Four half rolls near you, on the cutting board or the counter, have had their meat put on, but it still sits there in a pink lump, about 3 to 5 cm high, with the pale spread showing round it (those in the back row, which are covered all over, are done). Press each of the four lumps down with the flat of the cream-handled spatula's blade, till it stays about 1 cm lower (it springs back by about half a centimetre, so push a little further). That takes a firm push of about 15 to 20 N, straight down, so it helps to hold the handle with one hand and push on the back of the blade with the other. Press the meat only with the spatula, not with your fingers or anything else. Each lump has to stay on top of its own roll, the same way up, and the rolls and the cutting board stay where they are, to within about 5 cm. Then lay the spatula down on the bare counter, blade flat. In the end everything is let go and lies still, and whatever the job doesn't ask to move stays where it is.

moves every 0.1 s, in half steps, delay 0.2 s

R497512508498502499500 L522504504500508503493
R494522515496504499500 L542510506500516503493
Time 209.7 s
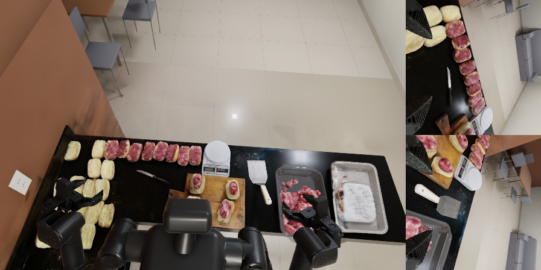C558 R605774338473557578595500533094e587787243 L389777352536560572589500455095e392788255

R484540525493508500493 L576518509501526506481
R478552533494510498493e492502494 L595522513501534508484e495492486
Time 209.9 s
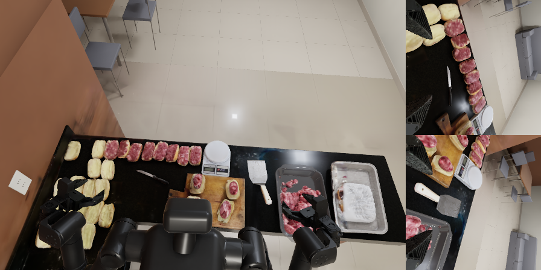C558 R605776339475558577595500531094e586788243 L393778352540560570586501450091e393788255

R472560539493510500489e491506498 L614526514501540508474e487484488
R474562535490512500491 L611528512500540510481
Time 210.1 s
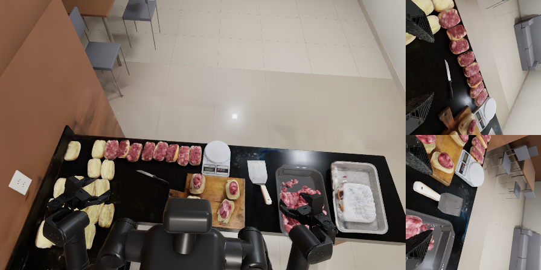C558 R603781343479560577596499527091e586788243 L403780354546560565580504440080e393788254

R470562540490510500489 L618528512501542508473
R469560542491510498493 L621528512503544510481
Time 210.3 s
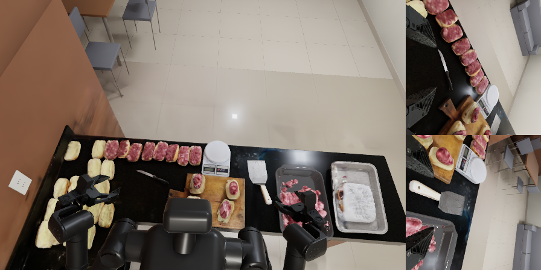C558 R602788347484563576598500521084e585789244 L413783355552562559571507430065e391787254

R471560543491510498490 L621528512503544510473
R468558543491510498493 L621526512504544508481
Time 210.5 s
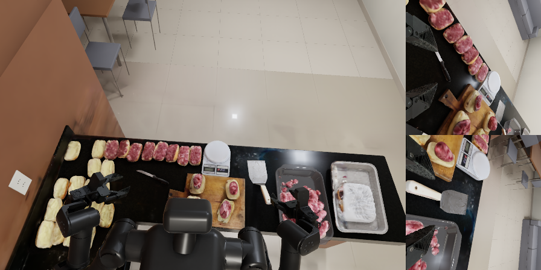C558 R600793350487565575598500518080e584790245 L422785357557563553562509422055e390786256

R469560542492510501490 L619526513505544506473
R465564544489512504493 L619526513505542506481
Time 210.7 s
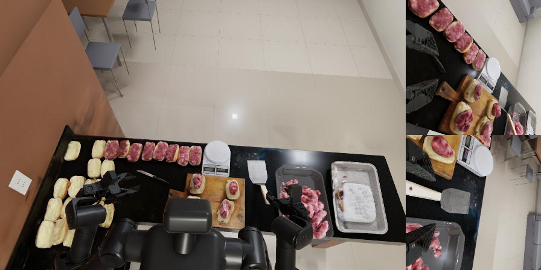C558 R598800355492567574599498513074e582793249 L437788358563565543546513412036e386785261

R464560543488512503491e428550591 L611526512504540508478
R460560548488512503493e432540586 L604522510505538506486e467474595
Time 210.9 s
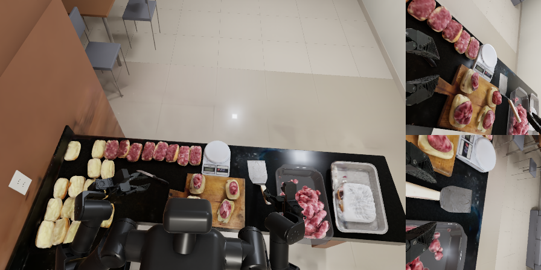C558 R597804357495568573600498509070e579795253 L446790360567565537536515408026e383784266

R460552545490508503493e443530567 L577516510504530505484
R462540539495504504500e458518544 L554512508502522504490
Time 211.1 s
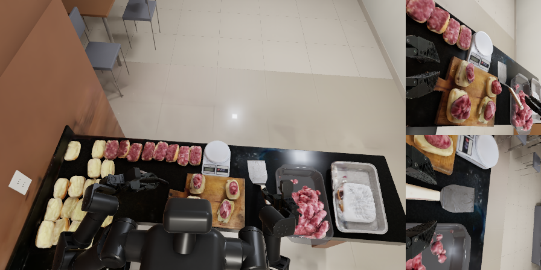C558 R596810361499572570600498503064e572800261 L459794361570566526519518404010e379781277

R484516518 L528504506502510501500
R494504505 L510498503
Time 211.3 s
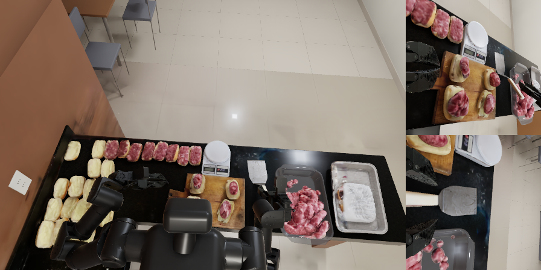C558 R592815365499573568600499502061e568802265 L465795362571567521511519402000e377779283

L502498501
hold
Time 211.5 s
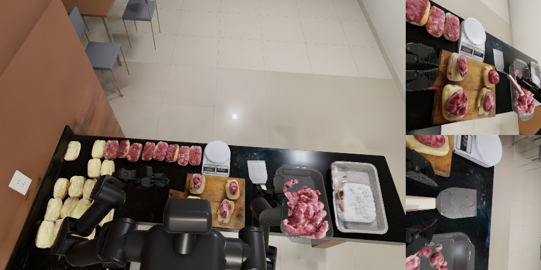C558 R591815365499573568600499502060e567802266 L466795362571567520510519402000e377779285

hold
hold
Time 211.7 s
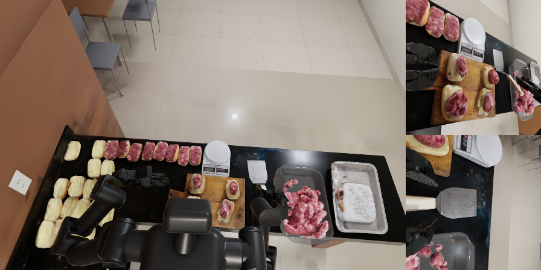C558 R591815365499573568600500502060e567802266 L466795362571567520510519402000e377779285

R502502501e502500501
R503504502e504498498
R506508502e506498495
R510512500e510496490
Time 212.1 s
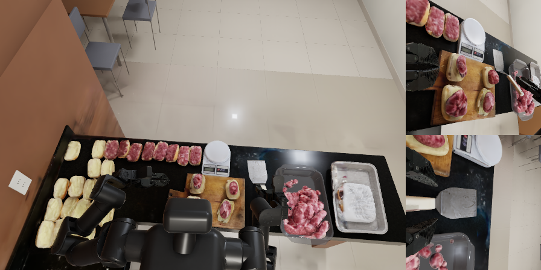C558 R591816366499573568600500502060e567802266 L466795362571567520510519402000e377779285

R513514499e511496488
R514516501498500499500e514494488
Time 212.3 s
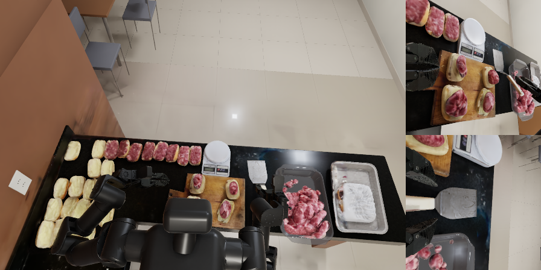C558 R591817366499573568600500502060e567802265 L466795362571567520510519402000e377779285

R513518502e517494487
R512518501e516494485
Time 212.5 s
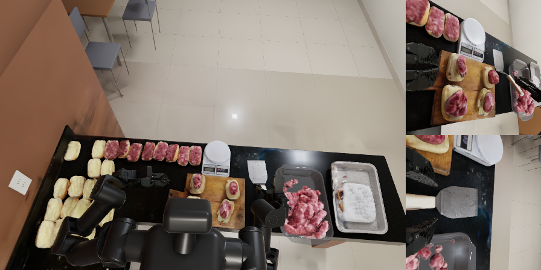C558 R592819366499573568600500502060e568801264 L466795362571567520510519402000e377779285

R510518500e517492483
R509516502e517492483
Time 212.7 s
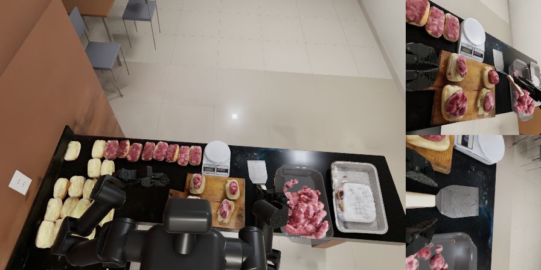C558 R593821367499573568600500502060e570801262 L466795362571567520510519402000e377779285

R507512500e517492483
R503510500e517492483
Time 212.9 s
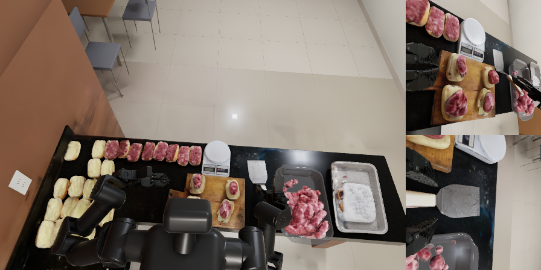C558 R593823367499574568600500502060e571800261 L466795362571567520510519402000e377779285

R501508498e517490483
R500506497e515492483
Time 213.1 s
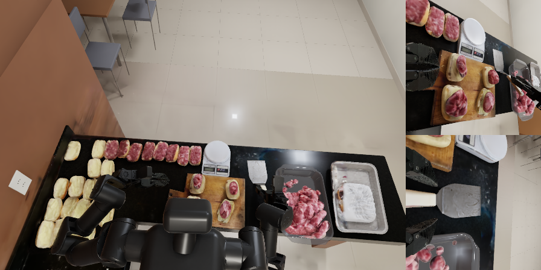C558 R593824368499574568600500502060e572800259 L466795362571567520510519402000e377779285

R498504499e513492485
R497502498e512492487
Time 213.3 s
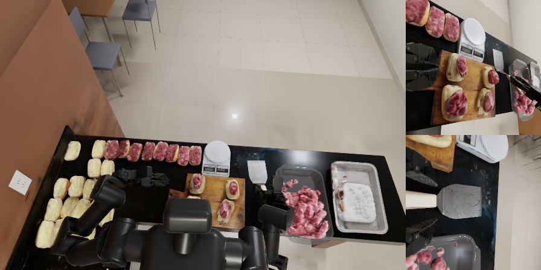C558 R592825368499574568600500502060e574799258 L466795362571567520510519402000e377779285

R500500497e509494487
R500498497e507494490
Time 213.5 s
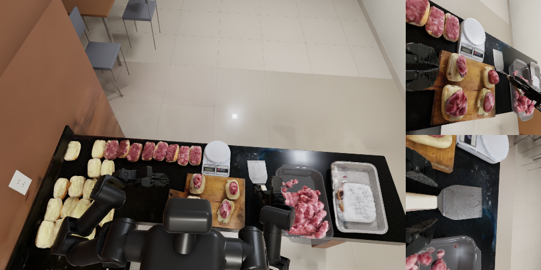C558 R591825367499574568600500502060e575798257 L466795362571567520510519402000e377779285

R500498500e504496491
Re502498494
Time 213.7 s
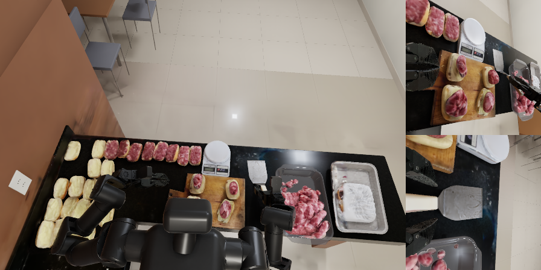C558 R591826367499574568600500502060e576798256 L466795362571567520510519402000e377779285

hold
hold
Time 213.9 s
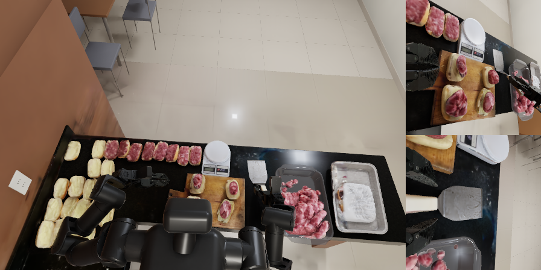C558 R591825367499574568600500502060e576797256 L466795362571567520510519402000e377779285

hold
hold
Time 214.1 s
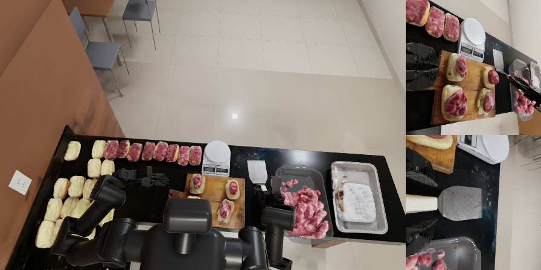C558 R591825367499574568600500502060e576797256 L466795362571567520510519402000e377779285

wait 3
R500520503502500501482 L510500500502502501500
R500538507502500501482 L522502501503506502500
R498536499497500500460 L538500503506510502500
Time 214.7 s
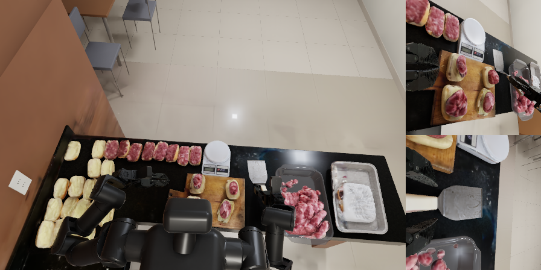C558 R592826368499572569600499502056e576797255 L467795362571567520510519402000e377779286

R495516496497500500460 L546500504508510503500
R498502499500500500462 L559500504509514504500
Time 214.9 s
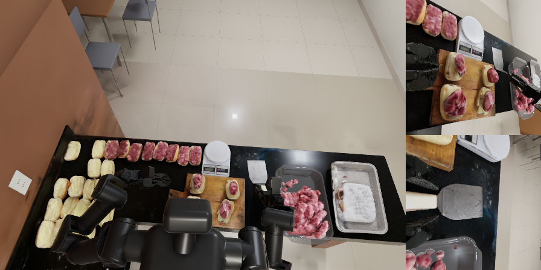C558 R592830368499573568600500502038e575797254 L470796362571567519506521402000e377779288

R498502499500500500473 L566500504511516506500
R498502499500500500473 L571502505511518506500
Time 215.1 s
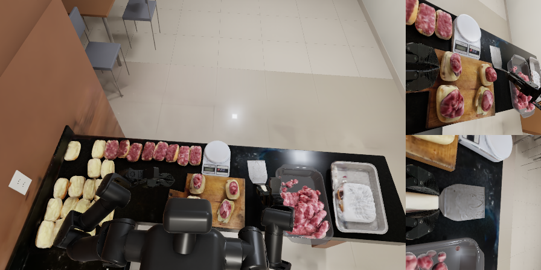C558 R592830368499573568600500502028e575797254 L474796362571568518503523403000e378779292

R498502499500500500473 L576502504509518504500
R499480502504498501490e514494495 L578500505510518503500
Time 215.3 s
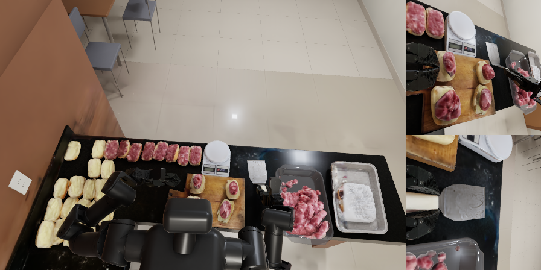C558 R592830368499573568600500502028e575797254 L481796362571568517497526404000e380779298

R499458504509496502490e518492493 L578500505512518504500
R506420509513488499490 L576500504512518504500
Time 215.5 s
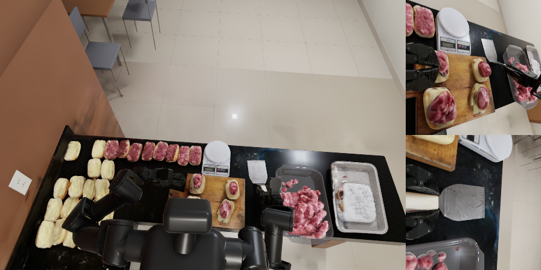C558 R590830368498573569600501503028e575797253 L491797362571569514490530405000e384779307

R500398510514482498490 L578502503510518503500
R500398507505468496490 L572502503509518504500
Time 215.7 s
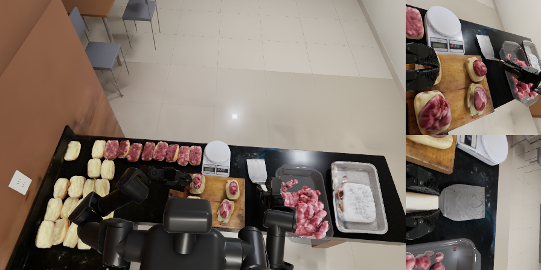C558 R590825368496571570600501505028e577796253 L496797363571569513485533407000e387780312

R495410504498454496490 L569502504509518504500
R503420502494456491490 L559500504509514504500
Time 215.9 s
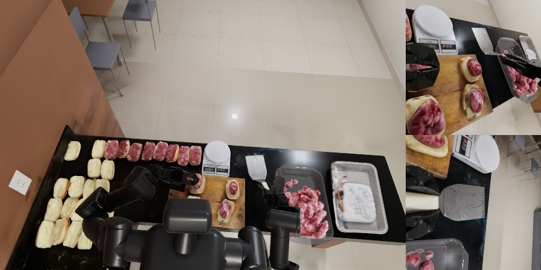C558 R588814368486569571598503517028e586792254 L506798363571570510478536409000e393780319

R504430501494460491490 L549502501508512503500
R502446501495468494490 L536500502506510502500
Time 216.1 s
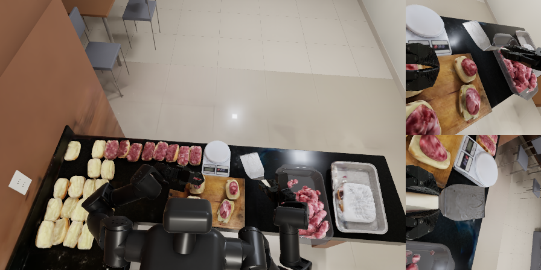C558 R588806368475571566594502533028e596785256 L512798363570570509473539412000e397780323

R506460502498478493490e554438508 L525500503504506501500
R503480502500490497490 L513498502
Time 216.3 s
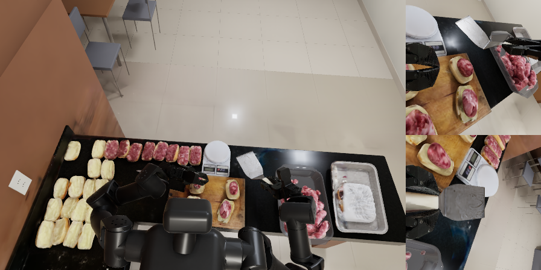C558 R587801368469573561589501545028e604778258 L516798363570571508469540414000e400780326

R507492500 L504498501
hold
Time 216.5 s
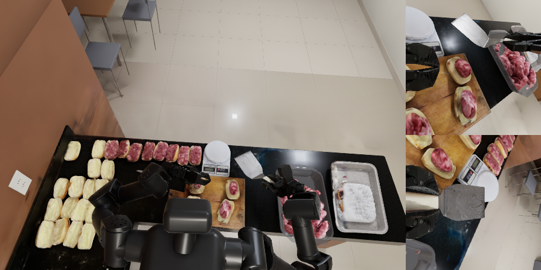C558 R587798368467573560587500549028e607774258 L518798363570571508468541414000e401780326

R499496502 L499500504
R499496502 L499500504
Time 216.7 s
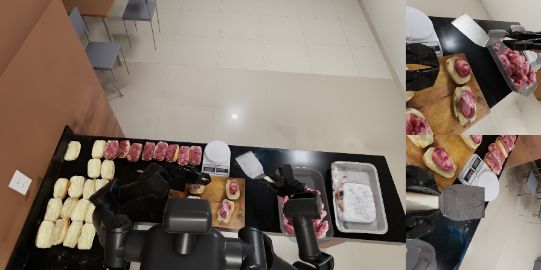C558 R588799368467573559588500548028e608773258 L518798363570571508468541414000e402780327

R499494502
R499496502
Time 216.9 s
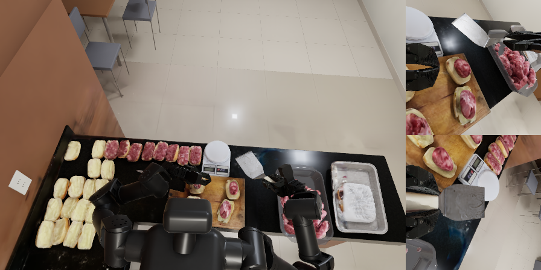C558 R588799368467573559588500548028e608773258 L518798363570571508469541414000e402780327

R500496503
hold
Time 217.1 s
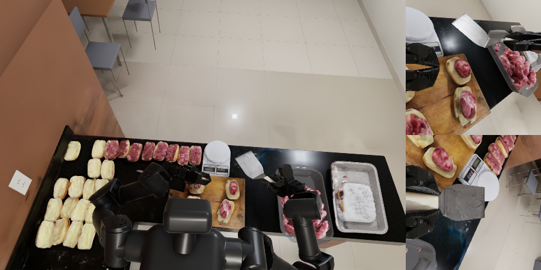C558 R588799368467573560588500548028e608773258 L518798364570571508469541414000e402780327

hold
hold
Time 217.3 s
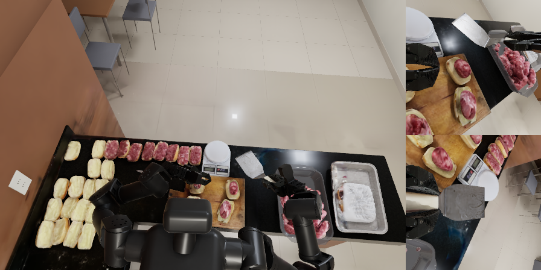C558 R588798368467573560588500548028e608773258 L518798364570571508469541414000e402780327

hold
R496498495500488500490 L513502499
R494496491500478500490 L528504499
R497500483498466499490 L551506498
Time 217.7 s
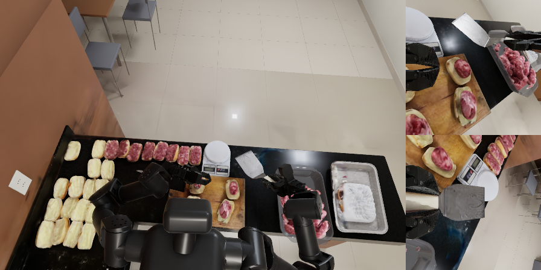C558 R587798368465573559586500550028e608773258 L518798364570571508469541415000e402780327

R494500478497456498490 L566508499
R497502473497452498490 L574510497
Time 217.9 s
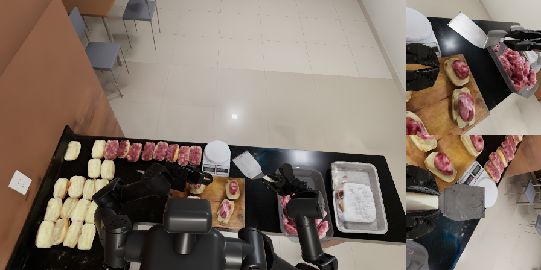C558 R585796367457572555578500562028e611768256 L523799364570571509469541414000e407780329

R495502474497448498490 L577512497
R496502475498448499490 L577512497
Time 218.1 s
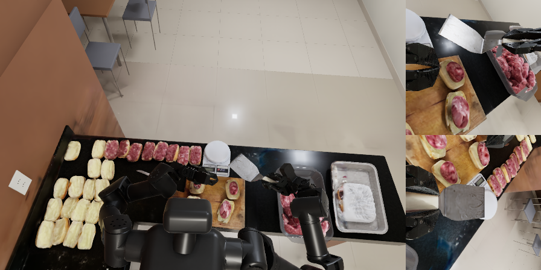C558 R584795364448572545565499576028e613763256 L530800364570571508469541415000e413781332

R493500475498448499490 L577512497
R494512478498454499490 L570526497
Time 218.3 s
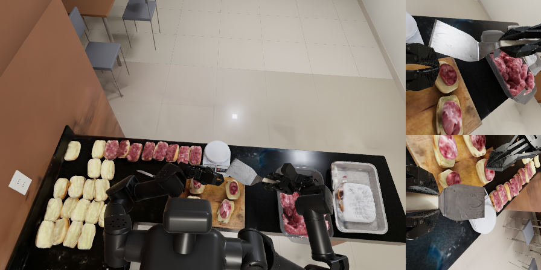C558 R583795362440572534548499587028e615759257 L538801364570571508469541415000e420782334

R493522485498458499490 L564540497
R496540489498474499490 L540556497
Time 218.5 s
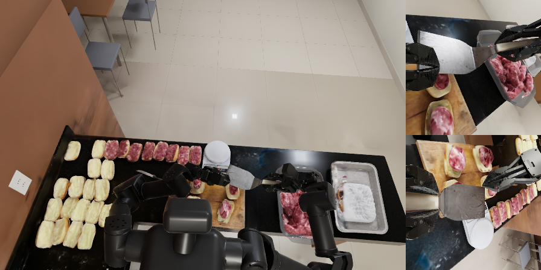C558 R582795359435573523532499595028e617756260 L546803364571570509469542415000e426782334

R501550496498488499490 L519564494
R500546497 L504560495
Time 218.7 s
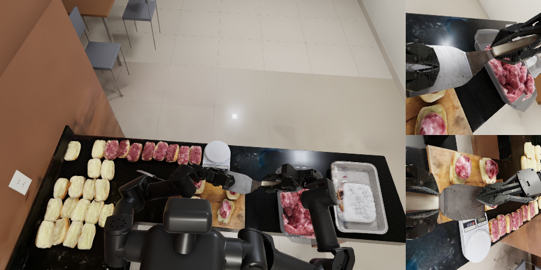C558 R581798358433573516521499598028e618754262 L551808364571570509469542415000e430783334

R501538498 L499548494
R500526500 L497538498
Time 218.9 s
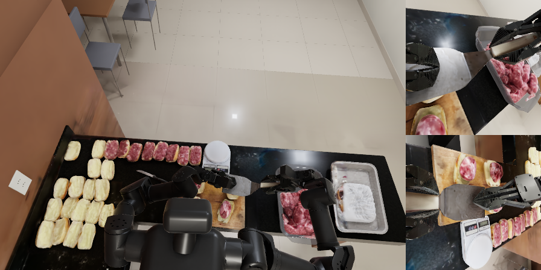C558 R581803358433573514519499598028e618754263 L551814364571570508468542415000e430785332

R498520499 L496536495e491502496
R498518499 L496534495e491500498
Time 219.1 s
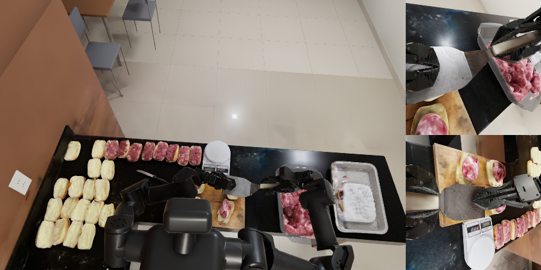C558 R581806358433573514519499598028e618755263 L551817364571570508468542415000e429786331

R499518502 L492538494
R499520502 L491540496496500505500
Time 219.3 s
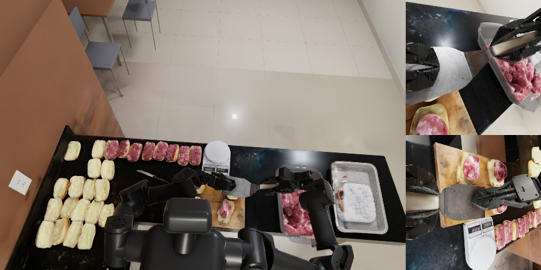C558 R582807358433573514519499598028e618755264 L552818364572569509469543415000e428786330

R497522500 L489544494495500504500
R497522500 L489546494495500504500
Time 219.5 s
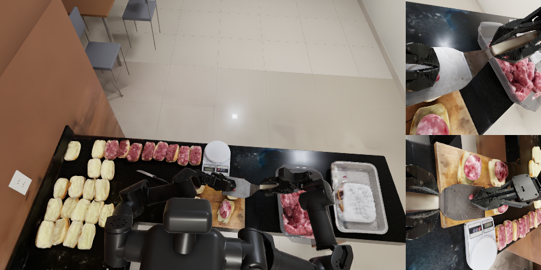C558 R582809358433573513519499598028e618755264 L552820364572569509469543416000e428786330

R497522500 L488546493495498506500
R497514500 L488538493495498506500
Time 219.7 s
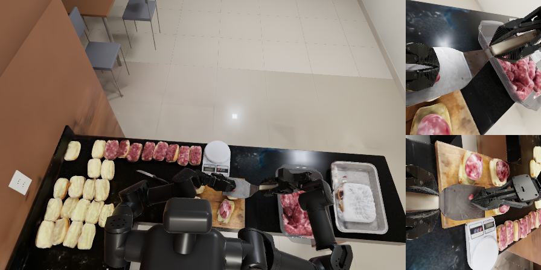C558 R582811358433573513519499598028e618755264 L552822364572569508468544416000e428787330

R497508500 L488532493495498506500
R497506500 L488532493494498505500
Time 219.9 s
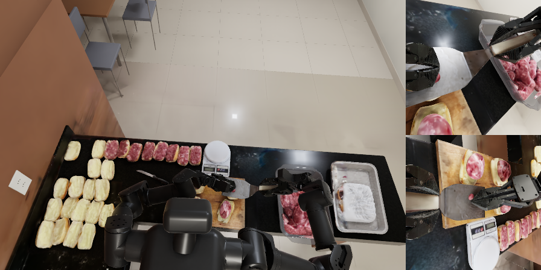C558 R582811358433573514519499598028e618756264 L552823364572569509468544416000e427787329

R497506500 L488532493494498505500
R497506500 L488532493495498506500
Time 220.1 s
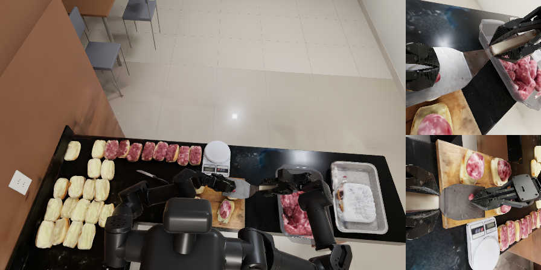C558 R582811358433573514519499598028e618756264 L552823364572569509468544416000e427787329

R497506500 L488530493495498506500
R496506499 L488530493495498506500
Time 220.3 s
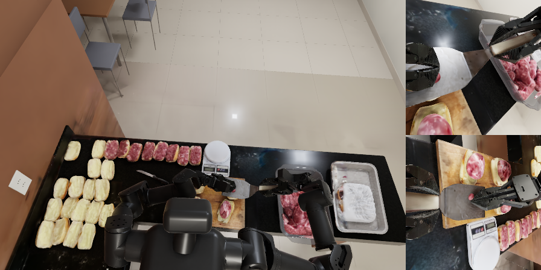C558 R582812358433573514519499598028e618756264 L552823364572569509468544416000e427787329

R496506499 L488530493495498506500
R496506499 L488530493495498506500
R497506498 L488530493494498505500
R497506498 L488530493494498505500
R496506499 L488530493495498506500
R497506500 L488530493495498506500
R497506500 L488530493495498506500
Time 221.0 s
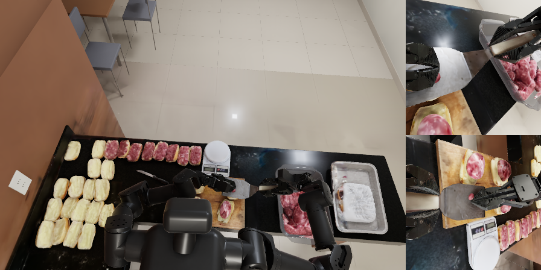C558 R582812358433573514519499598028e618756264 L552823364572569509468544416000e427787329

R496500499 L489514494495498506500
R497494498 L491496496495498506500
R500478497501502506490 L492468497496498505500
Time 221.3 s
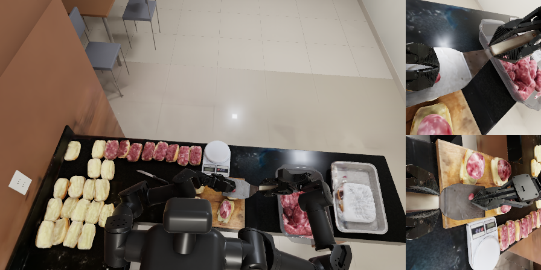C558 R582812358433573514519499598028e618756264 L552822364572569509469543416000e428787330

R504462498502502511490 L495444496
R504444495503502517490 L500414493
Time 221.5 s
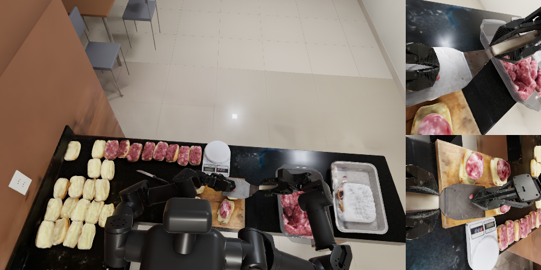C558 R582810358432572514519499598028e618756263 L551821364570571508468541415000e428786331

R504434491503502520490 L498398489
R488452456502506514490 L485420459
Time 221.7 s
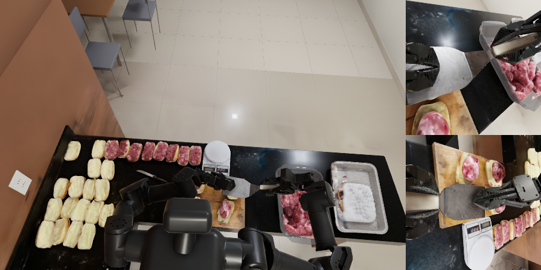C558 R582804357428568514519499598028e617757263 L550813363569571508469541414000e429784333

R488484462501506506490e480526453 L488462466e492492507
R476496438499504504490 L480484446
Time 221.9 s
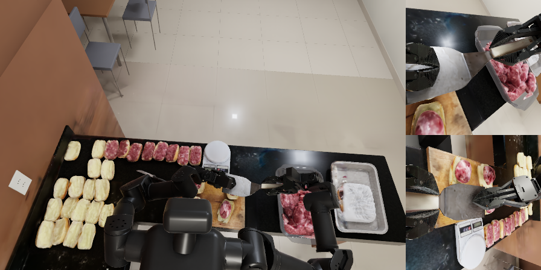C558 R581798355425564517521499598028e616758259 L549804361570571509469542414000e430782335

R485496459e476524455 L483492465e491500498
R473500433500506503490 L479494435
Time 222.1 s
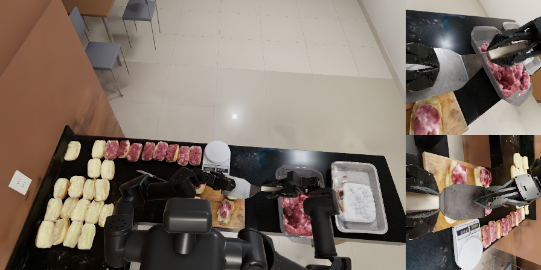C558 R580797350425564517522499598028e614761254 L547803357570571509469541414000e429781336

R461504402499510502490 L462502410
R455512392497510498490 L462516397
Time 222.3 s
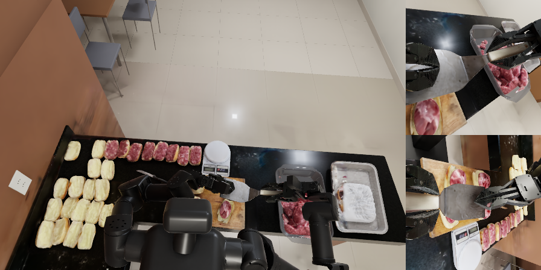C558 R577797345425563519523498597028e610764247 L545802352570571510469542414000e427782335

R460520406496510492490 L468532412
R472528444493506485490e477464433 L480554446
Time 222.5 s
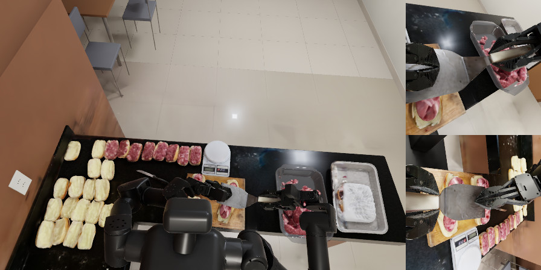C558 R573797334426564521526499597028e604766237 L542802342570570509469542415000e425784333

R481534476492504484490e507452468 L491566471
R489534487492500487490 L494562491
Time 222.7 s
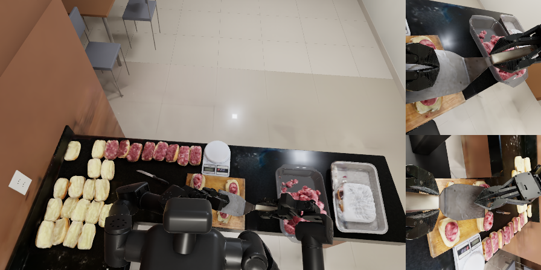C558 R570799329429567522528498596028e601765232 L540805337570570509469542415000e423785330

R493532492495500494490 L495552494
R496528495 L496542495
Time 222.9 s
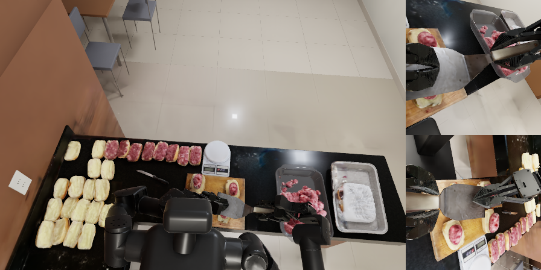C558 R569803327434572521529498596028e601761229 L539813335570571509468542415000e419788326

R498526496 L495538496
R497522498 L495536496
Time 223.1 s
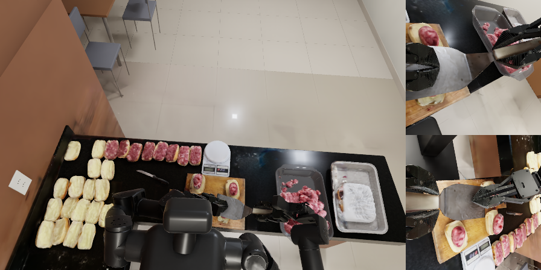C558 R569805327435573521529499596028e601760229 L539816335571570509469542415000e418789324

R497518498 L492538497
R497516498 L492536497
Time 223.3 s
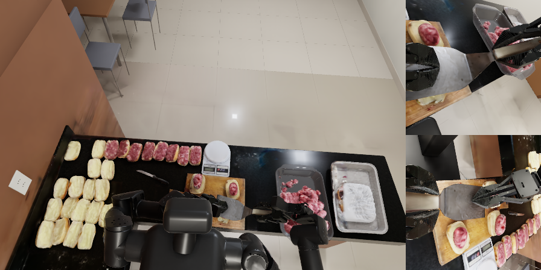C558 R569808327435573521529499596028e601761229 L539819335571570509469543415000e416790323

R497518498 L489540494495500504500
R495520496 L489544494494500505500
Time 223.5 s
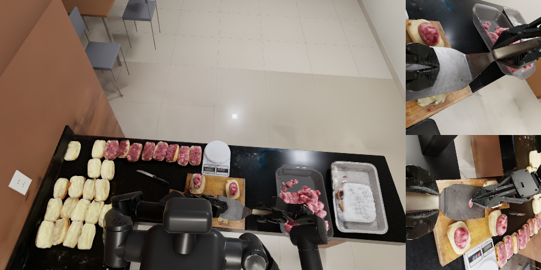C558 R569809327435573521529499596028e601761229 L540820336572569509469544416000e415791322

R495520496 L488546493494498505500
R495514496 L488538493495498506500
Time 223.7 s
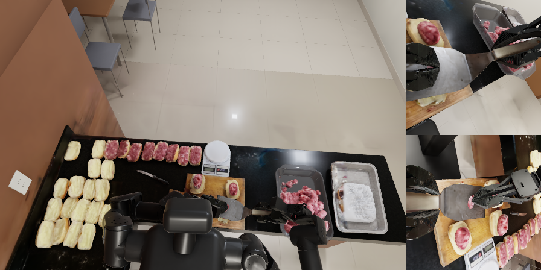C558 R569811327435573521529499596028e601761229 L540822336572569509469544416000e415791321

R495506496 L488532493495498506500
R495504496 L488528493495500506500
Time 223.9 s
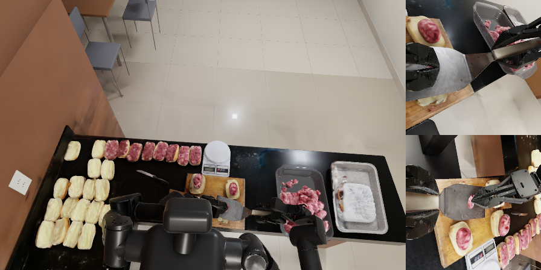C558 R569812327435573521529499596028e601761229 L540823336572568509469544416000e414791320

R495502496 L488526493495500506500
R495502496 L488526493495498506500
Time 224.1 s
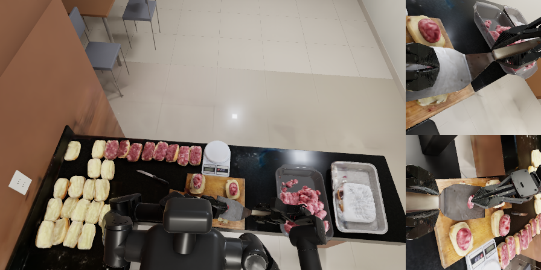C558 R569812327435573521529499596028e601761229 L540823336572568509469544416000e414791320

R495502496 L488526493495498506500
R497502498 L488526493495498506500
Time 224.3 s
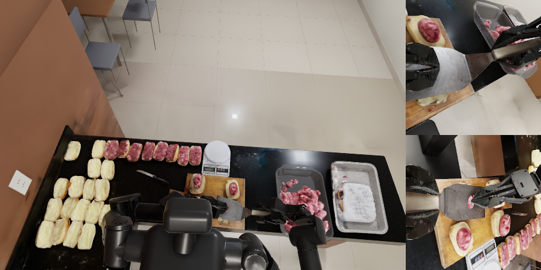C558 R569812327435573521529499596028e601761228 L540823336572568509469544416000e414791320

R497502498 L488526493494500505500
R497500498 L488526493494500505500
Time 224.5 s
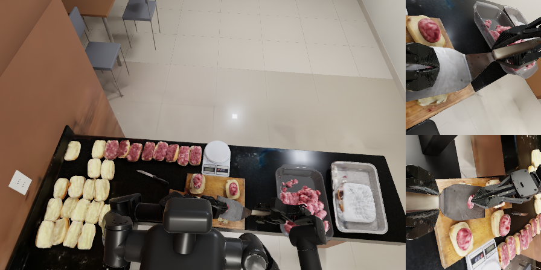C558 R569812327435573521529499596028e601761228 L540823336572568509469544416000e414791320

L488524493495498506500
L488524493495498506500
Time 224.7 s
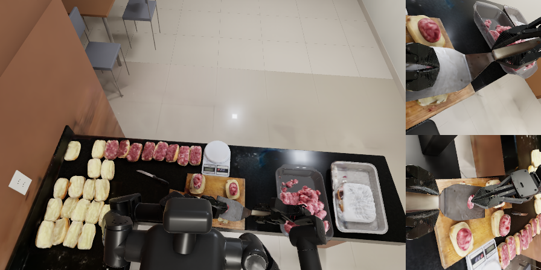C558 R569812327435573521529499596028e601761228 L540823336573568509469544416000e414791320

L489524492495498506500
L489524492495498506500
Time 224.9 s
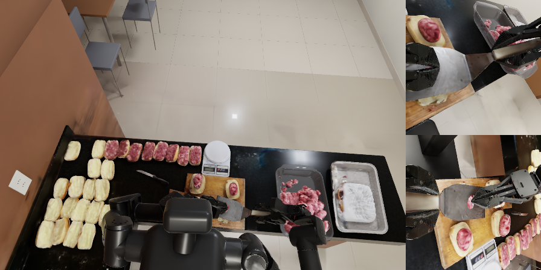C558 R569812327435573521529499596028e601761228 L540823336572568509469544416000e414791320

L489524492495500506500
L489524492495500506500
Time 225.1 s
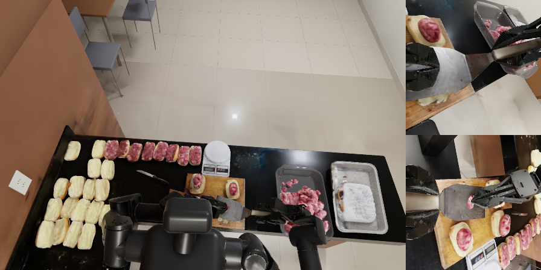C558 R569812327435573521529499596028e601761228 L540823336572569509469544416000e414791320

L488524493494500505500
Re486526502 L488524493494500505500
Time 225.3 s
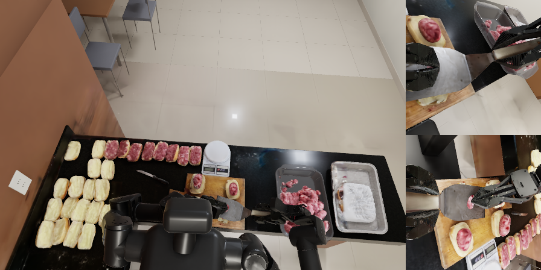C558 R569812327435573521529499596028e601761228 L540823336572569509469544416000e414791320

Re469550505 L489524492495498506500
Re460564508 L489524492495498506500
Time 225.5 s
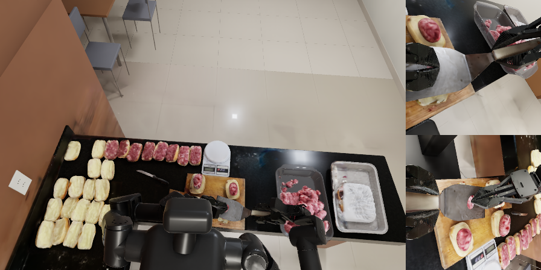C558 R569812327435573520529500596028e600763229 L540823336572568509469544416000e414791320

Re456566512 L489524492495500506500
Re462556514 L488524493495500506500
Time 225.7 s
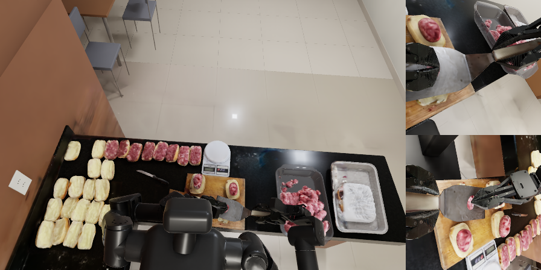C558 R569812327435573520529500596028e597768229 L540823336572569509469544416000e414791320

L488524493495500506500
L488524493494500505500
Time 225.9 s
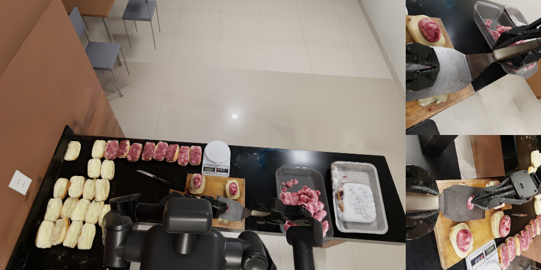C558 R569812326435573520529500596028e595771230 L540823336572569509469544416000e414791320

L488524493494500505500
L488524493495498506500
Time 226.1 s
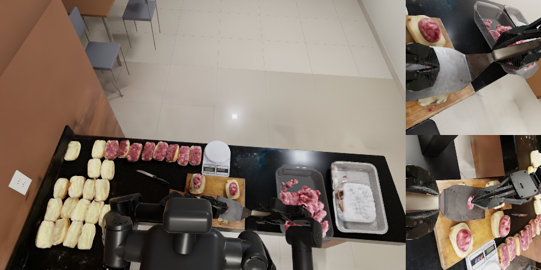C558 R569812327434573520529500596028e593773230 L540823336572569509469544416000e414791320

L489526492495498506500
L489524492495498506500
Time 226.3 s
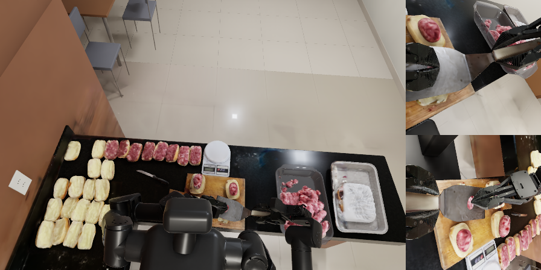C558 R569812327434573520529500596028e593774230 L540823336572569509469544416000e414791320

L489524492495500506500
L489524492495500506500
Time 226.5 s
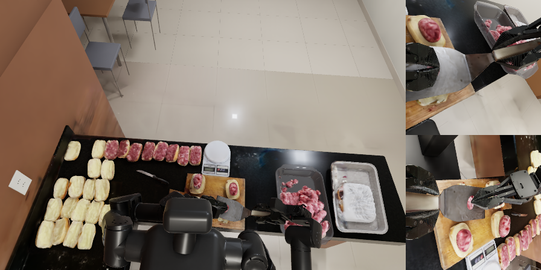C558 R569812327434573520529500596028e592774231 L540823336572569509469544416000e414791320

L489524492494500505500
L489524492494500505500
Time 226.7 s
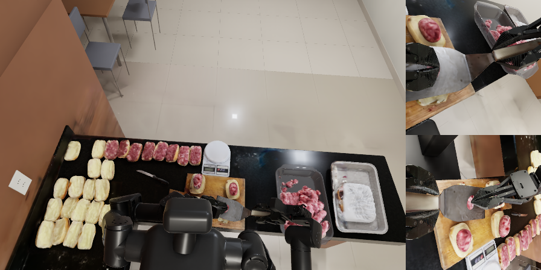C558 R569812327434573520529500596028e592774231 L540823336572569509469544416000e414791320

L489524492495498506500
L489524492495498506500
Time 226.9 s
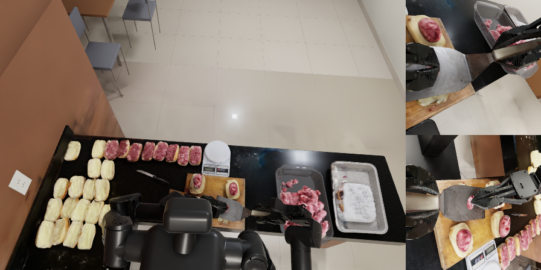C558 R569812327434573520529500596028e592774231 L540823336572569509469544416000e414791320

L489524492495500506500
L489524492494500505500
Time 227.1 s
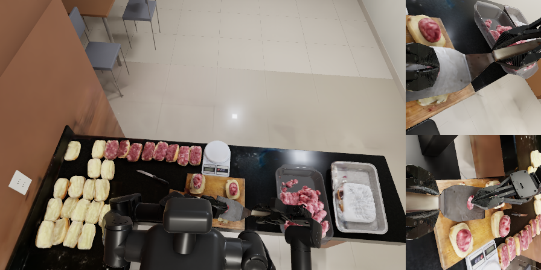C558 R569812327434573520529500596028e592774231 L540823336572569509469544416000e414791320

L489524492494500505500
L489524492495500506500
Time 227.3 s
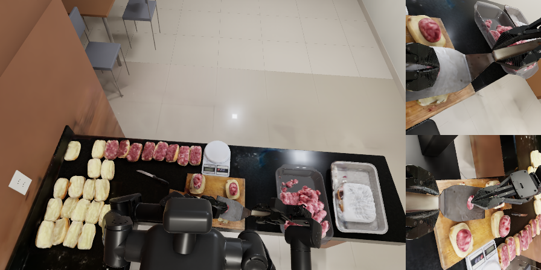C558 R569812327434573520529500596028e592774231 L540823336572569509469544416000e414791320

L489524492495500506500
L489524492495500506500
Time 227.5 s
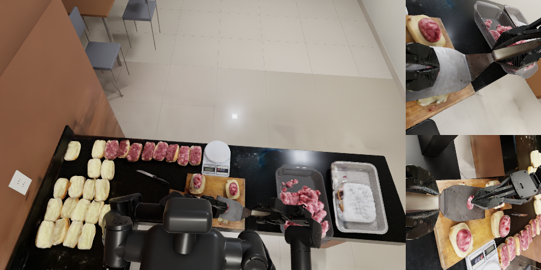C558 R569812327434573520529500596028e592774231 L540823336572569509469544416000e414791320

R500498500 L490508493495498506500
R500494500 L492492494495498506500
R502474501e526466495 L495468494495500504500
R504454501e536454494 L499446494
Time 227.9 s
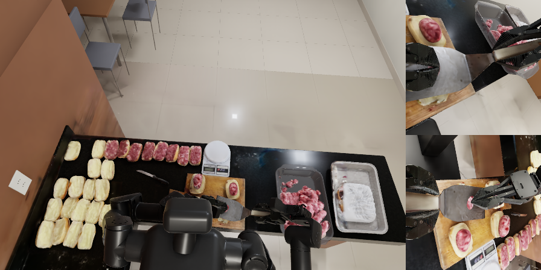C558 R568812327434572520529500596028e593774230 L539823336570570509469542415000e416791321

R486446502499498494490 L477436498496498499500
R465444507499496494490 L454432501493494500500
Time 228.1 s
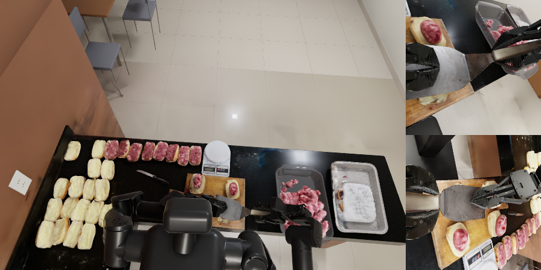C558 R567807327433571520529500596028e595771230 L539818335570571508468541414000e417790323

R431464513502492497490 L422456507487488498500
R410486518504492495490e538480533 L401480509484484495500
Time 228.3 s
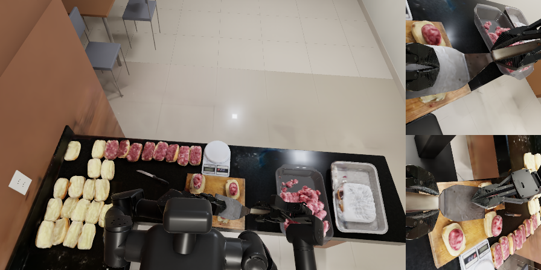C558 R564803327433572519529501596028e598769231 L536813335570571507469539413000e416789324

R389498515501490498490e546478549 L381502507478480496500
R386502513500486497490 L378502504477478498500e401508385
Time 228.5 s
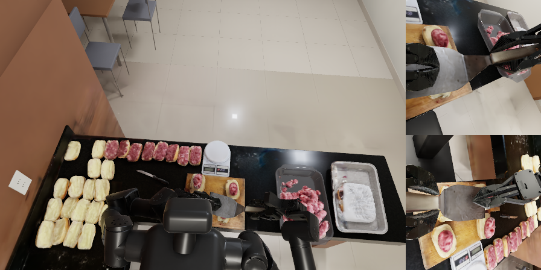C558 R554800329433572519527500596028e602767235 L524809336570571507475534409000e407788320

R397504516501488496490 L386510506480480497500e415502383
R409506515502490497490 L400516504481484496500
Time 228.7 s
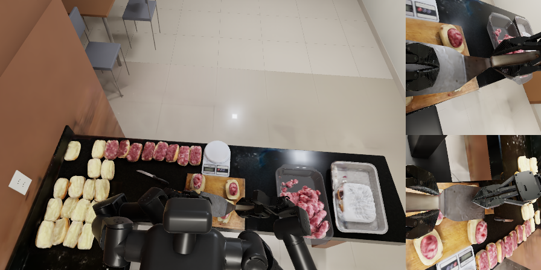C558 R542800330432572515523501597028e606766241 L512809337570571507482527405000e397788310

R443518513502492497490 L429536505487488501500
R472530511502494497490 L459550502492492501500
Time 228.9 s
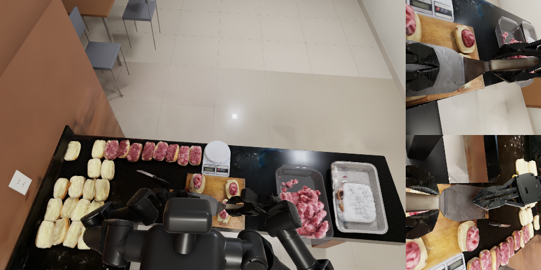C558 R532801331432572513520501598028e610766249 L503810337572570506487521403000e390788299

R494536508 L484550495494496501500
R504532505 L492544497
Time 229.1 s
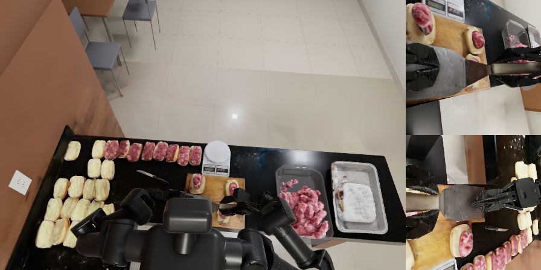C558 R528804332432573512518500598028e611766253 L499814338571570506489519402000e386787293

R506528505 L498536496
R506522505 L498536496
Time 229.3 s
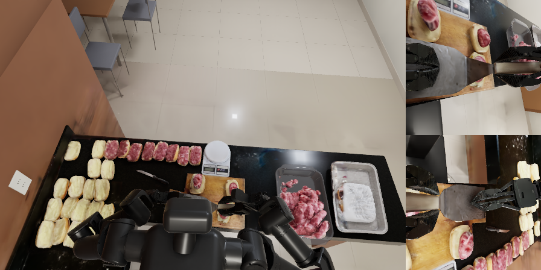C558 R527807332432573512517500598028e611765253 L498818338571570507491519402000e385786290

R506518505 L495532496
R505510504e496502492 L495524496e502504484
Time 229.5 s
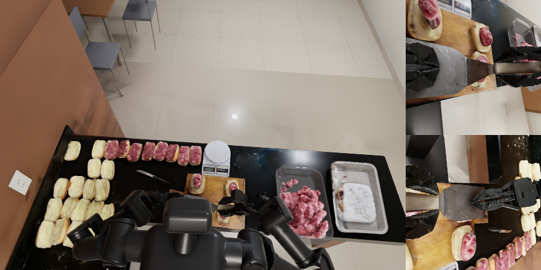C558 R527809332432573512518501598028e611765253 L498820338571570507491519402000e385786289

R504512505 L494526495e503504482
R504516505 L494532495
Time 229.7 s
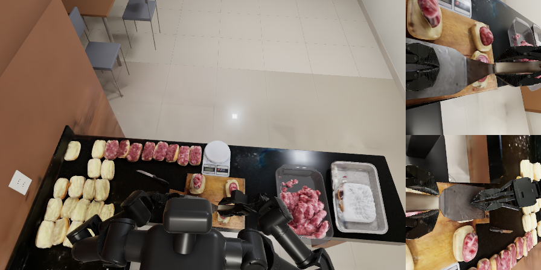C558 R528811332432573512517500598028e611765252 L498822338572569507490520403000e385787287

R504518505 L494536495
R505510504 L494528495
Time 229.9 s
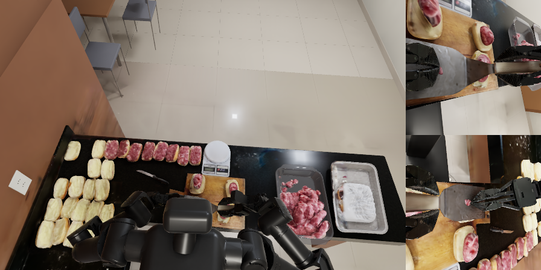C558 R528812332433573512518501598028e611766252 L499823338572569507490520403000e385787286

R505504504 L491522496
R505500504 L491518496
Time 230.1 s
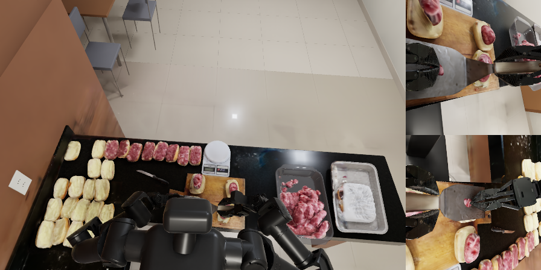C558 R528813332433573512518501598028e611766252 L499825338572569507490520403000e385787286

R505500504 L491518496
R505500504 L491518496
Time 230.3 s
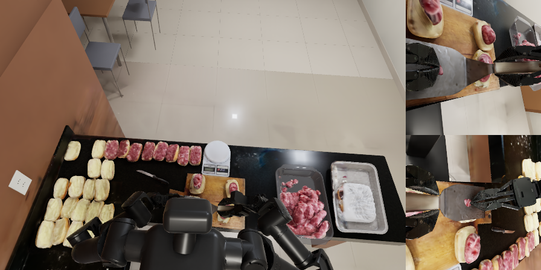C558 R528813332432573512518501598028e611766252 L499825338572569507490520403000e385787286

R505500504 L491518496
R505500504 L491518496
R503500502 L491518496
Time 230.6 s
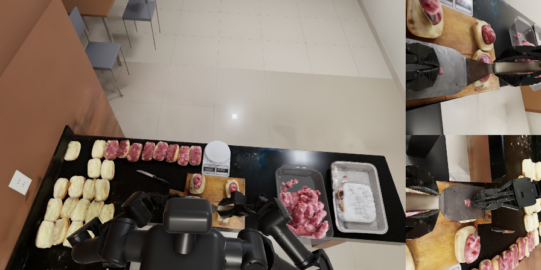C558 R528813332433573512518500598028e611765251 L499825338572569507490520403000e385787285

R503500502 L491518496
R502500504 L491518496
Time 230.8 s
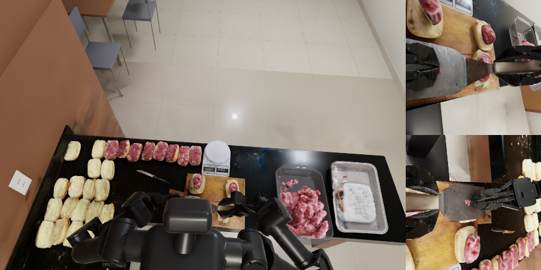C558 R528813332433573512517500598028e611765251 L499825338572569507490520403000e385787285

R502500504 L491518496
L491518496
L491518496
R503494502 L491500496
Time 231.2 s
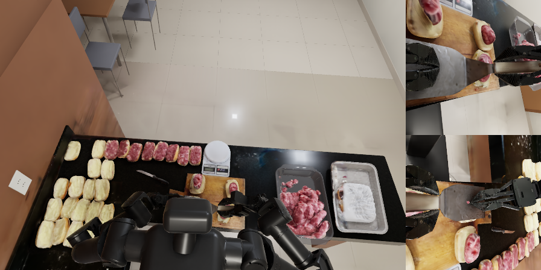C558 R528813332433573512517500598028e611766252 L499825338572569507490520403000e385787286

R502486501 L491482496
R500458503 L494450498
R499434502 L502420501
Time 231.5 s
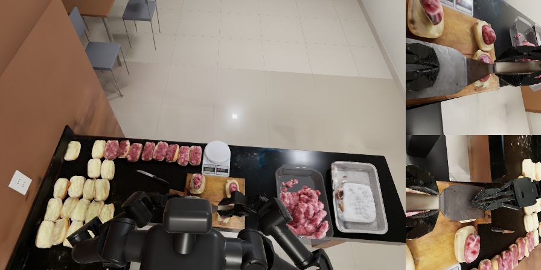C558 R528812333433573512518500598028e611766252 L497824338571570506491518402000e385787287

R502432531501500506490 L507416530
R507446558500500510490 L510428554
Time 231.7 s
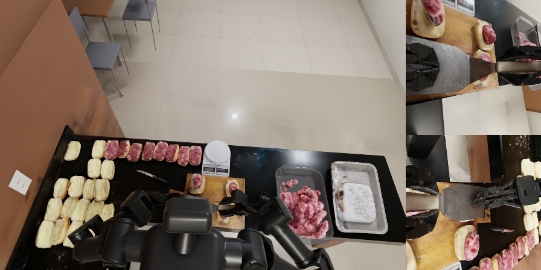C558 R528806332433573511518501598028e611766254 L497817337570571505491517402000e386787291

R517478595498502513490 L512456591506500499500
R520504611495502516490 L516482613
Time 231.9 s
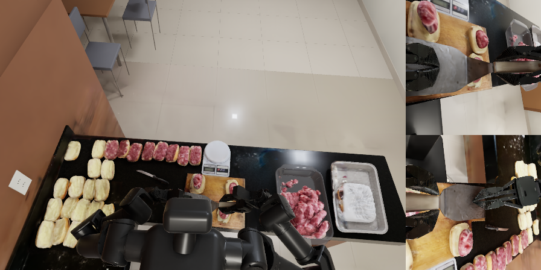C558 R529801337431571511518502598028e612767260 L498810342571571505490517402000e389788297

R522516618493502517490 L515496618
R519514616490500517490e488514598 L515498615503502500500
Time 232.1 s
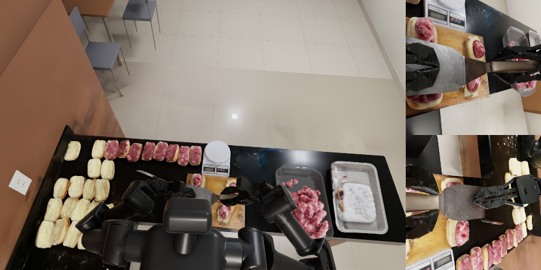C558 R531801348427567511519505598028e613767267 L500808353571570506490519402000e393788304

R513522597492498514490 L511516593
R509532579496500512490 L507536572e529508519
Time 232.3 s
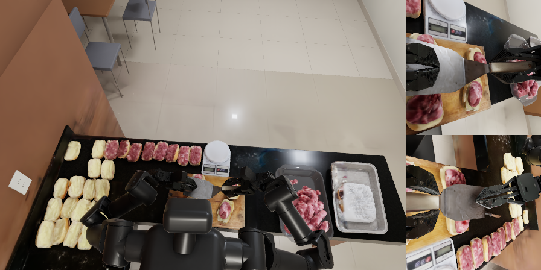C558 R533803356424564509519509598028e612768274 L501808361571570506490519402000e395788309

R500534540497500508490 L505546534e520514497
R495532514 L504544508
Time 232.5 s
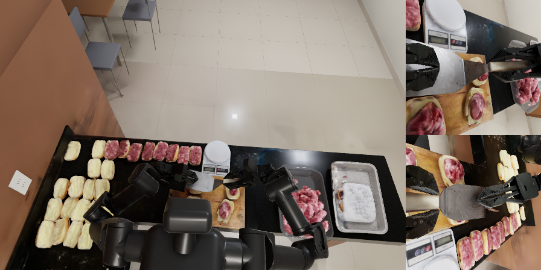C558 R535807368421561507518512598028e610771282 L502811372571570507489521403000e398788313

R492526497 L500542497
R494524495 L499538494
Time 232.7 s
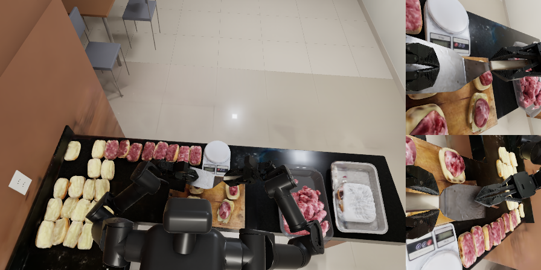C558 R536809370420560507518513598028e609772284 L502814374571570507489521403000e399789313

R494518495 L498536493
R491512496 L495538494
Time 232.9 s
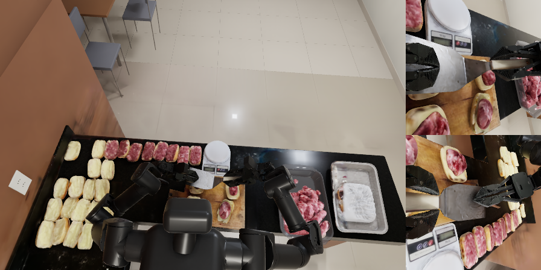C558 R536812370420560507518513598028e608773284 L502817374571570507489521403000e399789311

R491510496500498500490 L495538494
R492510497502498497490 L492540494495498504500
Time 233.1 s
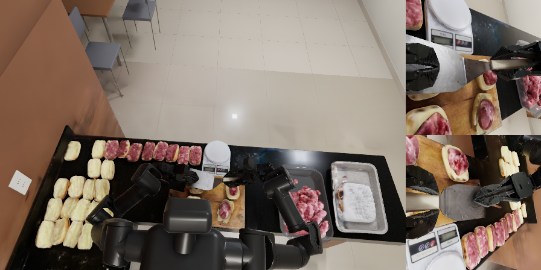C558 R536814369420560507518513597028e608774283 L503819374572569507489522403000e399790310

R494512498 L490544493495498504500
R496512499504500495490 L492546491495498504500
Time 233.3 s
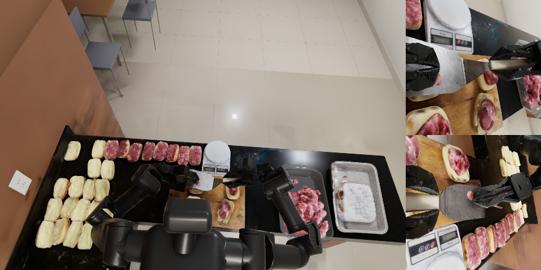C558 R535815369421561506518513598028e607774283 L503821374572569507489522403000e399790309

R497514498504500495490 L490548490494498505500
R497514498504500495490 L488550489492498504500
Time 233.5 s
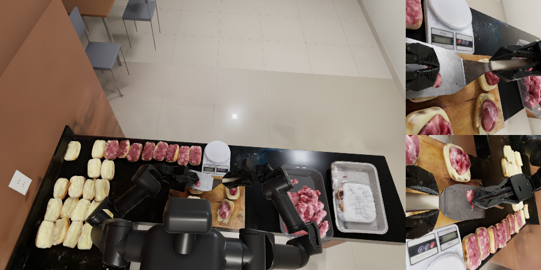C558 R535816369422562507518511598028e607774283 L503823374572568508489523403000e399791308

R497512498 L489546487492498504500
R496506495 L488540486491498506500
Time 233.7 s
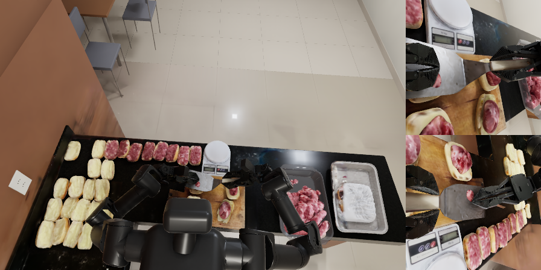C558 R535817369423563508518509598028e607774283 L503824374573568508489524404000e399791308

R496504495 L488538486491498506500
R496504495 L488538486491498506500
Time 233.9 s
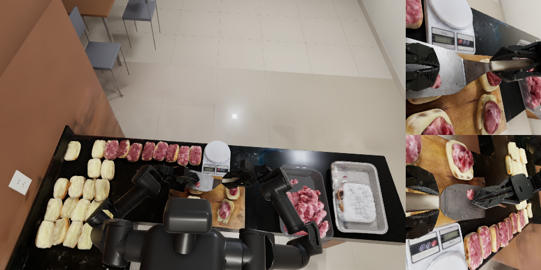C558 R535817369423564509518509598028e608774283 L503824374573568508489524404000e399791308

R496504495 L486536485491498506500
R496504495 L486536485491498506500
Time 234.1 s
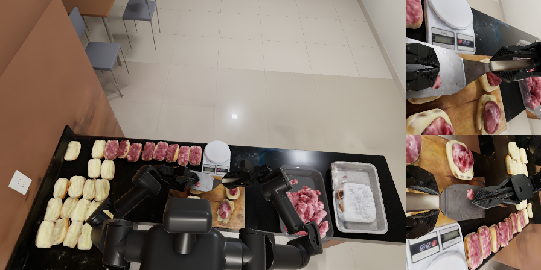C558 R535818369423564509518509598028e608774283 L503825374573568508489524403000e399791308

R495504496 L486536485491498506500
R495502496 L486536485491498506500
R495502496 L486536485491498506500
R495502496 L486536485491498506500
R495502496 L486536485491498506500
R495502496 L486536485491498506500
R495502496 L486536485491498506500
R495502496 L486536485491498506500
R495502496 L486536485491498506500
R495502496 L486536485491498506500
R500500500 L500500500500500500500
hold
L498504499
L497508498
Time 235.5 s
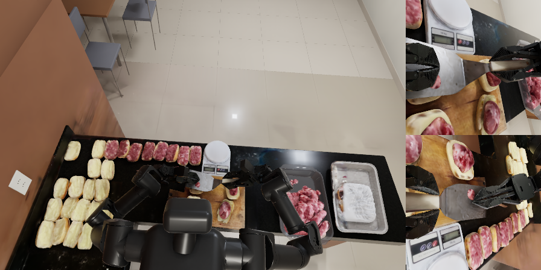C558 R535818369423564509518509598028e608774283 L504824375573568509489524404000e399791308

L497508498
L497508498
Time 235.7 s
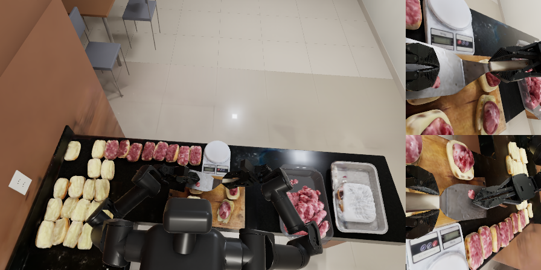C558 R535818369423564508518509598028e608774283 L504824375573567509489525404000e399791308

L497508498
R498482499501500498490 L495488496
R498464499 L494466498
R503430502505498494490 L490430500
R510404507510496490490 L488402503
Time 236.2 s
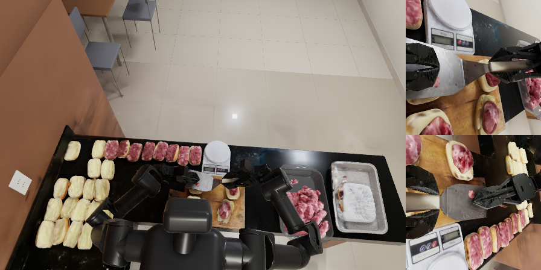C558 R534815368424564508518510598028e608773283 L503822374573568508489523403000e399790309

R538414513511512488490 L471406499503496500500
R564438515509532492490 L456422490501494498500
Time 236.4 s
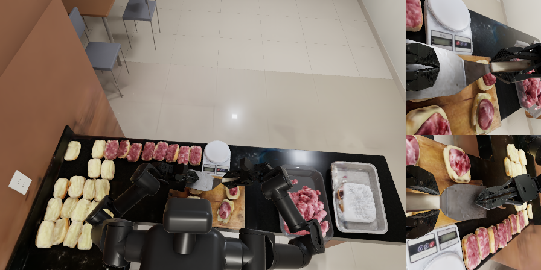C558 R535807368426566508517507598028e610770284 L502813374572569507489522403000e398789311

R589472511505546494490 L443448483500492497500
R595492506504550495490 L437466478498488499500
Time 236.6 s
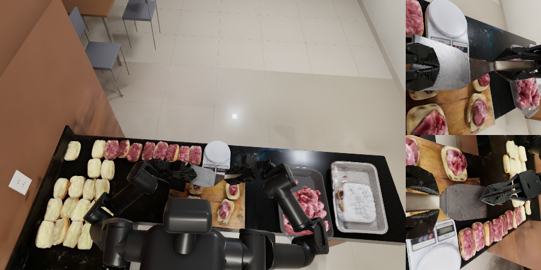C558 R540800370429568518528504596028e612767281 L497805373572568509491522403000e396787311

R598506502502554497490e481532424 L435476474497488500500
R593508499501554498490e468546432 L437476474498490499500
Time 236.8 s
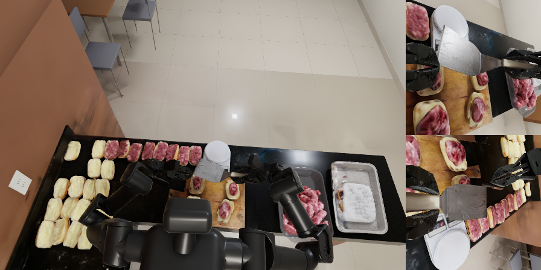C558 R550799372435569532545501589028e613767274 L491802371572568512496522402000e392786308

R588512498502554501490 L441480476498490499500e475502447
R587512497503554500490 L445484477498492499500e481502449
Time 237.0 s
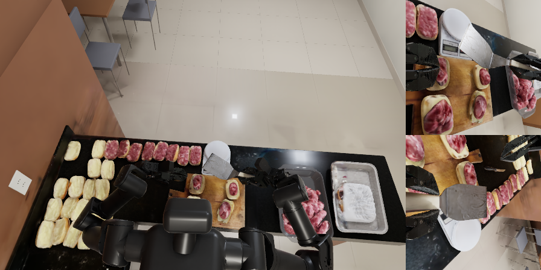C558 R557800372441570541558501582028e611770269 L486800369572568514498521402000e389785304

R582518491502556501490 L451488479497492498500
R577520490504556501490 L450490480498492499500
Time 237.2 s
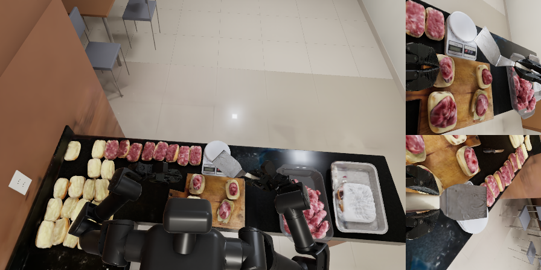C558 R569802372453570554576500565028e606776262 L479797367572568516502521402000e386785298

R572526486504554501490 L454494481498492499500
R569532481503554502490 L459496482498492499500
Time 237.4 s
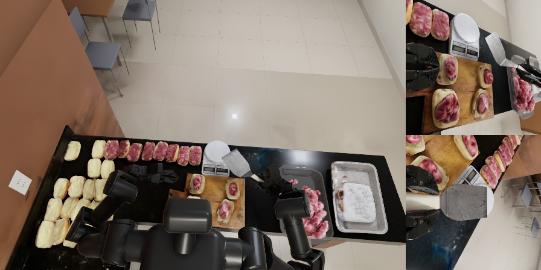C558 R575804371462570561585499553028e602780259 L475797366572568517504520402000e385785295

R559548481500550503490 L465498484497494500500
R550560482497546500490 L471498486
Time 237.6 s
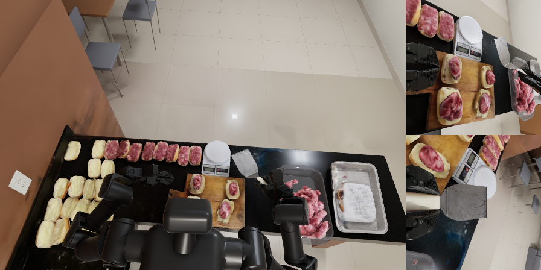C558 R584808369478569569595499531028e593787255 L470796364571568519508519402000e383785289

R528572486492536501490 L483498490
R506576492489524502490 L492498494500498500500
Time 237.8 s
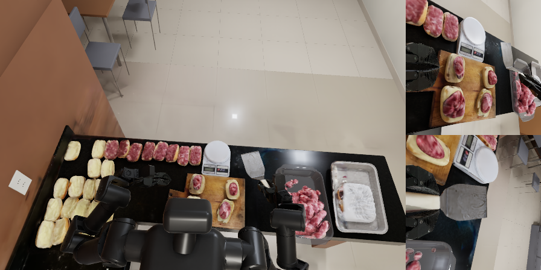C558 R590814367491570571599498514028e585792253 L467796362571568520509519402000e383785286

R498560499492514501490e474512498 L499498494
R500544500496508502490 L501498498
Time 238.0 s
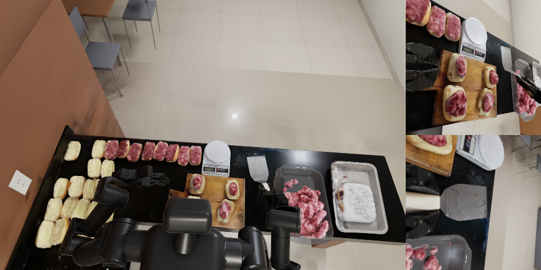C558 R591822366497573569600499505028e580795253 L466796362570568520510519402000e382785285

R504530501
R504528498
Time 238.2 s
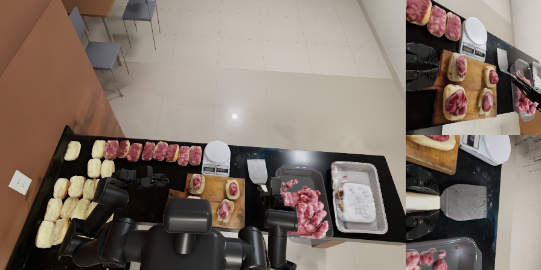C558 R591826366499574568600499503028e579796253 L466796362570568520510519402000e382785285

R503514500
R504504498
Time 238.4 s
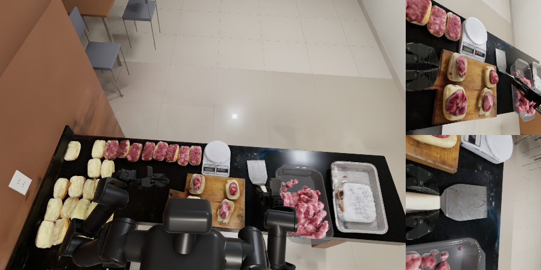C558 R591830366499574568600500502028e578796251 L466796362570568520510519402000e382785284

R504500501
R504500501
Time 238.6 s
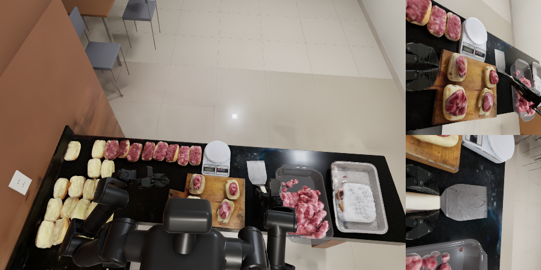C558 R591830366499574568600500502028e577796251 L466796362570568520510519402000e382785285

R504500501
R506500499
R506500499
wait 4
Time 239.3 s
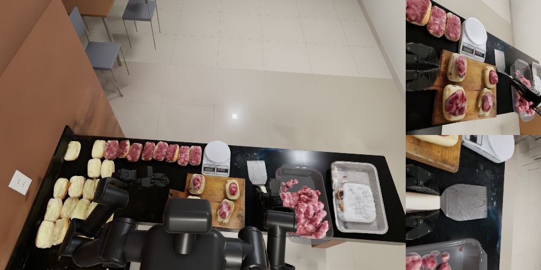C558 R591830366499574568600500502028e577796251 L466796362570568520510519402000e382785285

hold
hold
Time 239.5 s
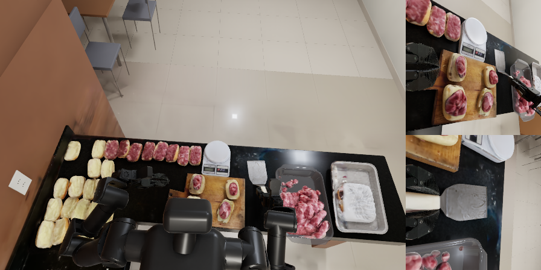C558 R591830366499574568600500501028e577796251 L466796362570568520510519402000e382785285

hold
R500500500500500500529
R500500500500500500529
R497500500500500500526
R497500500500500500511
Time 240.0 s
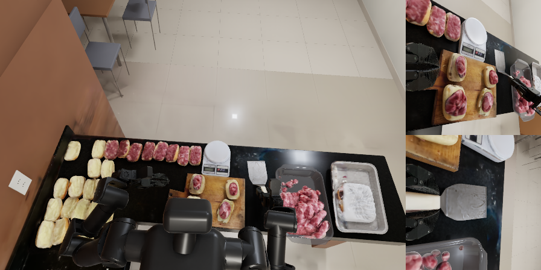C558 R591830366499574568600500501045e577796251 L466796362570568520510519402000e382785285

hold
hold
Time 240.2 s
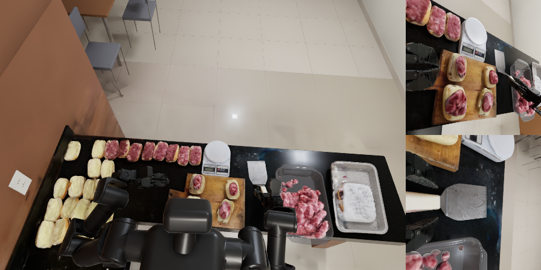C558 R592830366499574568600500501055e577796251 L466796362570568520510519402000e382785285

hold
hold
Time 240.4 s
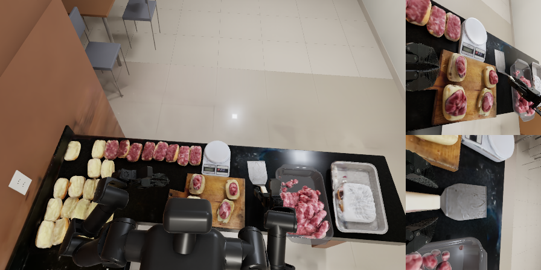C558 R591830366499574568600500501055e577796251 L466796362570568520510519402000e382785285

R500472500506500499500
R500444500510500500500
R502408501517500500508
R503386502523500499508
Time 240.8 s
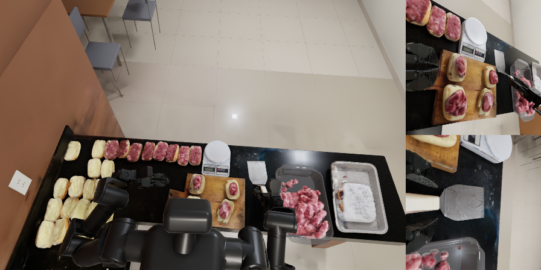C558 R591825366499572570600499502055e577796251 L466796362570568520510519402000e382785285

R505398504521500498509
R504426501516500499505
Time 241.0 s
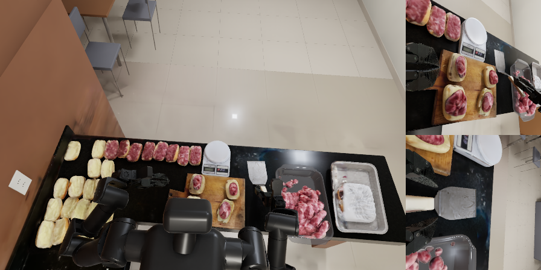C558 R591814366499566575600500502060e576796251 L466796362570568520510519402000e382785285

R502462501507500500500
R502486501
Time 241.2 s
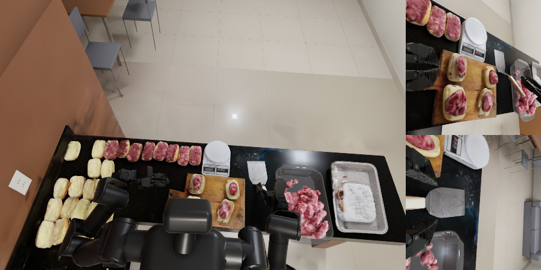C558 R591807366499562578600499502064e576796251 L466796362570568520510519402000e382785285

R502496501
hold
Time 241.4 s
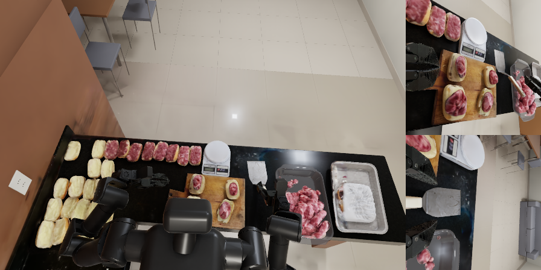C558 R591805366499561579600499502065e576796252 L466796362570568520510519402000e382785285

hold
hold
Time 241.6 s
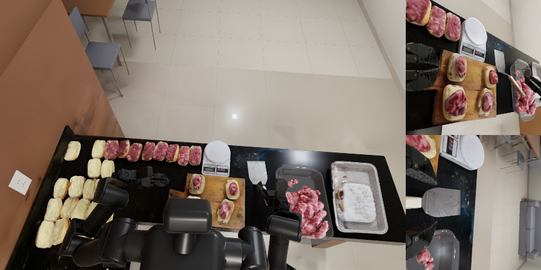C558 R591805366499561579600499502065e576796252 L466796362570568520510519402000e382785285

hold
hold
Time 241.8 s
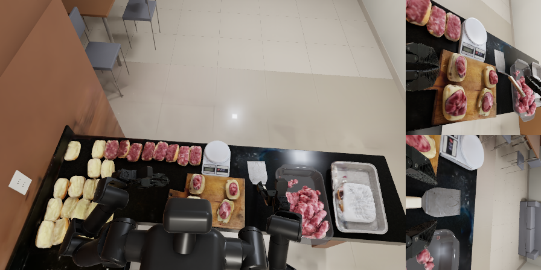C558 R591805366499561579600499502065e576796252 L466796362570568520510519402000e382785285

hold
hold
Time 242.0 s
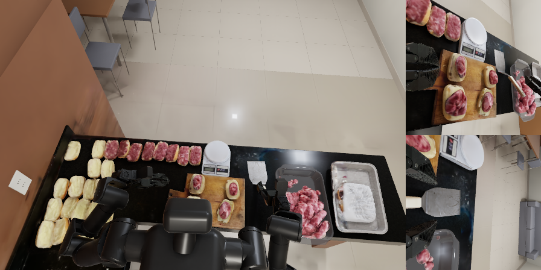C558 R591805366499561579600499502065e576796252 L466796362570568520510519402000e382785285

hold
hold
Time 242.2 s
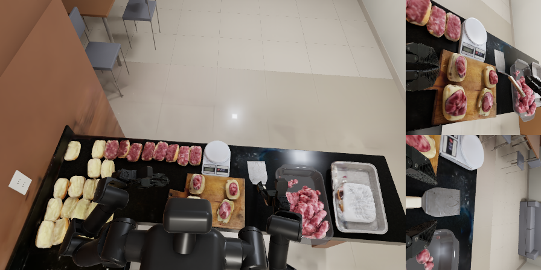C558 R591805366499561579600499502065e576796252 L466796362570568520510519402000e382785285

hold
hold
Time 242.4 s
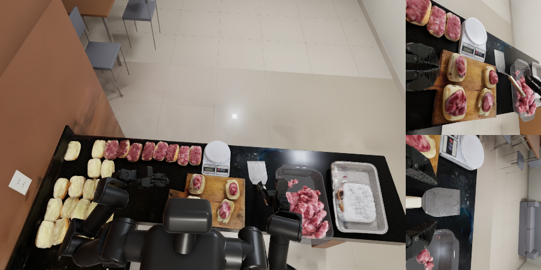C558 R591805366499561579600499502065e576796252 L466796362570568520510519402000e382785285

hold
hold
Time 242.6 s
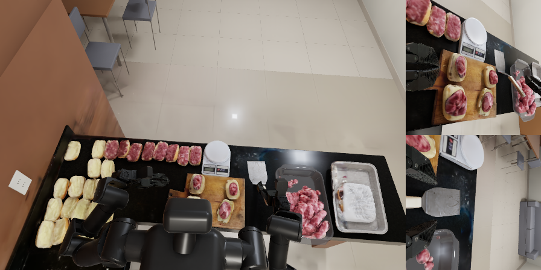C558 R591805366499561579600499502065e576796252 L466796362570568520510519402000e382785285

hold
hold
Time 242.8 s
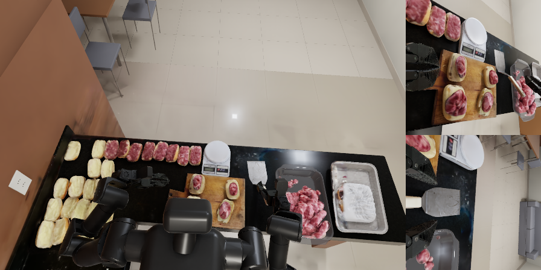C558 R591805366499561579600499502065e576796252 L466796362570568520510519402000e382785285

done
